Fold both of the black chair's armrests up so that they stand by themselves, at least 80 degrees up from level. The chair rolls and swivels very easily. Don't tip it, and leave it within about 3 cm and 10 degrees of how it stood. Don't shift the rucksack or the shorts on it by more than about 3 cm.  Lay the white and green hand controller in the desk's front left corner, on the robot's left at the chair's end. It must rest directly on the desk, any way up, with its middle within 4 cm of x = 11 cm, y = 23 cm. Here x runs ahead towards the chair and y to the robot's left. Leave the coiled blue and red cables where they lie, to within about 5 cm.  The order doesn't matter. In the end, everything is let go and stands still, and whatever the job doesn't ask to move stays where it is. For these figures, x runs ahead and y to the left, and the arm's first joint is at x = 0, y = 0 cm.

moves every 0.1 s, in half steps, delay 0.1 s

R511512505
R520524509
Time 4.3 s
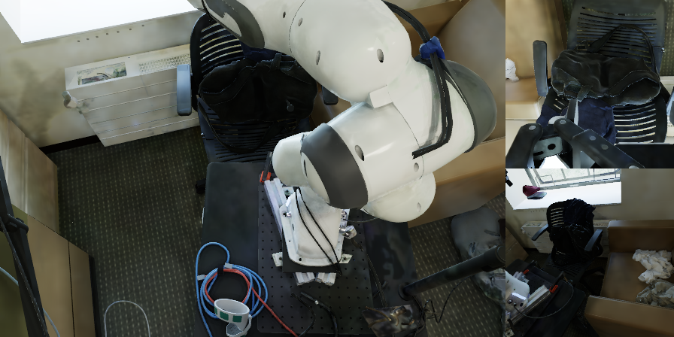C563 R500663428514597517403517483088e542593308

R539544518499502502500
R552558527499500504500
R562566534
R568570536500500503500
R569570537500500503500
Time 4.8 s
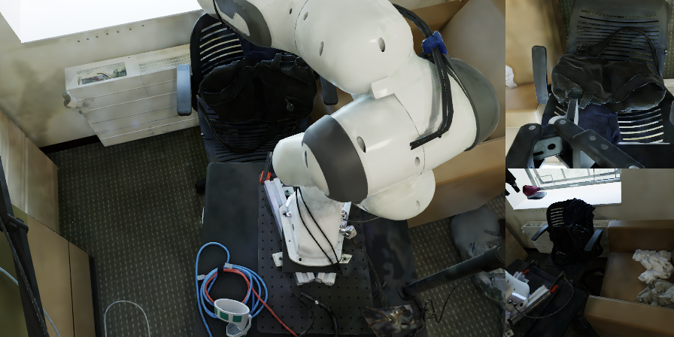C563 R506672431512598515402515485088e542593310

R569568537
R569568537500498503500
R568568536
R568568536
R568568536500498500500
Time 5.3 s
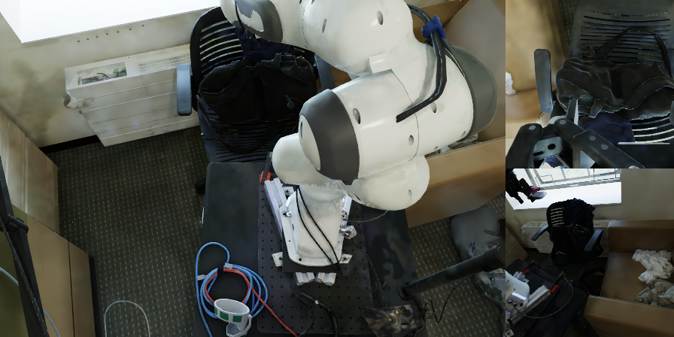C563 R517685436510599513402512487088e541591315

R568568536499498502500
R569568537
R569568537500498503500
R569568537
R569570534500498503500
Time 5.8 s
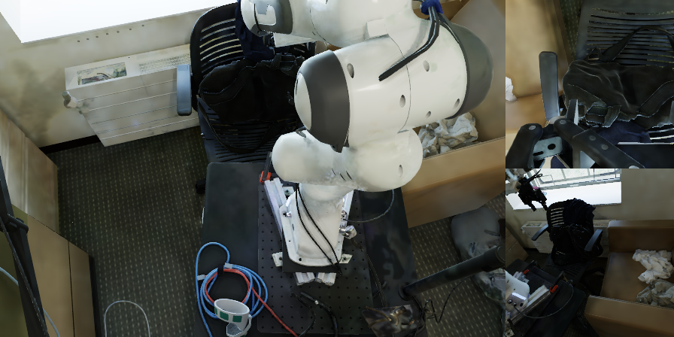C563 R528698441508599512401509488088e541588324

R569570534
R569570534499498502500
R571570535
R569570537499498502500
R569572537
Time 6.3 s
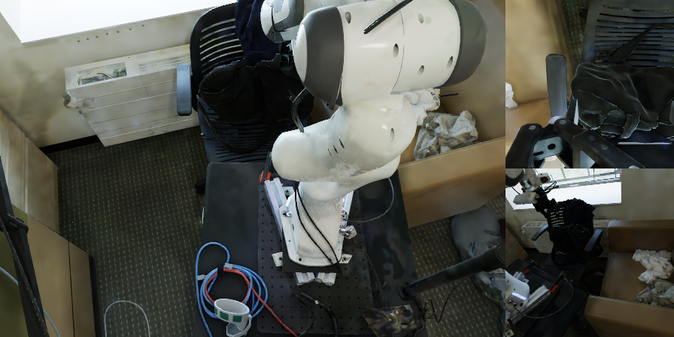C563 R539710446505599511401507489088e541586337

R568570539499496502500
R569570541499496502500
R569568544499498502500
R569568544
R568570546498498503500
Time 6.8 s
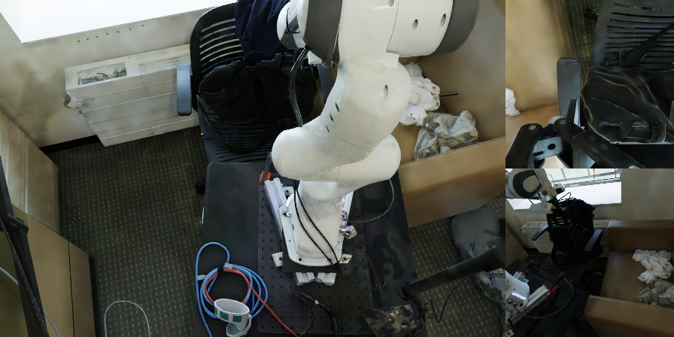C563 R550723450504599509401505489088e543586352

R566572545499498504500
R564574545498500506500
R564576545
R559580544499500504500
R558582543
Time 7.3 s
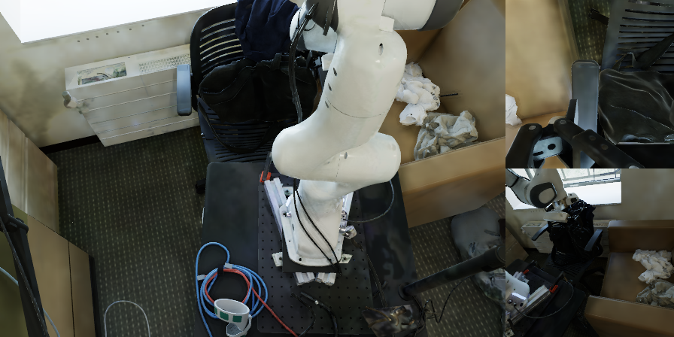C563 R560736455501600507401502490088e546590369

R552586541499500504500
R548590539
R539592538
R532596538
R523598533
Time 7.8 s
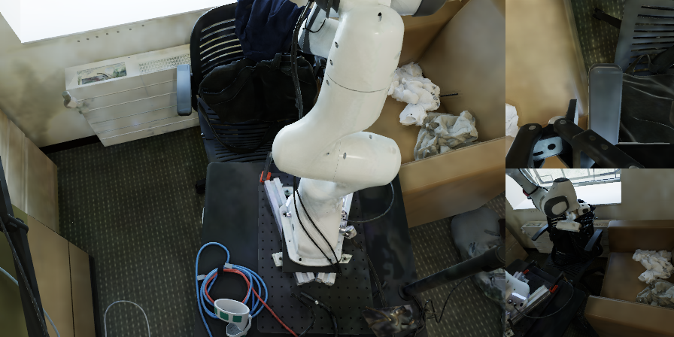C563 R569751458500600506400501491088e550598385

R517600532
R512594528
R509584526
R507572525
R507548522
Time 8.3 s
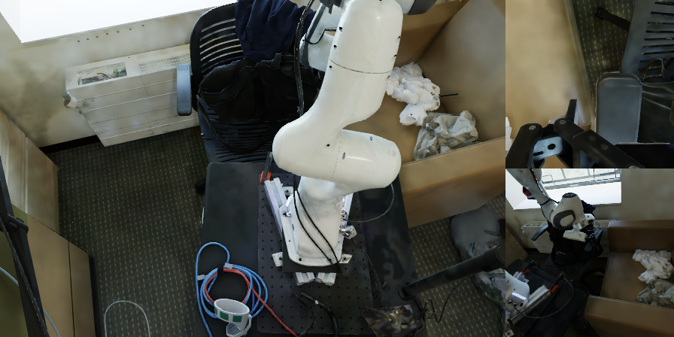C563 R570768460500600505400500491088e554608398

R507538522
R506530519
R507526517
R506524516
R507524515
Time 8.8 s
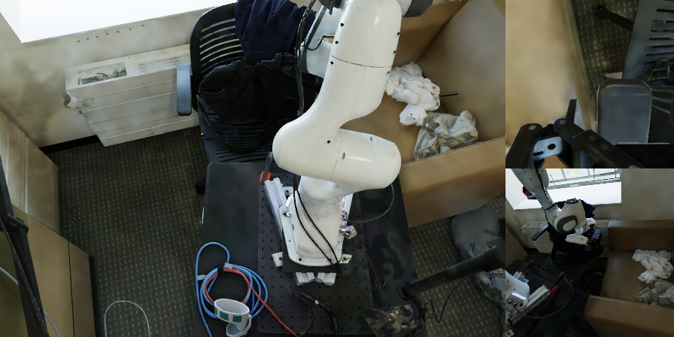C563 R570775462500600505400500491088e555614404

R507522515
R507522515
R507522515
R505516513
R505510513
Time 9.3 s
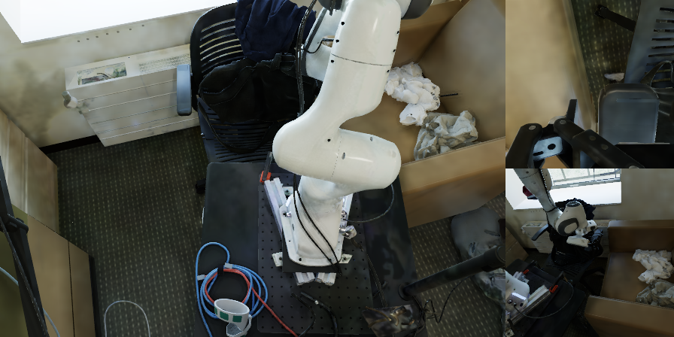C563 R570779462500600505400500491088e556617406

R505504513
R506502512
R506500512
R506500509
R504502505
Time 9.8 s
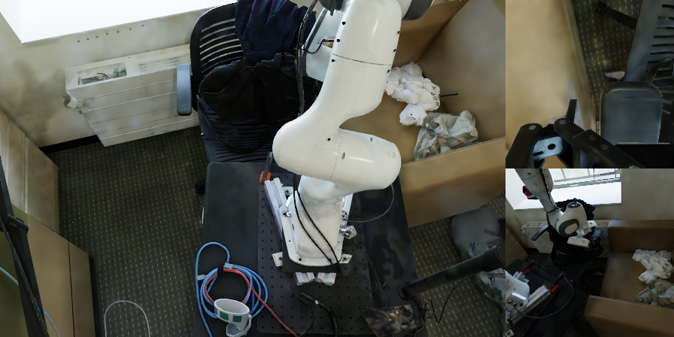C563 R571780463500600506400500490088e557618407

hold
hold
hold
hold
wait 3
R500498500500500500460
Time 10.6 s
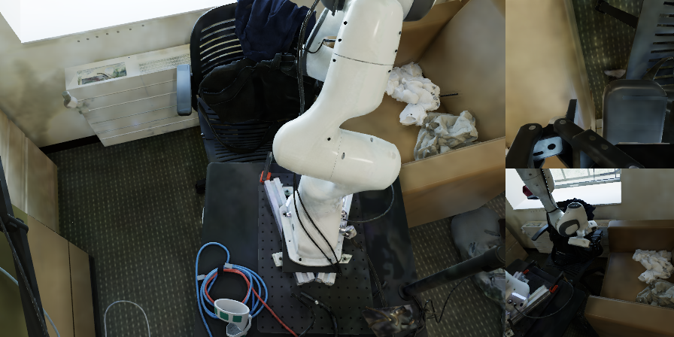C563 R571780464499600507400500490088e558618407

R500498500500500500460
R500498500500500500460
R500498500500500500460
R501498498500500500460
R511498498500500497460
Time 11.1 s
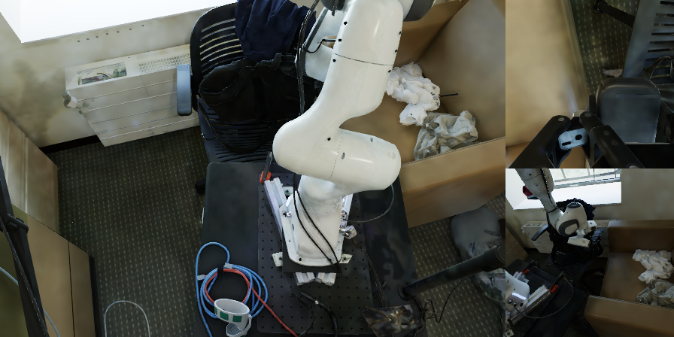C563 R569780464498600507401499489053e558618407

R514498498500502497460
R514498498500502497460
R514498498500502497460
R514498498
R514498498
R514498498
R514498498
R511486498501502498490
R508474499
R503456502504502498490
R499436504507502497490
R496416509508502499490
R492398514511502498490
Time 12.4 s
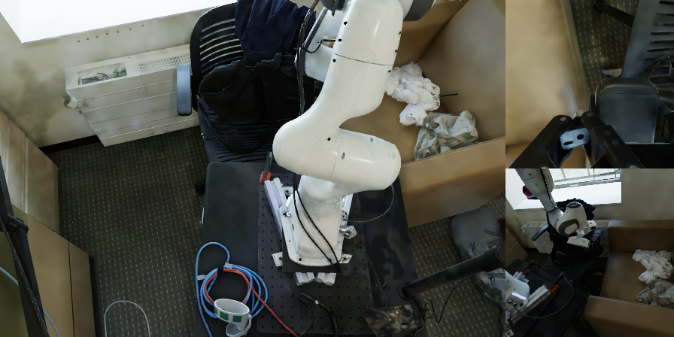C563 R569779464498600507401499489052e558618406

R492384521513500499490
R490380527514500500490
R490380532514500500490
R488382534513502502490
R487386535512502501490
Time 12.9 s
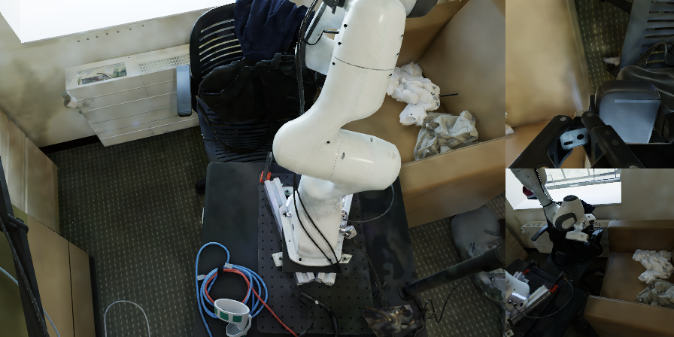C563 R569769468499599513401501489052e556611401

R486390537510502503490
R485392541510502503490
R486394544510502503490
R486398551510502503490
R485400556510502503490
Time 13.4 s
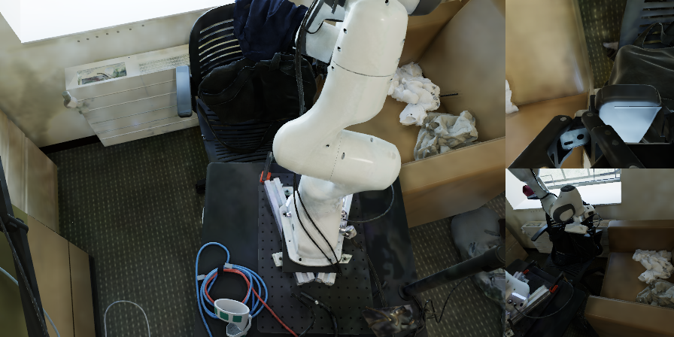C563 R568758474499598518401501489052e554606395

R485402563512502504490
R486402568512502504490
R487416557510502503490
R489428544509504501490
R492438531506504502490
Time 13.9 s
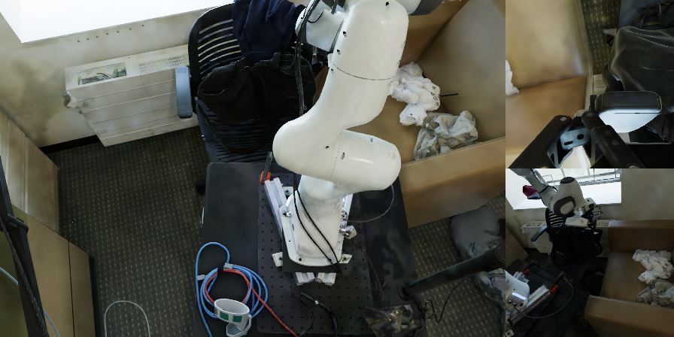C563 R567751481498598521401501488052e554603393

R493442527506504502490
R494442525506504502490
R494442525506504502490
R494446523506504502490
R494452515
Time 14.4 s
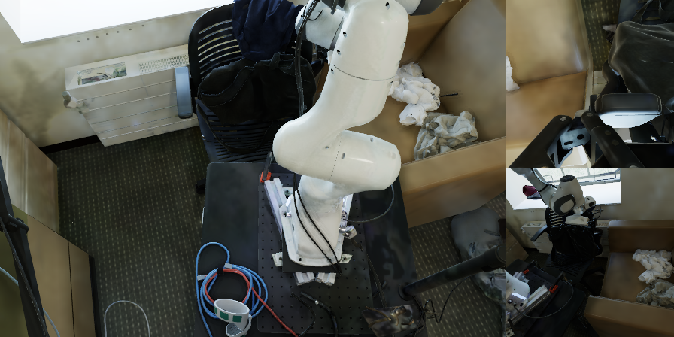C563 R566749483498597523401500489052e553603393

R496458509
R496468502
R495476497
R495482497
R493484495
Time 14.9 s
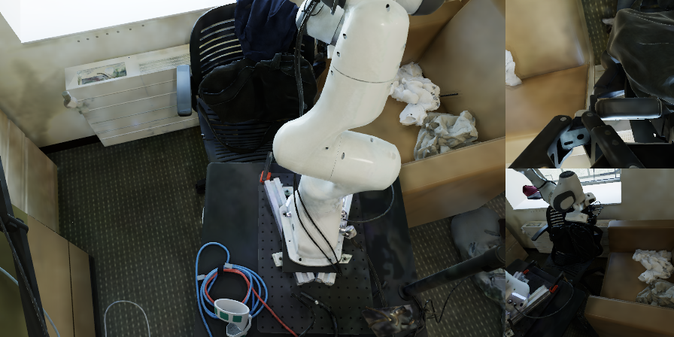C563 R567745485498597524400500492052e553602391

R493488495
R493490495
R492490494
R492492494
R493492493505496496532
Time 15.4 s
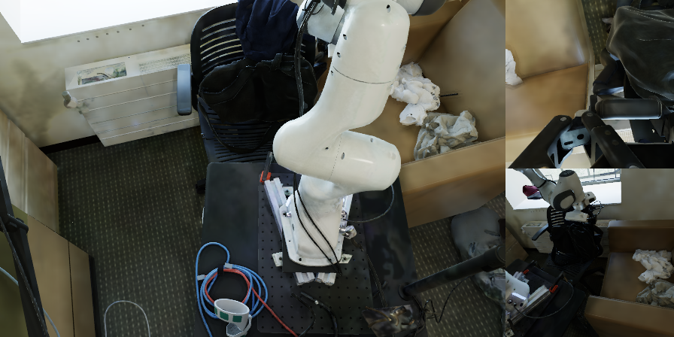C563 R567744485498597525400500492052e553601390

R493494493511496495532
R496494492521498491532
R498516479527502490524
R504552463528506488514
R507576459528506488500
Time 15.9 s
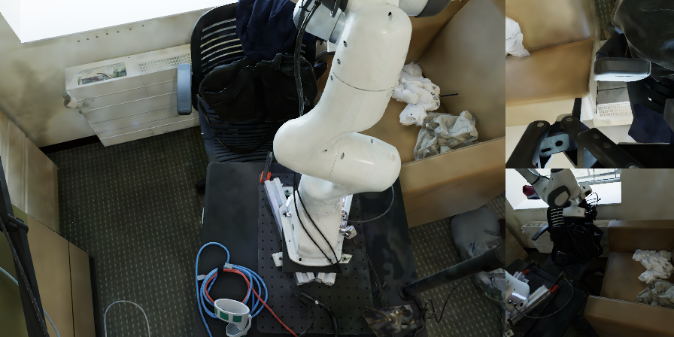C563 R566733489502592539400505492082e552598385

R508582461519546511500
R504584471512584538500
R499580480508612562500
R495578487506626571500
R495578489506632575500
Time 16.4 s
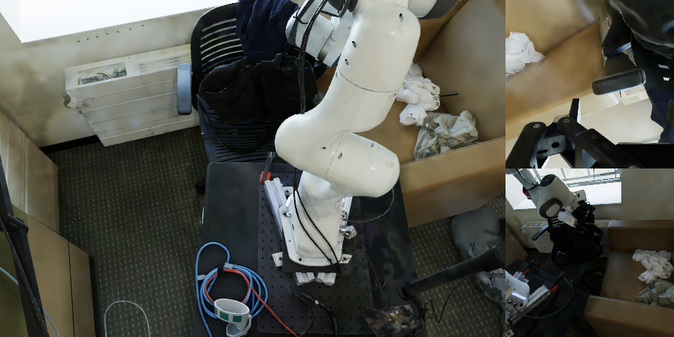C563 R568733485507586550405491530084e555598385

R496578492506636578500
R493578495505638579500
R495580497505638579500
R497580498502600560500
R497582498498560538500
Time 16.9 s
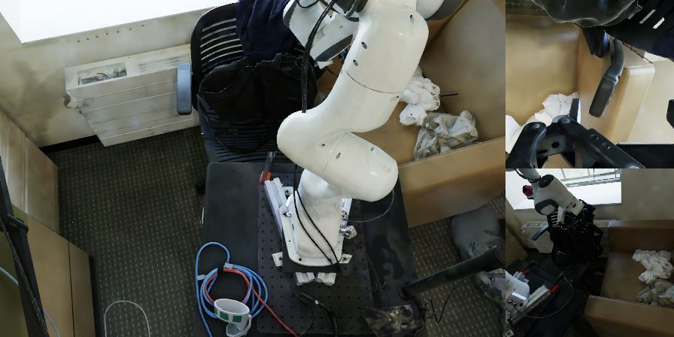C563 R567733484508586550468454583084e557599385

R499582494495534521500
R497582493494522513500
R494580491493516510500
R491578491493512510500
R488580489491508509500
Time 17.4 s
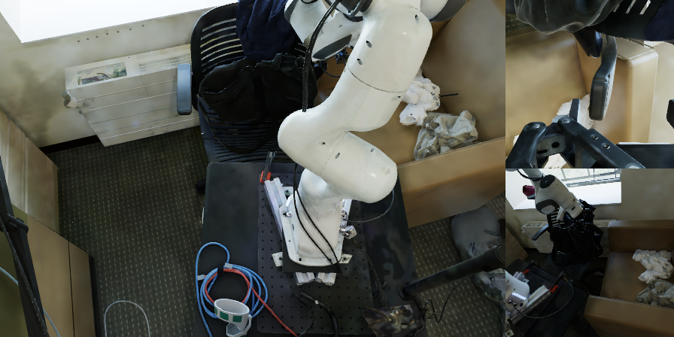C563 R569733486508586551487450586084e559600386

R486578482490506507500
R483572478490504507500
R482562477491500506500
R485548480492500504500
R489530485495498504500
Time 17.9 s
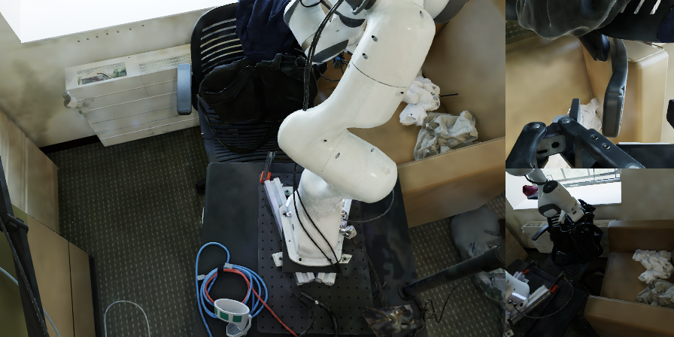C563 R568741485508587549491452587084e562604391

R493512493
hold
R500492500
R500492500
R501492498
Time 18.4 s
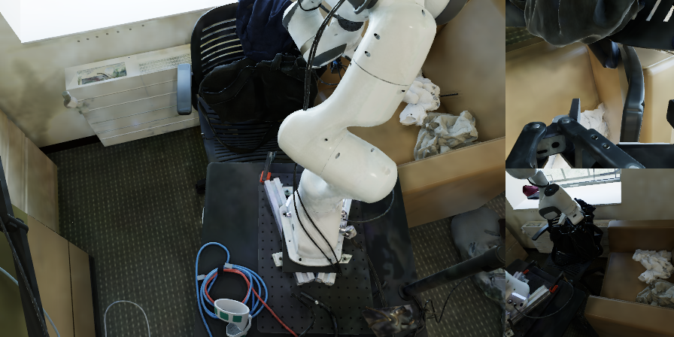C563 R567744484507588547492453588084e564606393

R502494497
R502494497
R503494495
R501496496
R499496494
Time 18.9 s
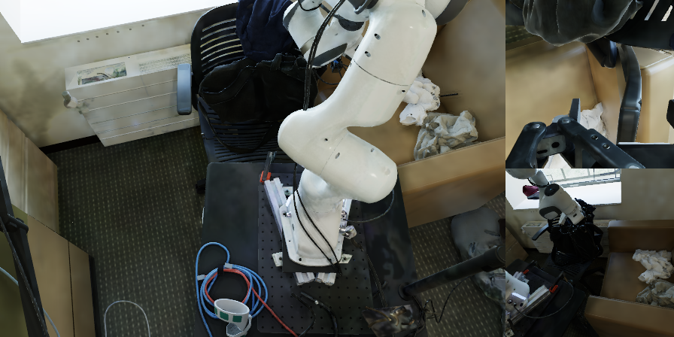C563 R567743484507588548491453588084e564606393

R497498493
R497500493
R497502493
R497502493
R498502496
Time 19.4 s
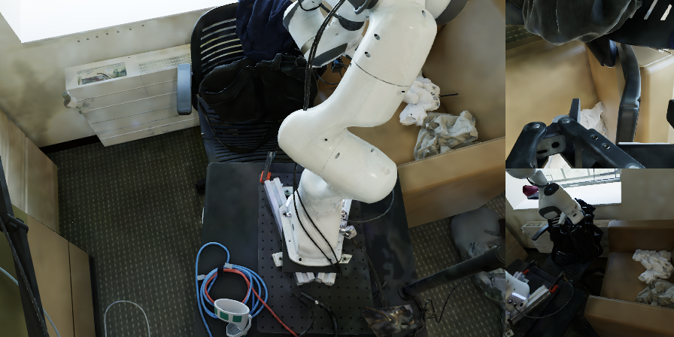C563 R567743484507588548491453588084e564605392

R498500499500500500460
R499500502500500500460
R499500502500500500460
R499500502500500500460
R499500502500500500460
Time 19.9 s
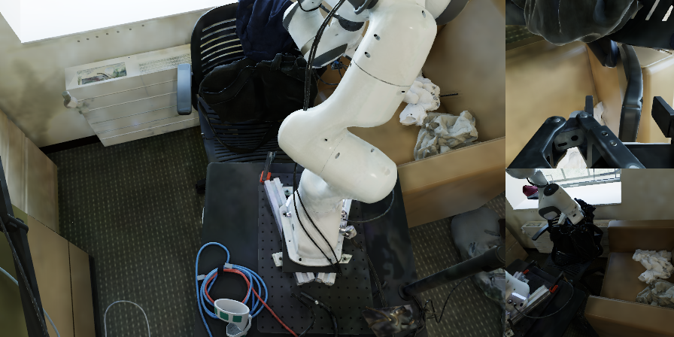C563 R567743484507588548491453588055e564605392

R499500502500500500460
R499500502500500500461
R500504497497500500471
R500506497497500500474
R500506497497500500474
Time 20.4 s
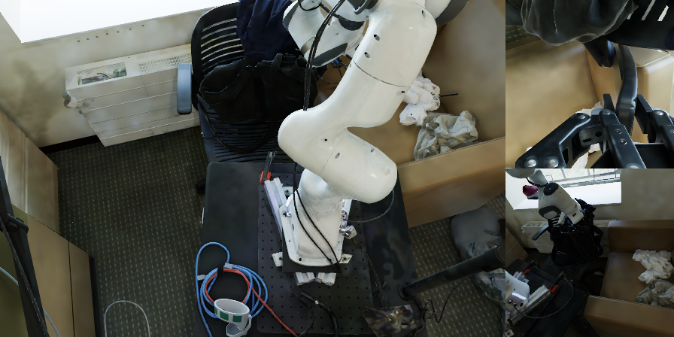C563 R567742484507587548492452587026e563605392

R500506497497500500474
R500506497
R500506497
R500508497
R498508496
R498502506491498499490
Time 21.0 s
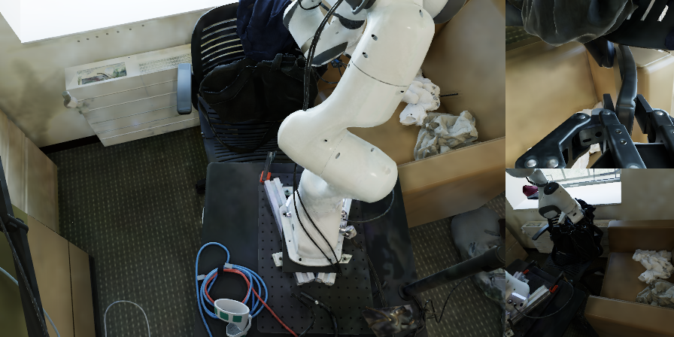C563 R567742484507588548492453588026e561604392

R500504507487498498490
R497496515487498498490
R496502517485496497490
R496498519485496497490
R497494518486496495490
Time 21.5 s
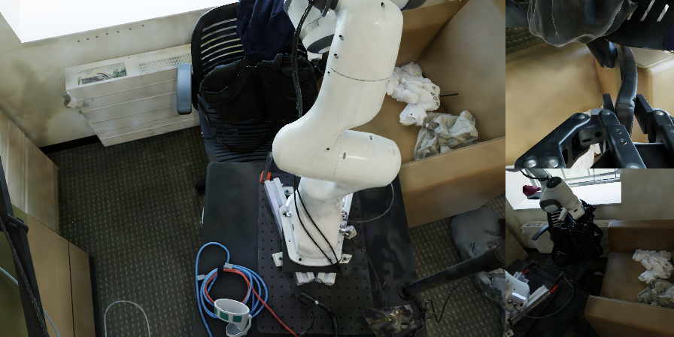C563 R567741486506591541493459591027e546602392

R497492525480496493490
R498492520483496493490
R497488532476496493490
R494484543469494492490
R493482554463494491490
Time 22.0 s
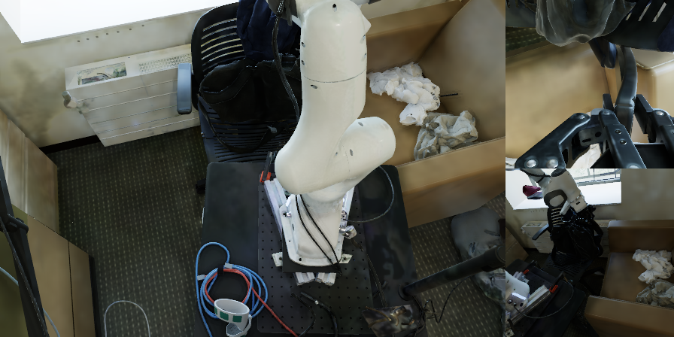C563 R567739490507595531494470595027e530603393

R492482563460492491490
R491484567458492490490
R490486569458490490490
R492492553468490490490
R493494551470490491490
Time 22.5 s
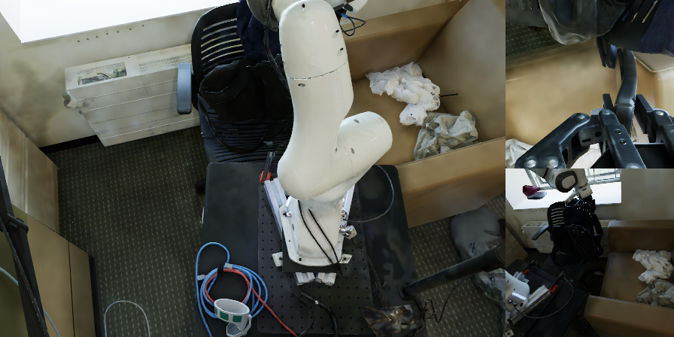C563 R566736499508599508494492599027e523611399

R494496547470492491490
R495496545470494491490
R498496533476494493490
R499498529479496492490
R500500524479496492490
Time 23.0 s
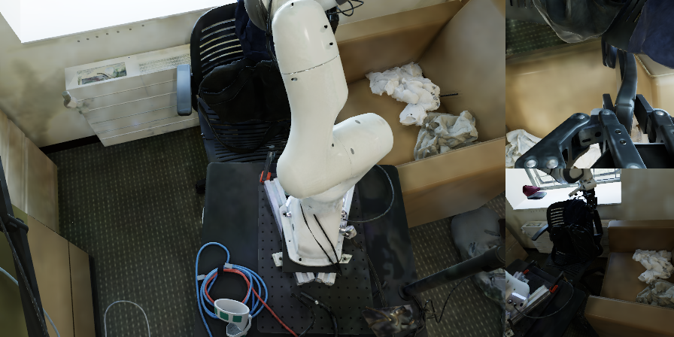C563 R564735506509599495491505599027e522620406

R503500524479496492490
R503500524479496492490
R503500524479496492490
R504500522479496492490
R504500515483498493490
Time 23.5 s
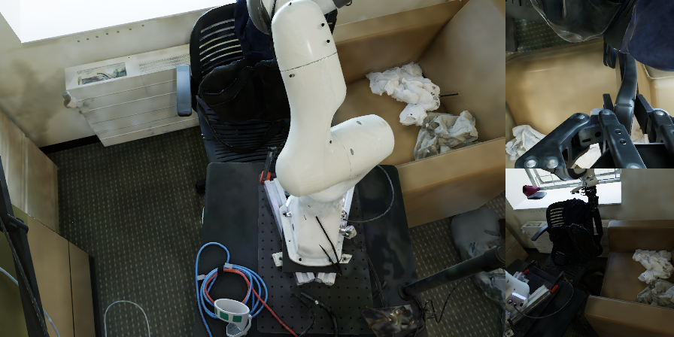C563 R564735510510599487491514599027e523626411

R507500507486498492490
R508500503490498493490
R510500500490498493490
R510500497492500494490
R510500497492500494490
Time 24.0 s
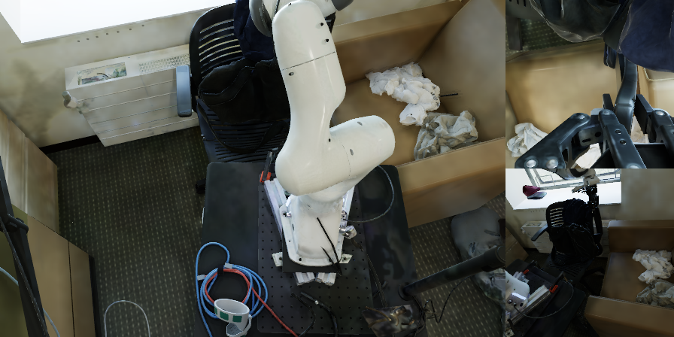C563 R563735512511598484490517598027e524630413

R511500495492500494490
R511500495493498493490
R512500494495498494490
R512500494495498494490
R512500494496500495490
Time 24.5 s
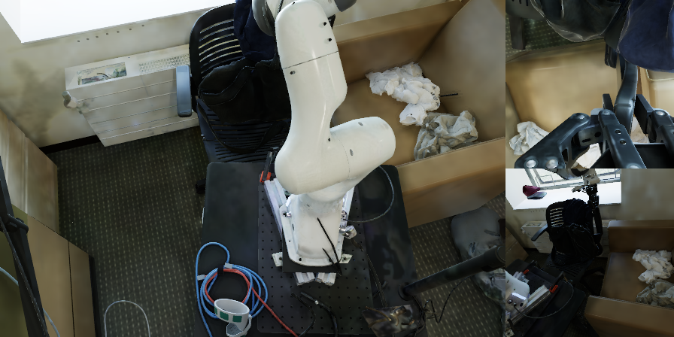C563 R563735513511598483490519598027e526630414

R512500494496500495490
R512500494496500495490
R511500495
R508500496
R507500497
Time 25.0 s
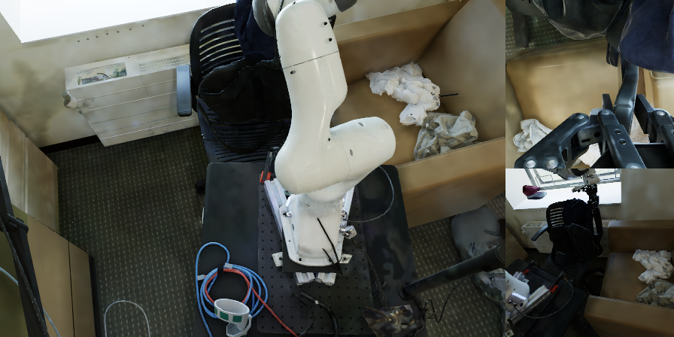C563 R564735512513597481491520597028e526630414

R504500501500498500540
R504500501500498500540
R503500502500498500540
R499506512506500502540
R498508516508500503538
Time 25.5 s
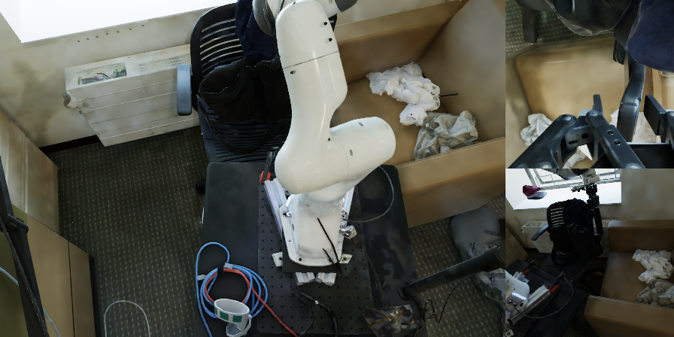C563 R565734510515596477490524597050e526631414

R497510515508500503529
R497510515508500503519
R495510514508500503510
R496510509505500503500
R498510503
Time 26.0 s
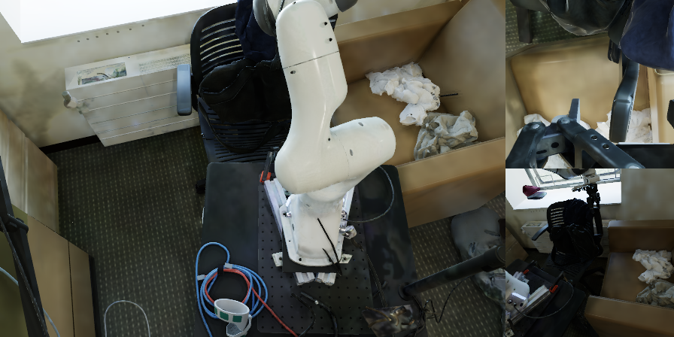C563 R565734512515597480490522597084e526631414

R498510499
R498508499
R498504499
hold
hold
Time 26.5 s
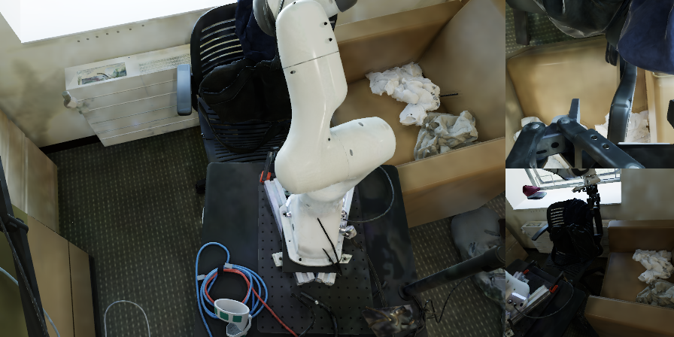C563 R564735512514597481490521597084e526630414

R500482500
R501464498
R500434497
R497406493
R482398477500494500500
R465398460498488499500
R444426438497480498500
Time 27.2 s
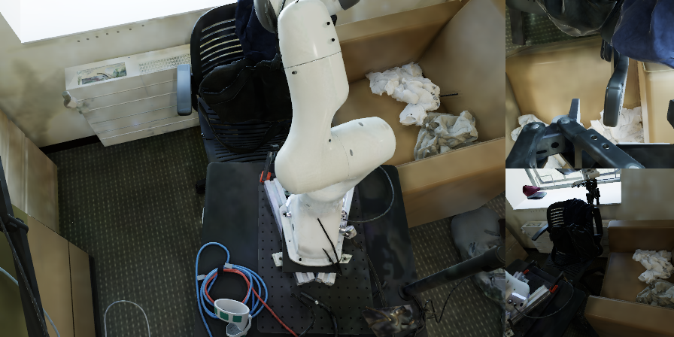C563 R563726514513598484488517598084e526626412

R426454421496474499500
R420476412497472498500
R422488413500470500500
R428492412501470498500
R429490413503470500500
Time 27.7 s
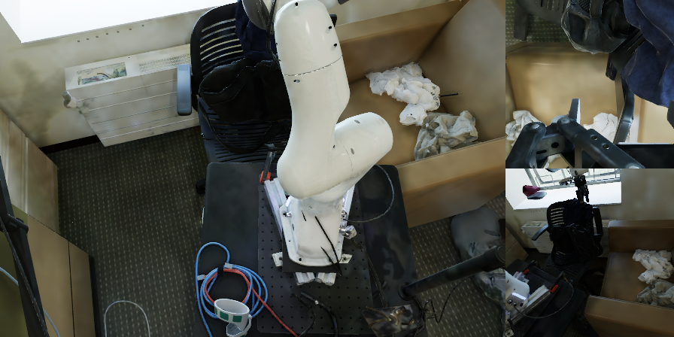C563 R549721505514598487473517595084e521615402

R431488414503470500500
R428488415503468502500
R427488416503468502500
R427488416503468502500
R427488419503470502500
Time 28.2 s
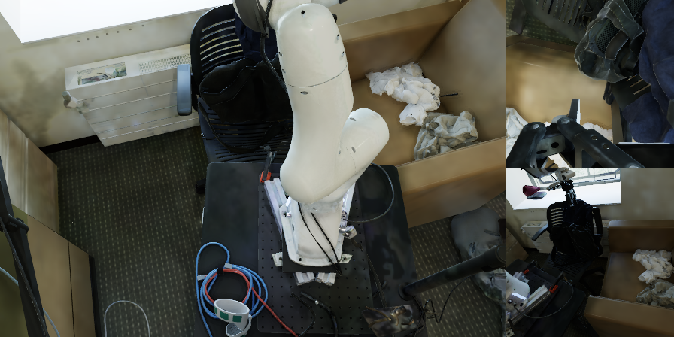C563 R534722494516598492455515588084e518606391

R429490420503470502500
R430490423505468503500
R428492425505468503500
R430494426506468502500
R429496427504468501500
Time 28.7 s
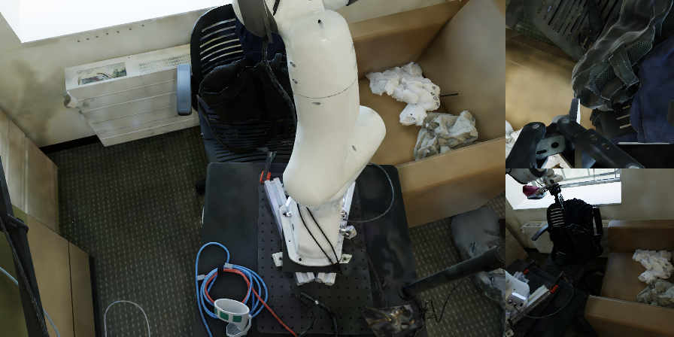C563 R519723483516599497439512578084e519599381

R429498430504466501500
R430500433503466502500
R430502436505466503500
R434504438506466502500
R434508438506468502500
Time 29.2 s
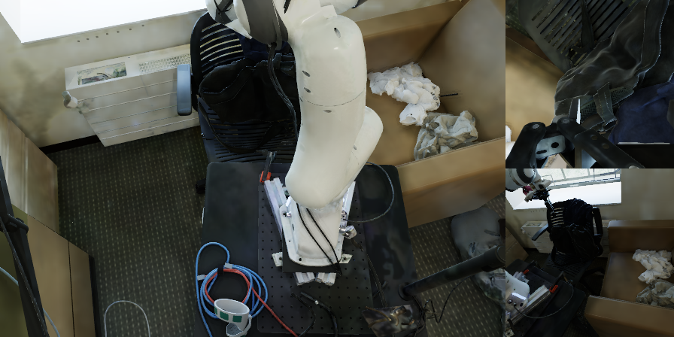C563 R503725473514599503423509564084e520595374

R432510440504468501500
R433512443504468501500
R432514447504470501500
R433516450504470501500
R433518453504470501500
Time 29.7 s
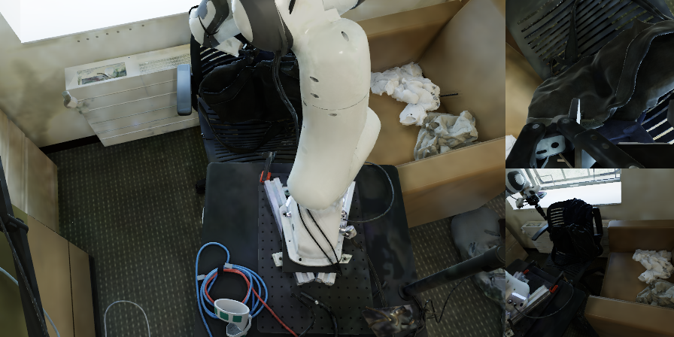C563 R487729463511599509412506548084e519594371

R434522455504470501500
R436526459506470499500
R435534464506470499500
R434540468506470499500
R434546473506470499500
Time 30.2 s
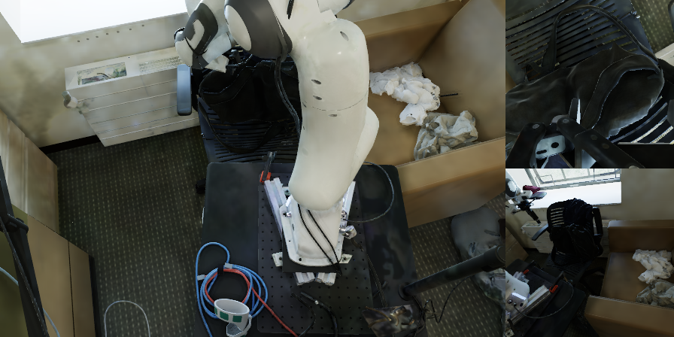C563 R471733455506599513405502530084e515595369

R434550475505470496500
R433552477505470496500
R432552479505470496500
R427550482507468497500
R424550486507468497500
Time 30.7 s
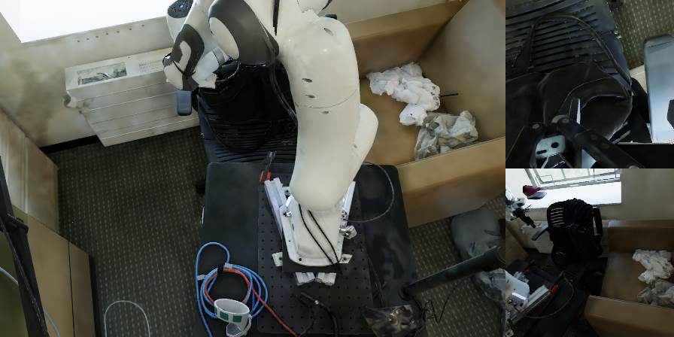C563 R457742447502599516401500512084e508598371

R427554490507468497500
R427558492507468497500
R435568498507470497500
R440578504507472497500
R454590514505482496500
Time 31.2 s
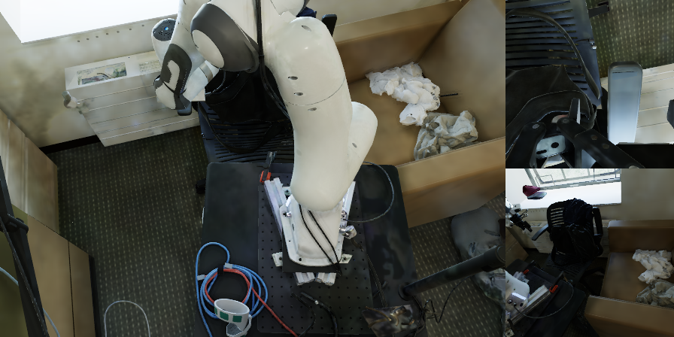C563 R444751442497598519400498493084e500605373

R465600522503488495500
R478600528503494495500
R485592531502496497500
R491578533
R494554530
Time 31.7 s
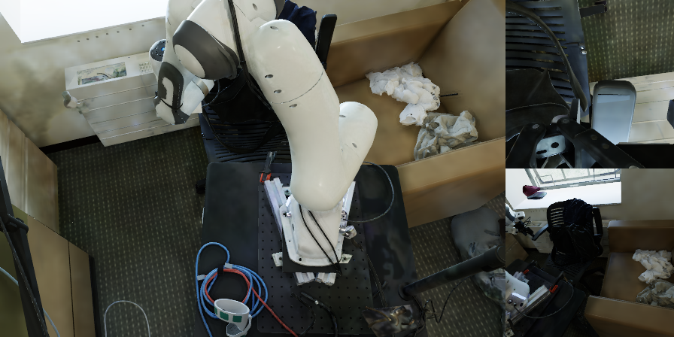C563 R439767443496598520401499487084e490615378

R496542527
R495536524
R496534519
R497532518
R497530518
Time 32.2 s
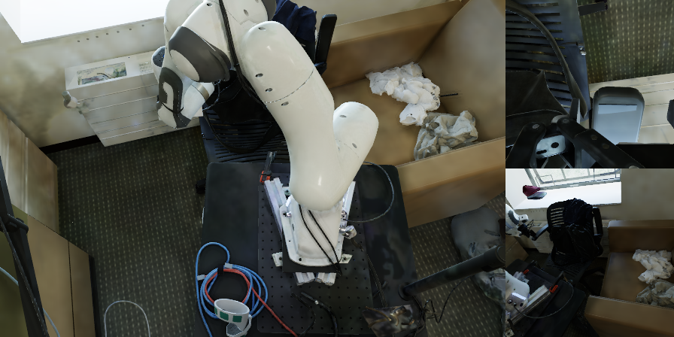C563 R438773445496598520401499487084e487621382

R497530518
R497528518
R498528516
R500524514
R501518513
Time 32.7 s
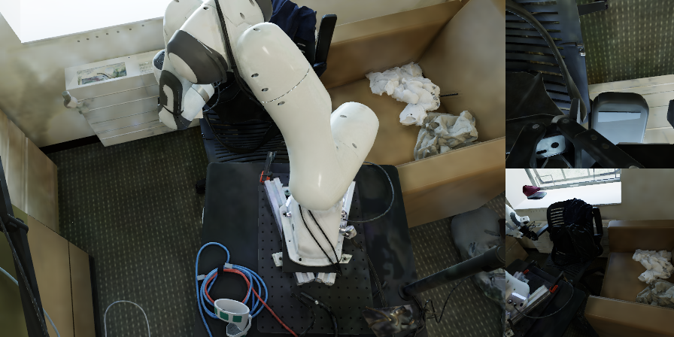C563 R438777446497598520401499487084e486624383

R501512513
R499510512
R499508512
R500508510
R501508508
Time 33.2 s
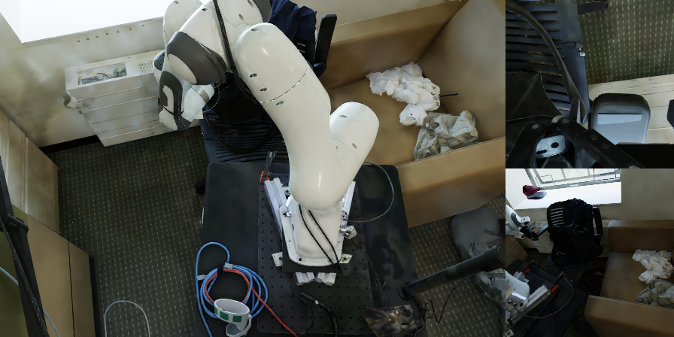C563 R437778446496598521401499487084e485626384

R503506507
R502504504
hold
hold
hold
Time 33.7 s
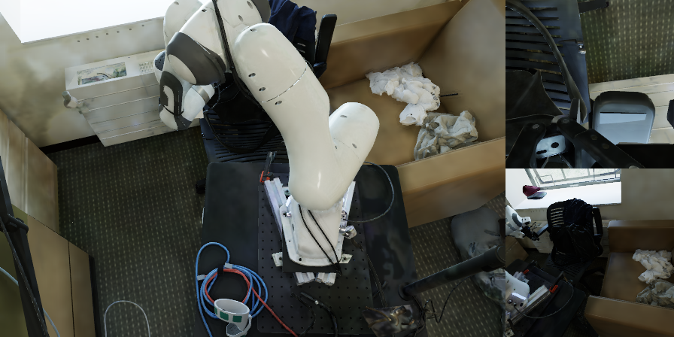C563 R437779448497598521401499487084e485627384

hold
hold
hold
hold
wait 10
R501496498500500500460
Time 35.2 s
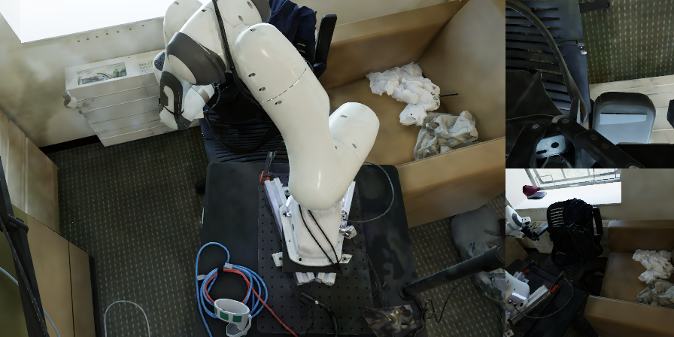C563 R438779447497598520401500486084e485627385

R501496498500500500460
R501498498500500500460
R501498498500500500460
R501500498500500500460
R492498497502500501460
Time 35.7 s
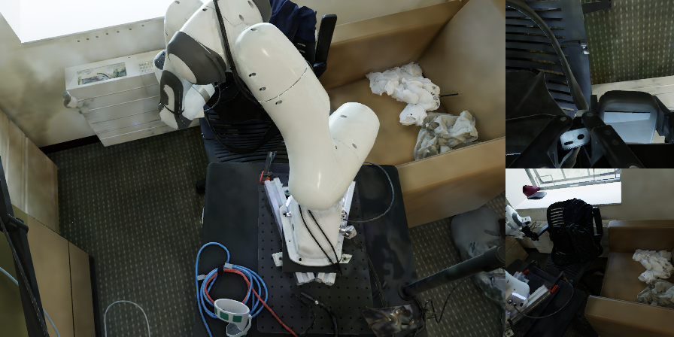C563 R439779448498598520401501486052e485626385

R492498497502500501460
R492498497502500501460
R492498497
R492498497
R492498497
R492498497
R494486498
R494474501504500501490
R495454504508500503490
R494434508510500503490
R495414514512500504490
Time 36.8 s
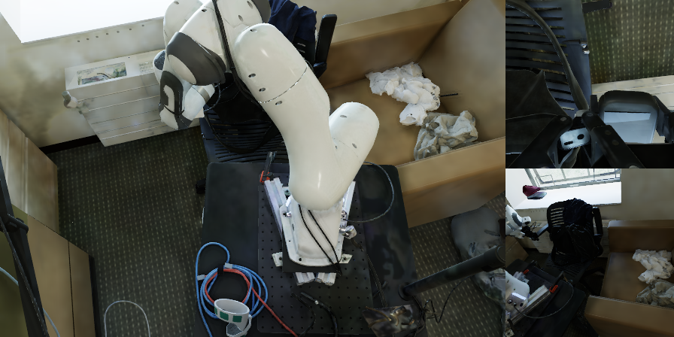C563 R439779448498598521401501486052e485626384

R494402518512500504490
R493396524514500505490
R491396526514500505490
R490396532514500505490
R490400535511500505490
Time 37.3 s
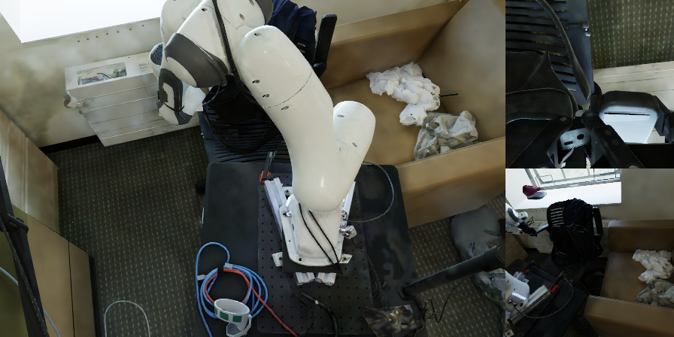C563 R438768451498596527401502486052e486620378

R488402538511502505490
R487402542511502505490
R486402547512500504490
R484404550512500504490
R483406554512500504490
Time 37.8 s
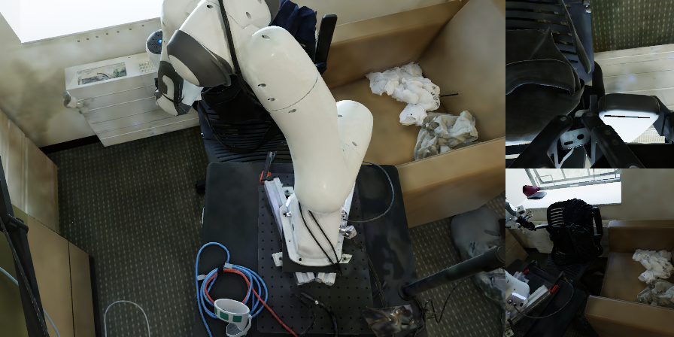C563 R438757456497594533401502486052e488615375

R483408559512500504490
R483410566514500505490
R481410572514500505490
R482424561511500505490
R482436549509500504490
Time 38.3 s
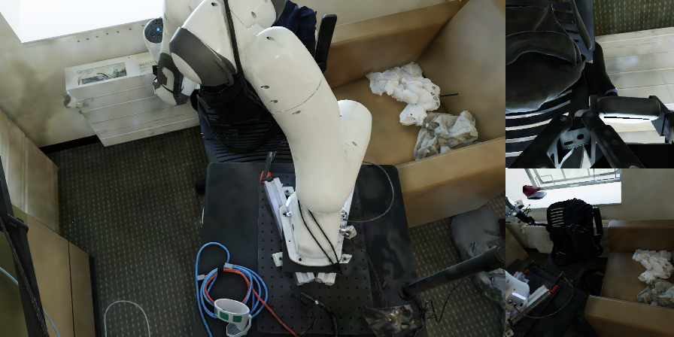C563 R437749463496593537401501486052e490612373

R485446538508500503490
R486450534507500505490
R484450533507500505490
R484452533505500503490
R485454528505498503490
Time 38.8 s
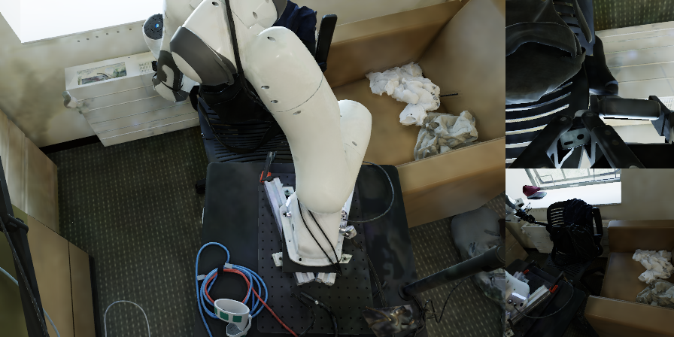C563 R437746466496592539401501487052e490612373

R486464517
R487472508
R488474506
R488476504
R488478504
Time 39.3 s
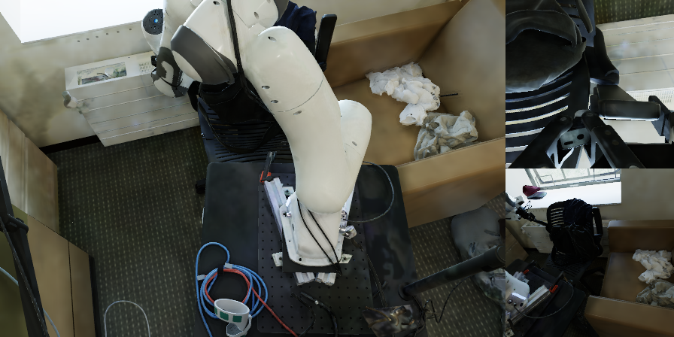C563 R436744468496592540401501487052e491612374

R489480502
R489482502
R490484500
R490486500
R490486500
R490488500505500503532
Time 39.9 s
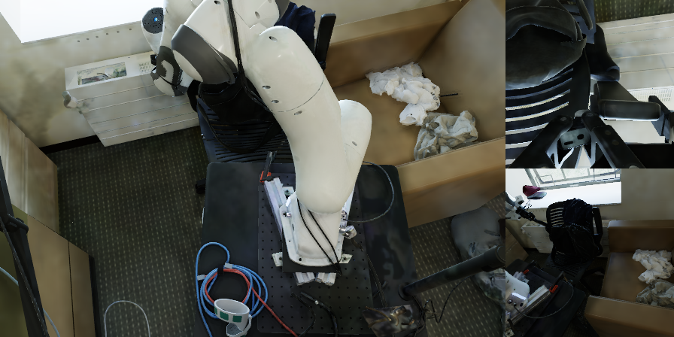C563 R436743468496591540401501487052e491611373

R492488501509500504532
R493492503518500506532
R506516492525500503524
R524552483526502499514
R540576482527502497500
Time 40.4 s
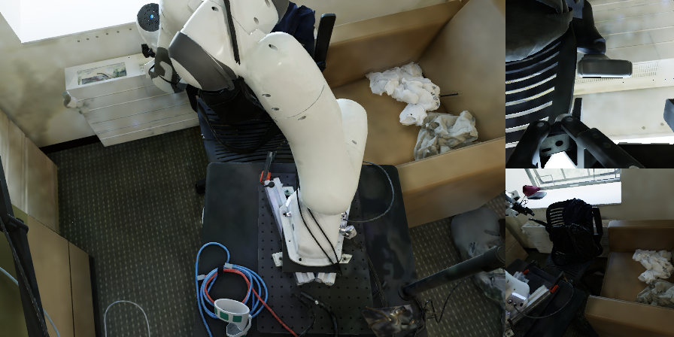C563 R431733471490586550401497486082e490610368

R543582488524464470500
R544576497521428443500
R543566506518400422500
R544554511516386411500
R540550513514380407500
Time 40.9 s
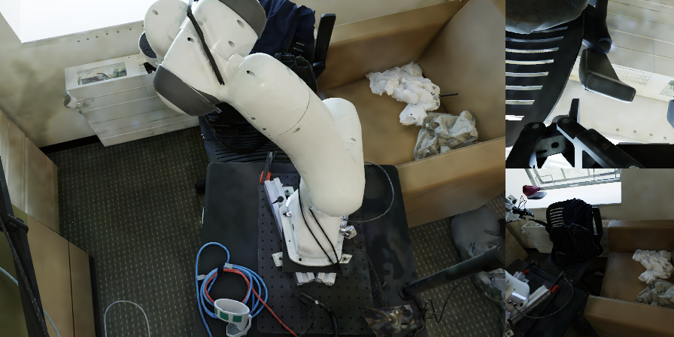C563 R431737468490581558414522454084e483614361

R535550510513378406500
R533550506511378405500
R532550500511378402500
R530550496507414429500
R529550494501450454500
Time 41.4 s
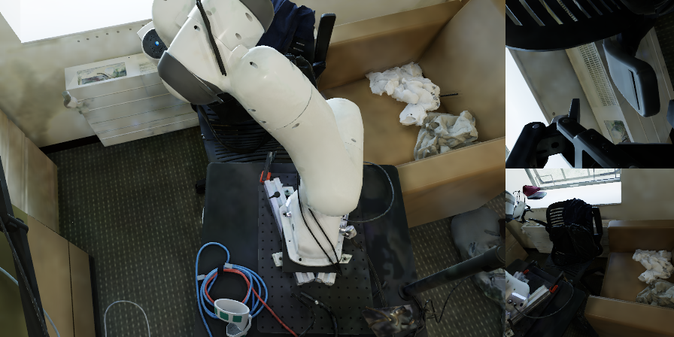C563 R432737470489579560489559420084e485613365

R529554491497478473500
R530558489496490482500
R531560488494494484500
R533560489495496487500
R529554491495498489500
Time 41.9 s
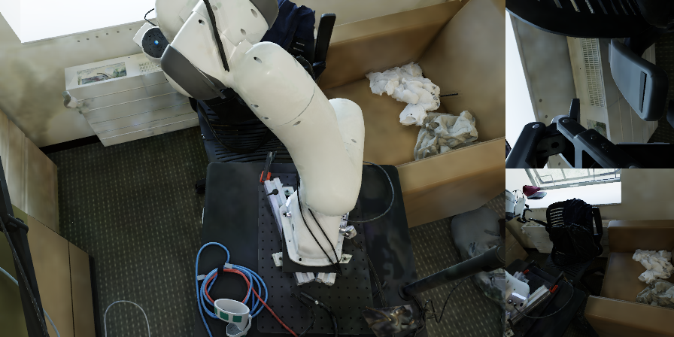C563 R432737470489579560508561421084e487613367

R523544495495500494500
R514528498
R506512499
hold
R494494501
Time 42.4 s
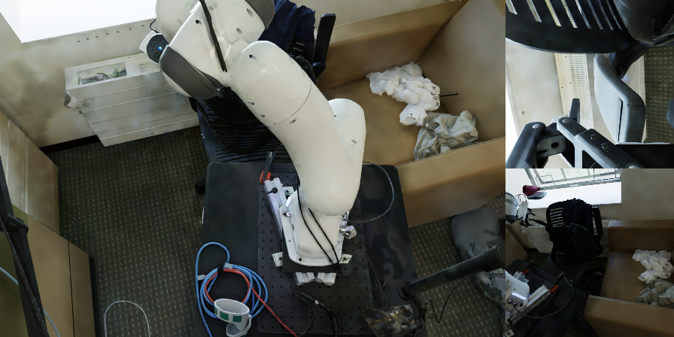C563 R437744469493581558512558419084e486615369

R493494500
R493494500
R493494500
R493494500
R496496499
R497498498
hold
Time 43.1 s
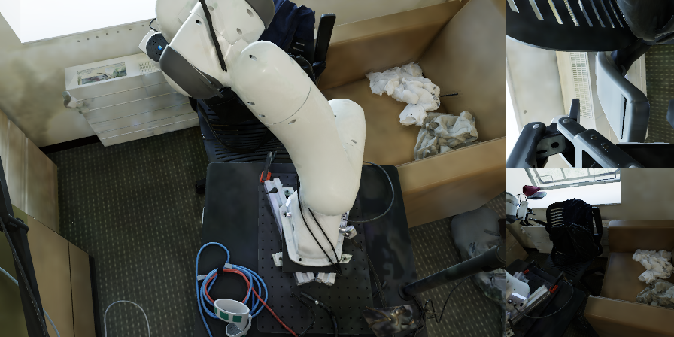C563 R436743469492581558511558420084e486615369

hold
hold
R501498498501500498460
R501498498501500498460
R501498498500500500460
R503498500500500500460
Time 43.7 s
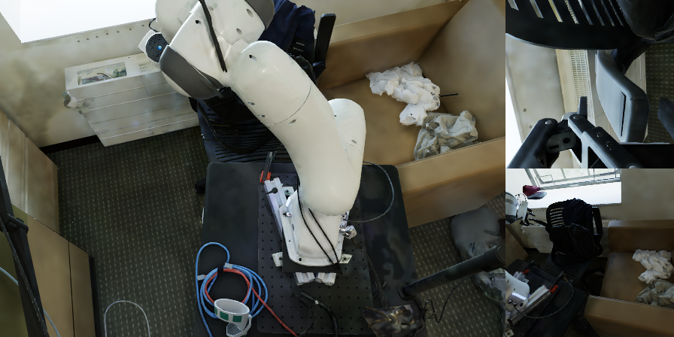C563 R435743469492581558511558420065e485615369

R504498501500500500460
R504498501500500500460
R504498501500500500460
R504500501500500500471
R503500500500500500477
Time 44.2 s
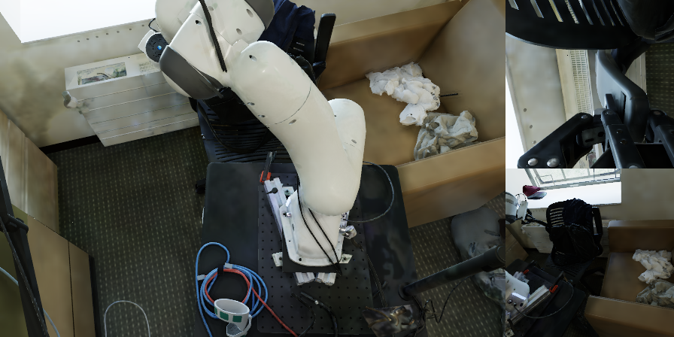C563 R435743469492581558511558420023e486614369

R503500500500500500477
R503500500500500500477
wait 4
R501494508494500498490
R499488519487500498490
R496478534475500494490
R492472546466500493490
R491470555459500493490
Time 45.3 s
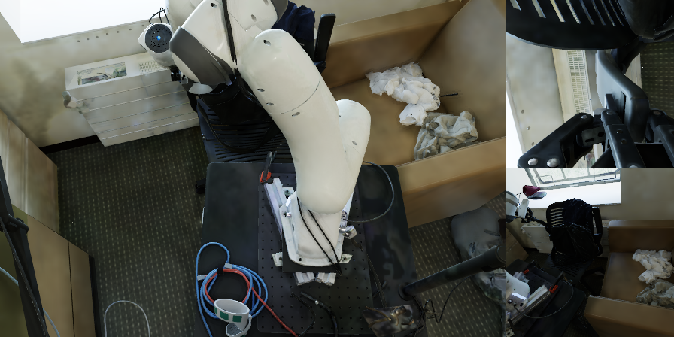C563 R435742471492585552511553416023e492612375

R488470558457500492490
R486474558457500492490
R484476560457500492490
R482480563457500492490
R481482568454500492490
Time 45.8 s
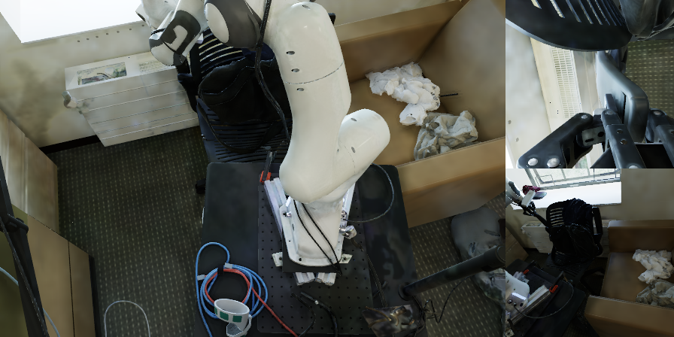C563 R434737481495595530513530406023e505613391

R483486552466500493490
R482490549467502494490
R482492546469502495490
R483492544468502497490
R483494534474502499490
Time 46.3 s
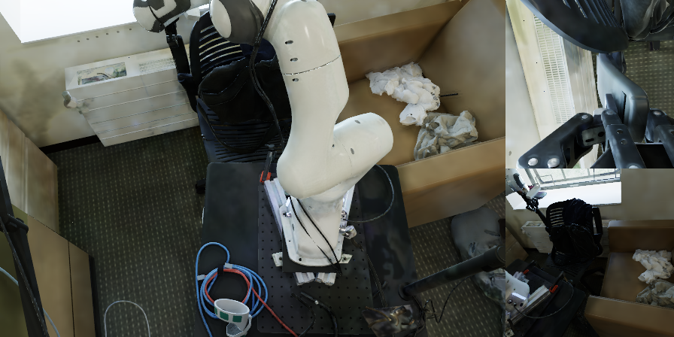C563 R433736489499599512515512402022e506622400

R484494530477502498490
R485496528478502499490
R483496527478504499490
R484496526479504502490
R484496526479504502490
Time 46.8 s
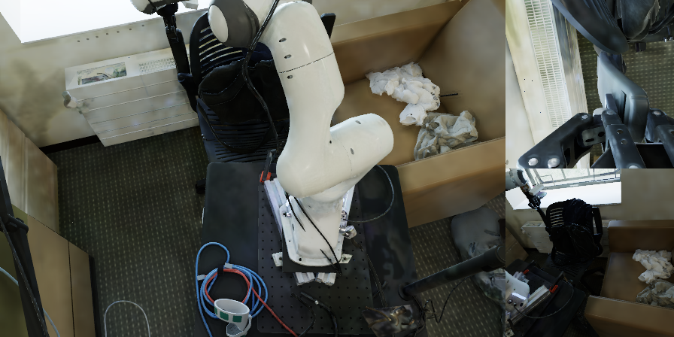C563 R432736493502600502515501401022e504631405

R483496524479504502490
R483496520482504502490
R485496514486504502490
R486496510490504503490
R485496504492504504490
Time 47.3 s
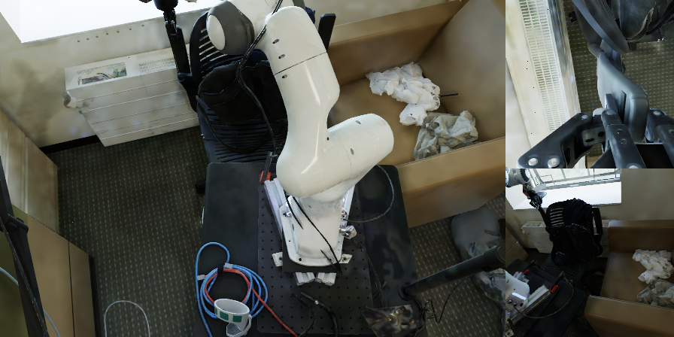C563 R432736497503600495515494401022e502640408

R483496503492504504490
R483496503494502505490
R483496500494502505490
R483496500494502505490
R483496500494502505490
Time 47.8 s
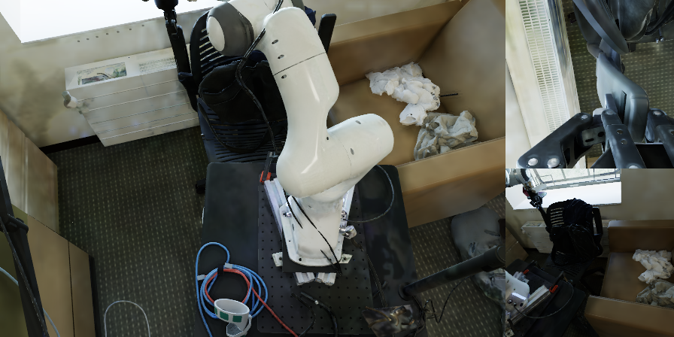C563 R432736497503600494515494401023e502641409

R483496500494502505540
R483496500494502505540
R483496500494502505539
R489500505495504504529
R496504509498504503520
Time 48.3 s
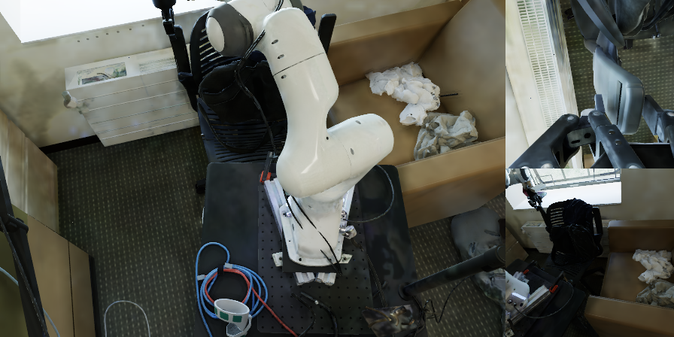C563 R430735496502600492515492402047e501642409

R500504510499504502510
R501502508
R500498503
R500496500
R500496497
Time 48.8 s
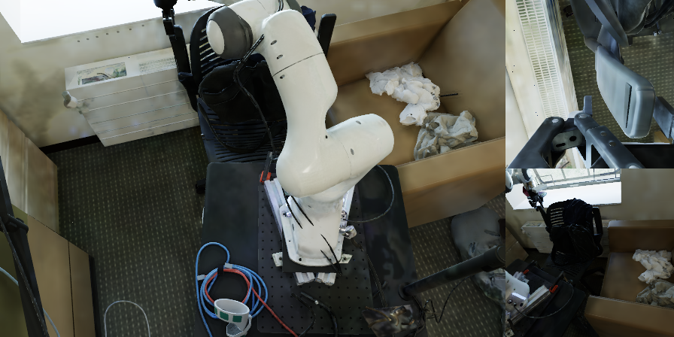C563 R430736497501600491514491401062e501645410

R500496497
R502498497
hold
R502480497
R502464497
R502434494
R503412490
R508406471500494497500
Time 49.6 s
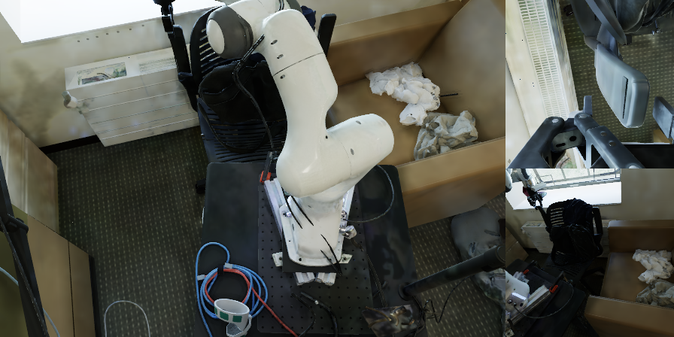C563 R430731497501600491514491401062e501644410

R513412450497490498500
R523442426493480495500
R533468406490474493500
R542488392489468492500
R548498387490468490500
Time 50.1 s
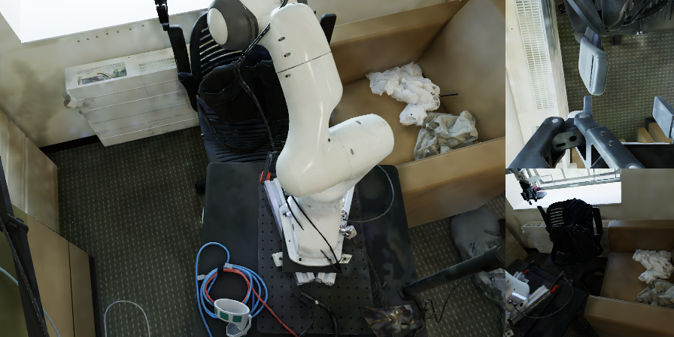C563 R429719489502599489522488403062e503633406

R551500387491466491500
R552500389493466493500
R551498394496466495500
R551500397498466496500
R552500399498466496500
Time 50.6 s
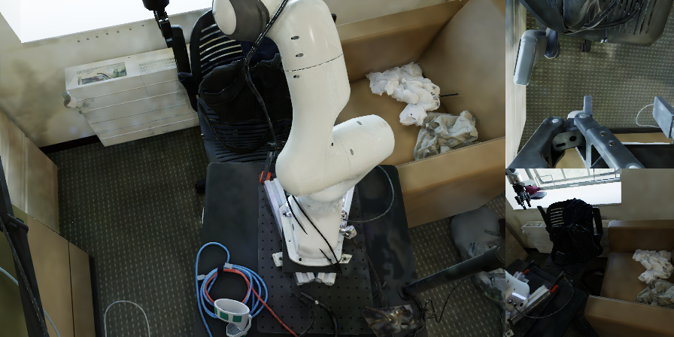C563 R433719470510598481540478411062e507621400

R552500399499466494500
R551500401499466494500
R549500403501466496500
R550502405501466496500
R550502408501466496500
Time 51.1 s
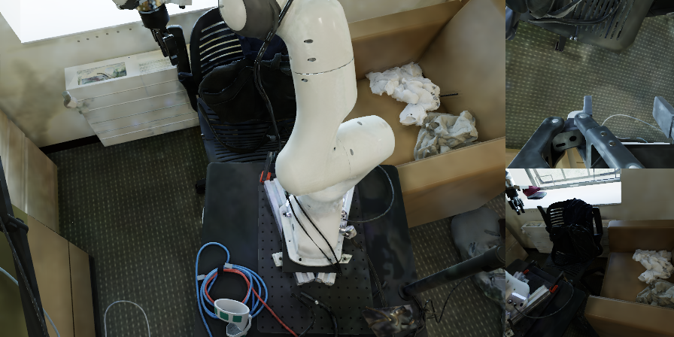C563 R438719451517596477555471422062e510611393

R551502411500466497500
R550502413501464498500
R550502413501464498500
R550502413501464498500
R550502413501466498500
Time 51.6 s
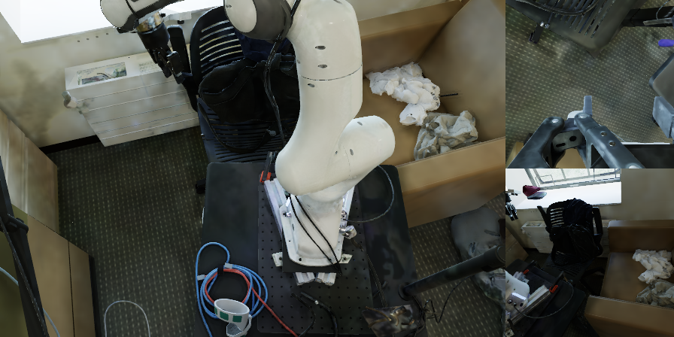C563 R442720433525593475568464436062e512605386

R549502414501466498500
R549502414501464498500
R547502416501464498500
R545502416500464497500
R545504416498464499500
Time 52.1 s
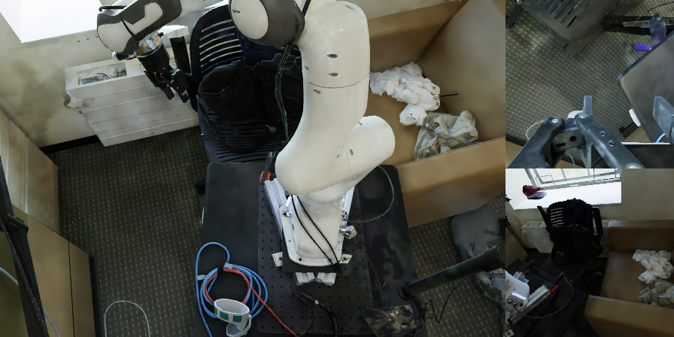C563 R447720415533591475578459453062e514599378

R543504415498462499500
R543504415498462499500
R541502414498462499500
R540502413498462499500
R540502413496462499500
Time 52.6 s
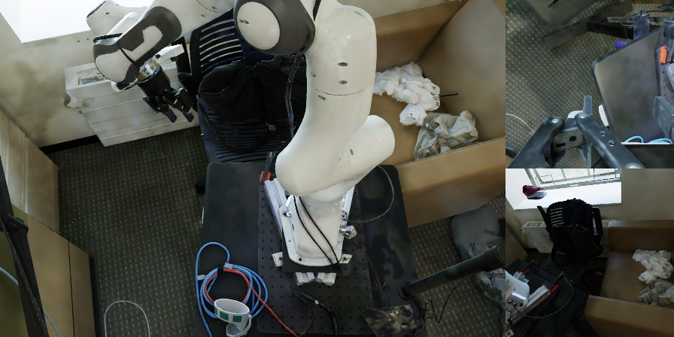C563 R452721397542588478585454474062e515596371

R538502412496462499500
R540502413496464499500
R540502413496464499500
R539502415496468499500
R539502415497470500500
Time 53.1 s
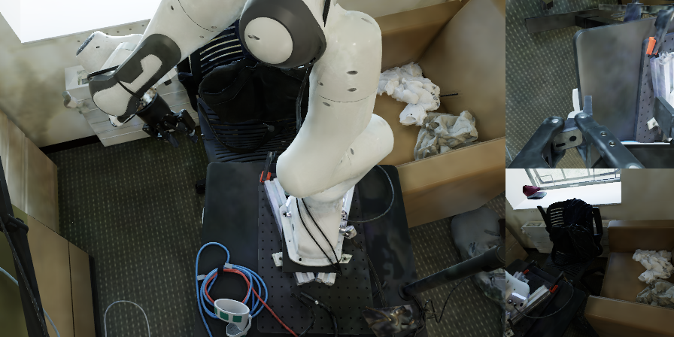C563 R456722379549585483586450496062e515593364

R537504416497472500500
R536504418497472500500
R535506419497472500500
R532508420496472502500
R532508420496472502500
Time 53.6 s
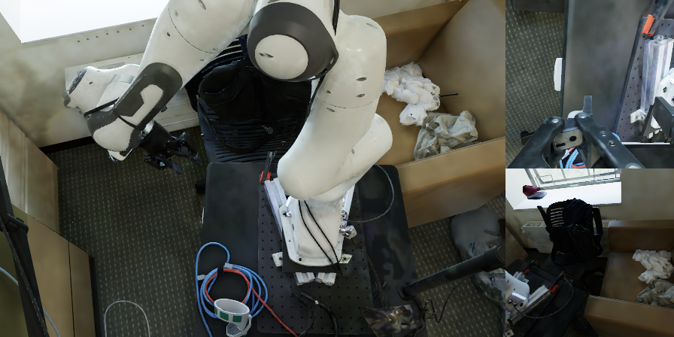C563 R460723361554583487584447513062e515591357

R531510422496472502500
R528512422496470502500
R528512422496470502500
R526514423496470502500
R524516421496470502500
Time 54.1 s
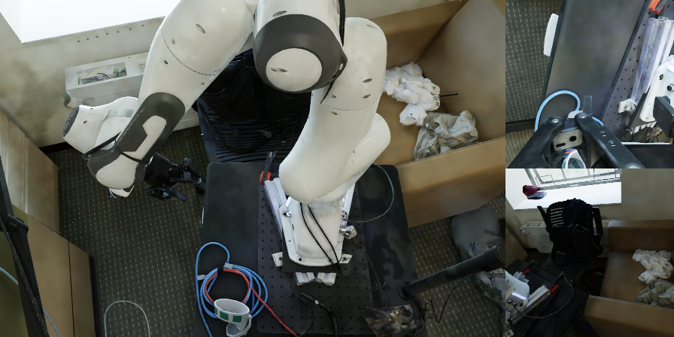C563 R464724343559581493578446530062e515591353

R522518420493468503500
R522520417492468501500
R519524415490470500500
R517526414488470499500
R514528414488470499500
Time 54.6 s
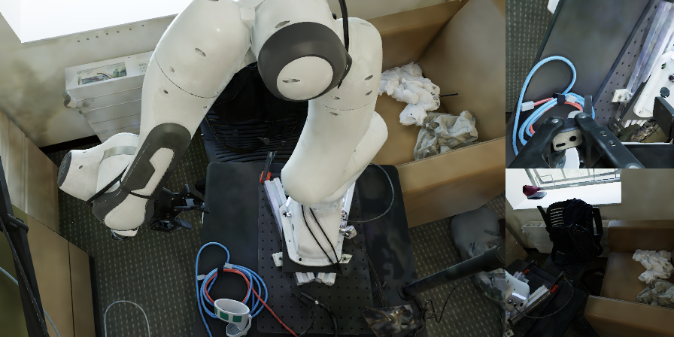C563 R469725327561579501569445547062e513591349

R511528415488468499500
R506526416488468499500
R503526414490466500500
R501526412490466500500
R502526411491466499500
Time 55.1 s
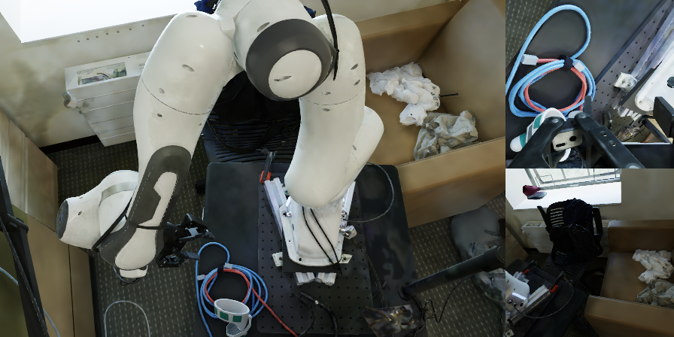C563 R473728309563577508556448564062e505595350

R502526411491470499500
R503524409494474498500
R505524410495474497500
R504522412495474497500
R500518441497482498500
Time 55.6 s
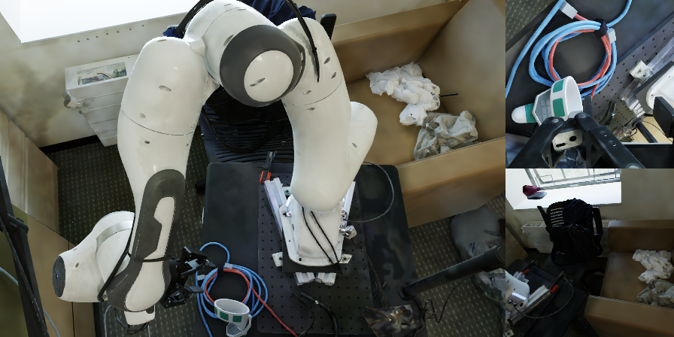C563 R475731291562577515541451577062e495601349

R498518447497482498500
R495516455500482497500
R497516456500482497500
R496514468500486500500
R495516472502488501500
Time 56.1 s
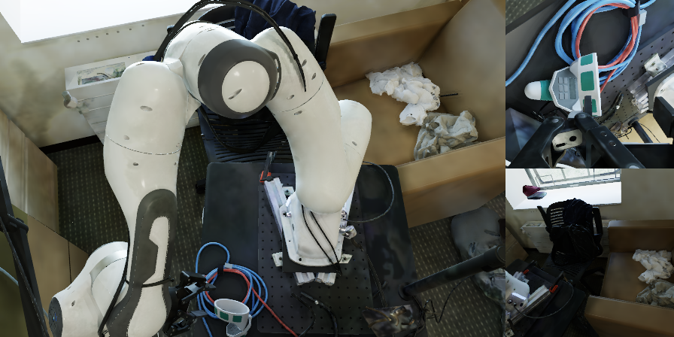C563 R477732280563576519530454583062e487607346

R494514481502490501500
R493514483503490502500
R494514484503492502500
R493514485503492502500
R495512487503492502500
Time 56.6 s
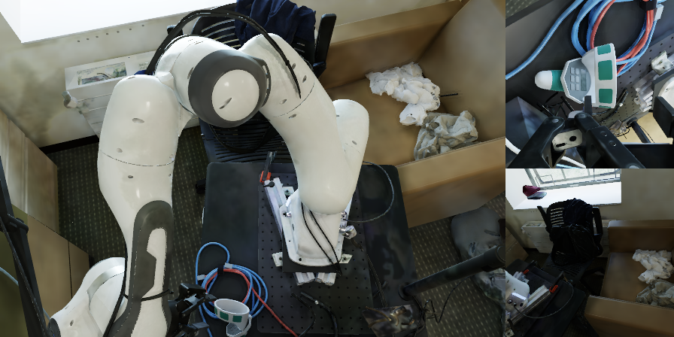C563 R478733274563575521525455586062e483611344

R494512488503492502500
R494512488503492502500
R492512494505494503500
R491512499505496503500
R491512506505496503500
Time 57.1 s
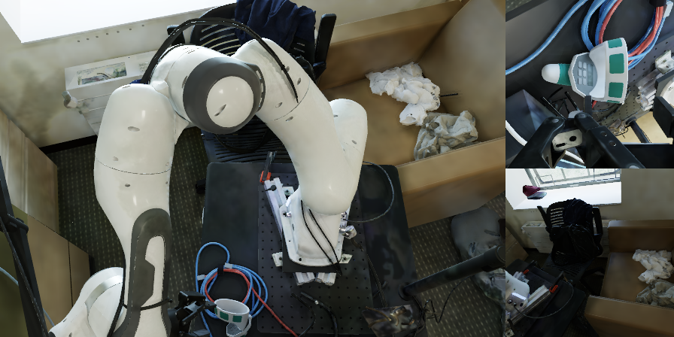C563 R478733271563575522522456587062e481613342

R491512509505498503500
R491510509504498505500
R491510509504498505500
R494508505504498505500
R496506502
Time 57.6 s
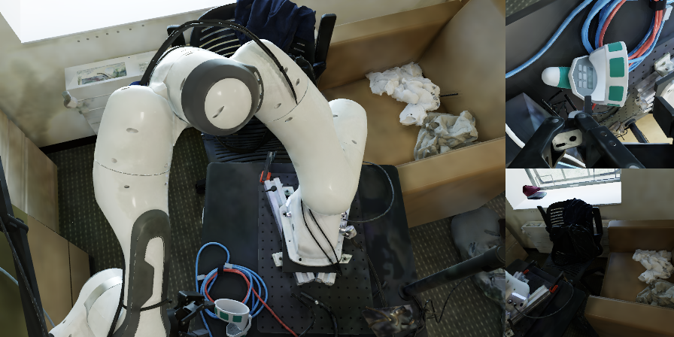C563 R477734272562575523521455587062e481613342

hold
hold
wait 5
R510508503500504500500
R521516505500508500500
R534528507500510500500
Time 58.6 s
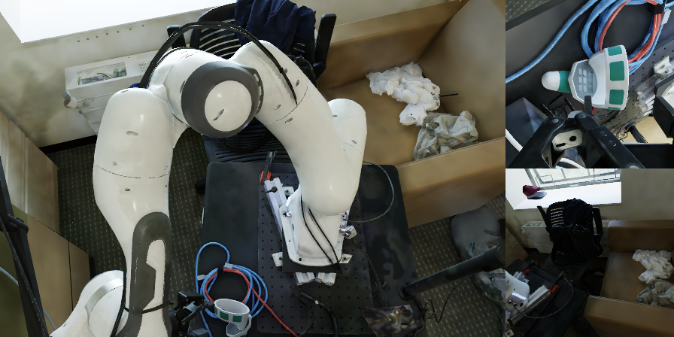C563 R477735272561575525522454586062e481614341

R543534508498512499500
R545534510498512499500
R535524505496510499500
R531520505496508499500
R527518504496506499500
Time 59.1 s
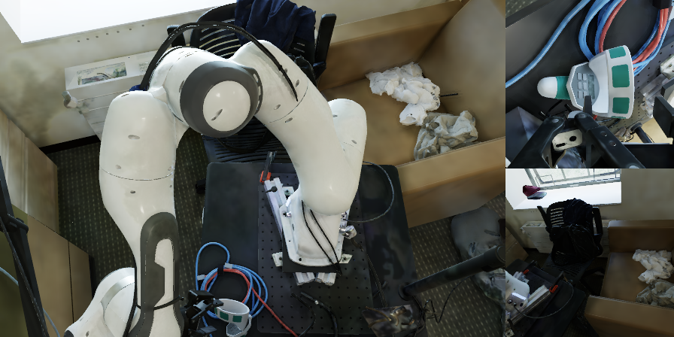C563 R482740273562575523525453585062e481614342

R527518504497506498500
R527518504498506499500
R525518503
R525520503
R523518502
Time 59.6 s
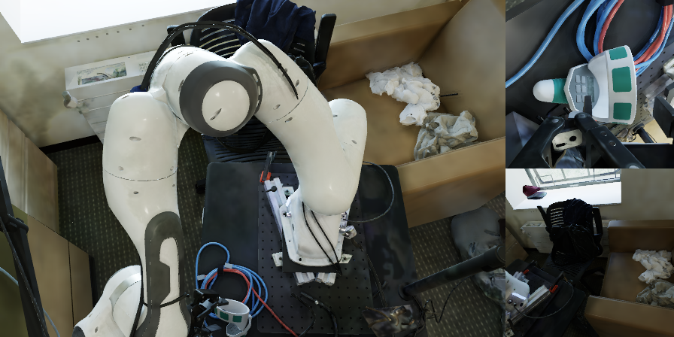C563 R484742274562575522526453584062e481614342

R520516499
R516512499
R512508496
R511508498
R510508497
R511508498
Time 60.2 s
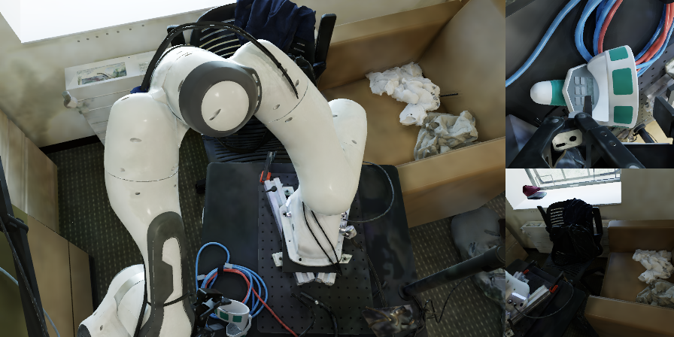C563 R486744275562575522527453584062e480614342

R510506500
R507504500
hold
hold
hold
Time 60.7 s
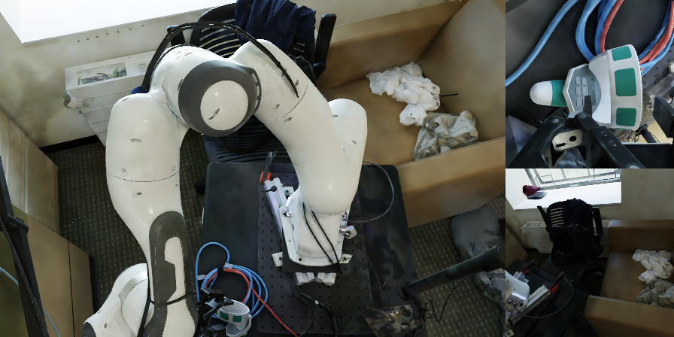C563 R487745275562575521528454584062e480614342

R500496497
R502496497
R502496497
hold
hold
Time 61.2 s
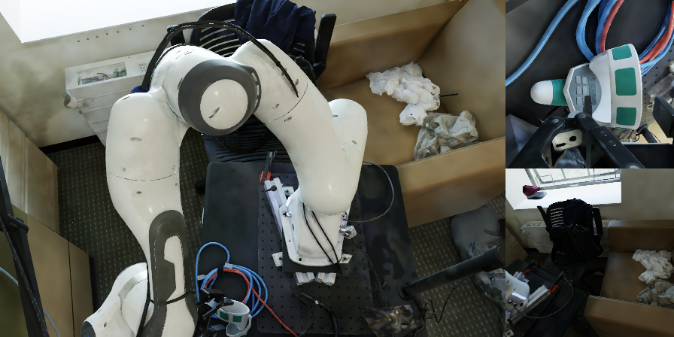C563 R487745274562575520528454584062e480614343

hold
hold
R499500502500500500460
R500500500500500500460
R500500500500500500460
R500500500500500500460
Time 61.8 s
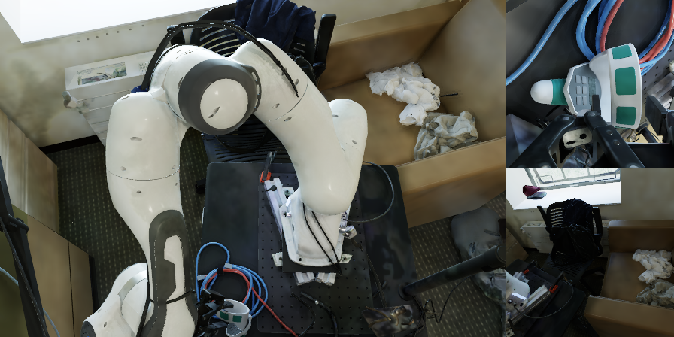C563 R487745274562575520528454584043e480614343

R500500500500500500462
R500500500500500500472
R500500500500500500474
R500500500500500500474
R500500500500500500474
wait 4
R500482503
R499464504
R499438512
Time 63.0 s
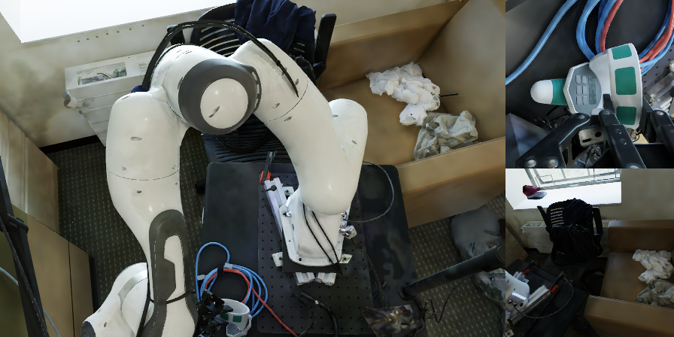C563 R487744274562576520528455585027e481614344

R499416522
R497414552503502500490
R494422577504504501490
R495446600504506501490
R496464613503508500490
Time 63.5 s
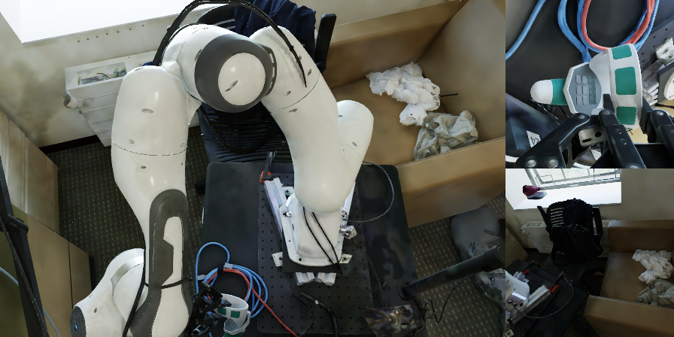C563 R486734278563576516532456584027e487608349

R497476615503510500490
R498482614502510501490
R497484608502510501490
R496486605500508503490
R494488601500508503490
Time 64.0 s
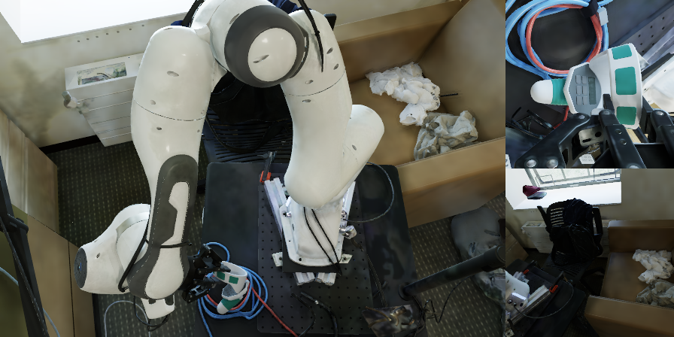C563 R485731297566574511539454580027e498600356

R493490600499510504490
R491492602499510504490
R490494601499510504490
R490494601499510504490
R491494599499510504490
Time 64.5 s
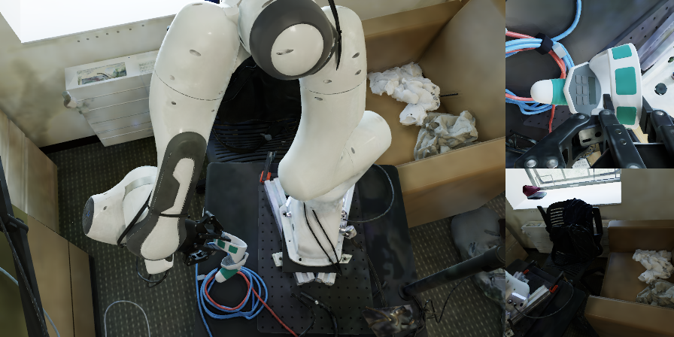C563 R484731315567574505546454576027e509594358

R491494596499510504490
R489494598499508504490
R491496596499508504490
R489496598499510504490
R490496601499510504490
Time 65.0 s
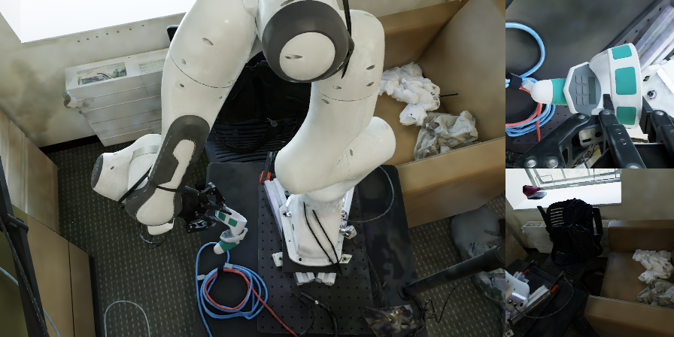C563 R484731333567574499553453571027e515591356

R490498603499510504490
R491498606499508504490
R491498606499508504490
R491498606499508504490
R488496607498508503490
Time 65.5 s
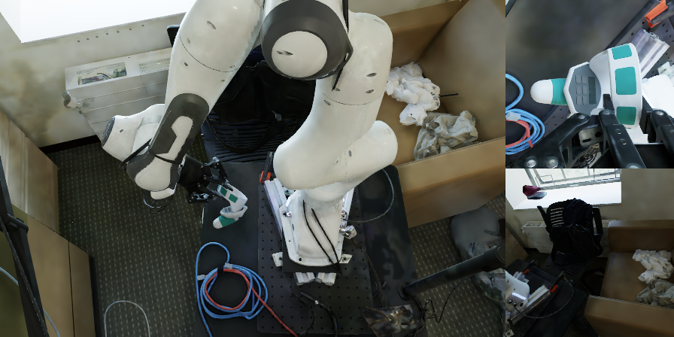C563 R484732350566575492561453565027e518591358

R486496606498508503490
R482496605498508503490
R482506595496508502490
R483516583494508501490
R483518562493506500490
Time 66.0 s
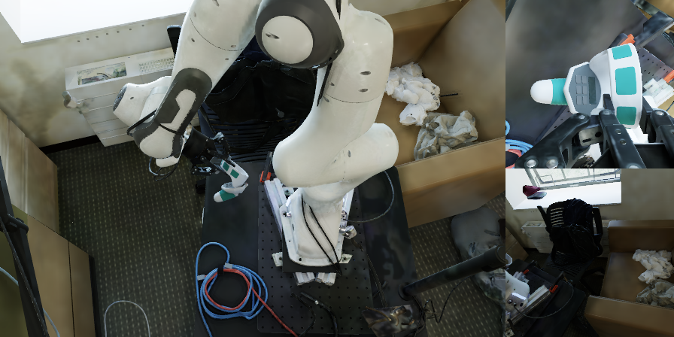C563 R485733369564576489566453558027e519592364

R482528539493502500490
R482532522
R482534512
R483532507
R483526507
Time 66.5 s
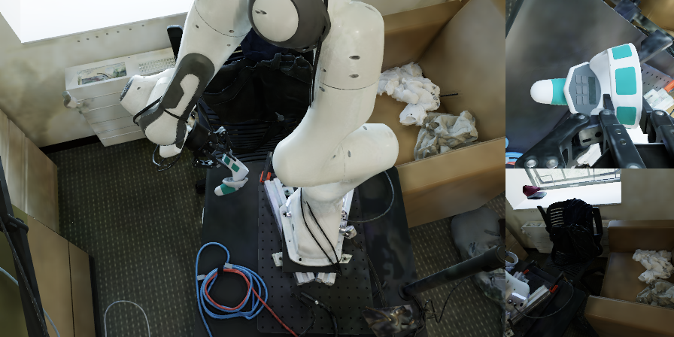C563 R485739375564575485567454558027e518596375

R481522509
R480514511
R482514512
R482514512
R485514511
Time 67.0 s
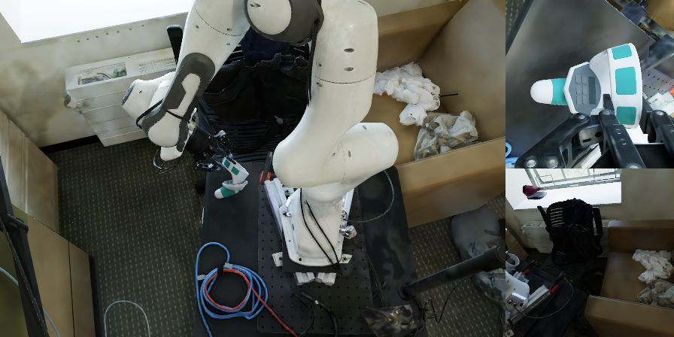C563 R485742374564575484567455558027e517599379

R485514511
R485510511
R485506511
R485504511
R485502511
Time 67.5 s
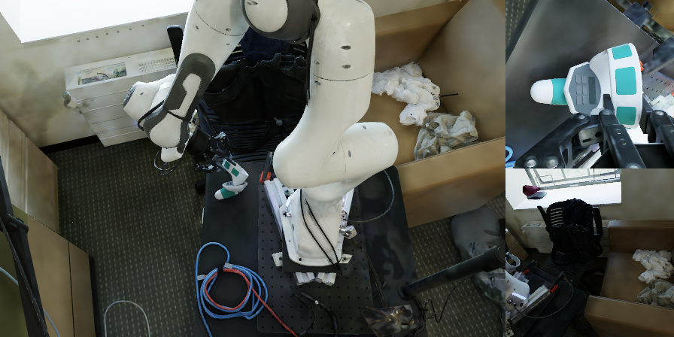C563 R484744374564575484567455558027e516600381

R486500510
R491500506
R498498503
hold
R504498501
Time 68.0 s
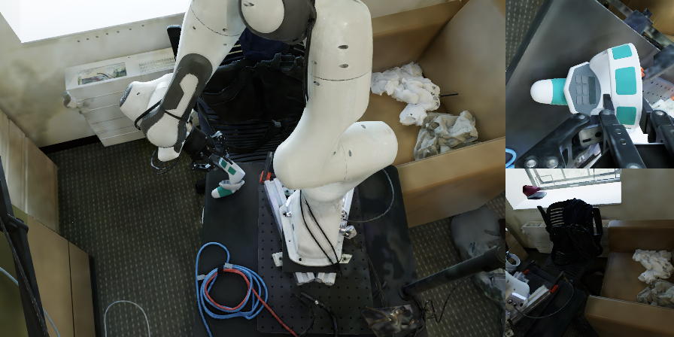C563 R482745376563576485567455559027e515601381

R504498501
R504498501
R504498501
R504498501
R503496500
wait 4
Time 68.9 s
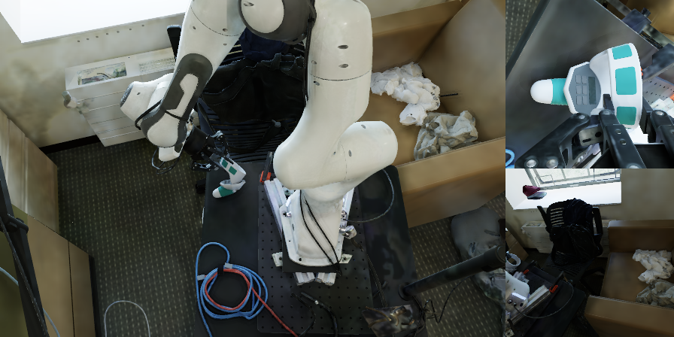C563 R483745376564575485567454559027e515601382

hold
R500498500500500500536
R500498500500500500536
R500500500500500500535
R498500499499500502526
R498500499499500502516
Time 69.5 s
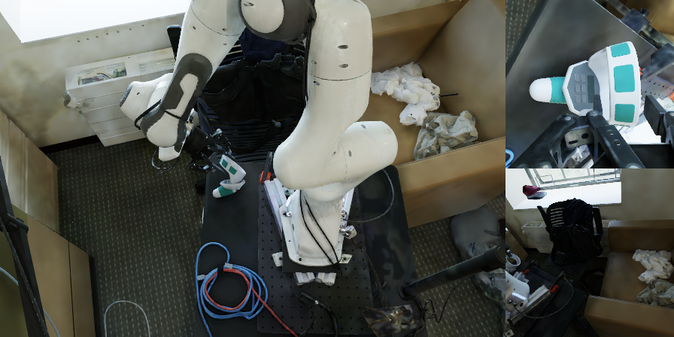C563 R483744376564575485567454559050e515601382

R498500499499500502507
hold
hold
hold
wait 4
R489488502
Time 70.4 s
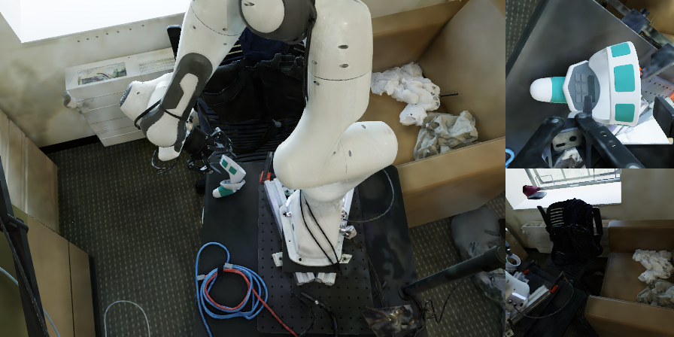C563 R483744376564575485567454559062e515601382

R478474504
R461452507
R453432511
R452416512
R454406514
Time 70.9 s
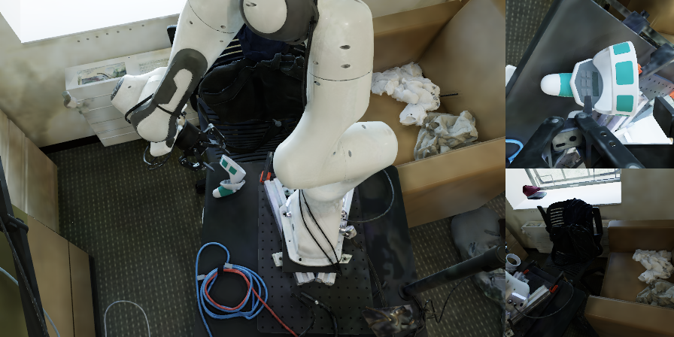C563 R477739377563576485568455558062e515600380

R459402513
R463400511
R477426508
R491452506
R503476502
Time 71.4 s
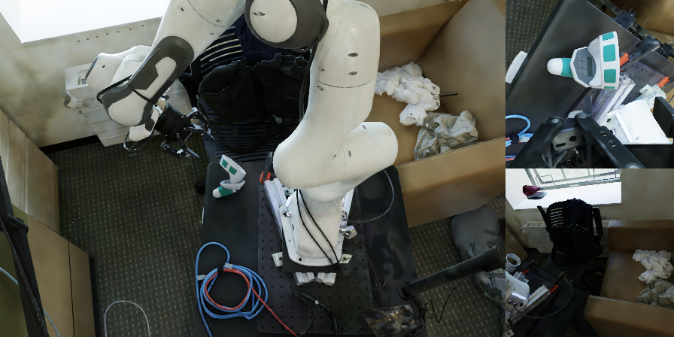C563 R468724379563576486568455558062e517596374

R508488499
R508490499
R507492497
R506492499
R503494500
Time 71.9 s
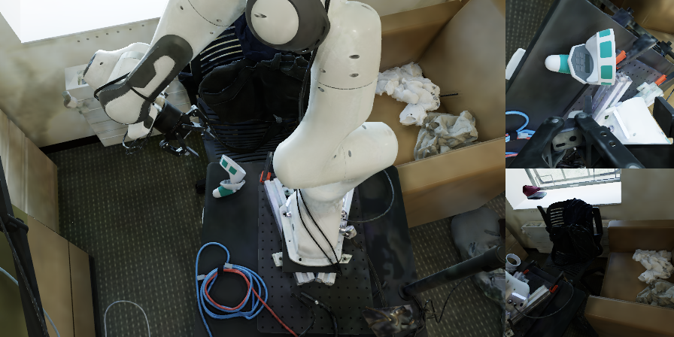C563 R469723379564576485567455559062e517596373

R502494501
R500496503
hold
hold
hold
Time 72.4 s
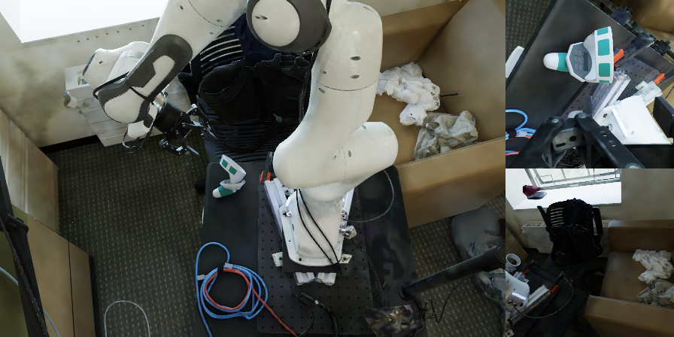C563 R469722379564576485567455559062e517595372

hold
hold
hold
hold
hold
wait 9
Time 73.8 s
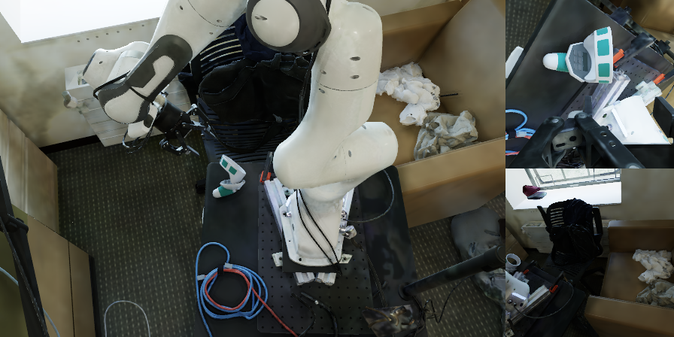C563 R469722379564576485567455559062e517595372

hold
hold
hold
hold
hold
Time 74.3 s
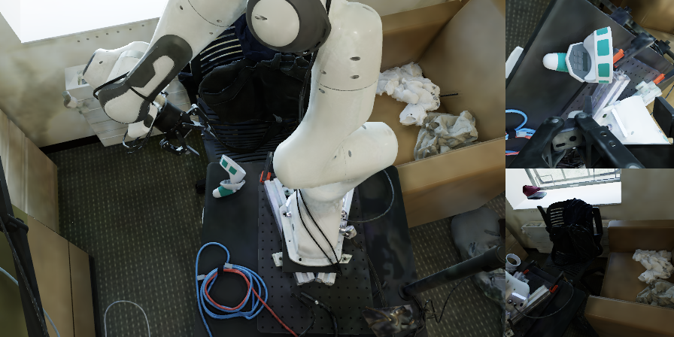C563 R469722379564576485567455559062e517595372

done
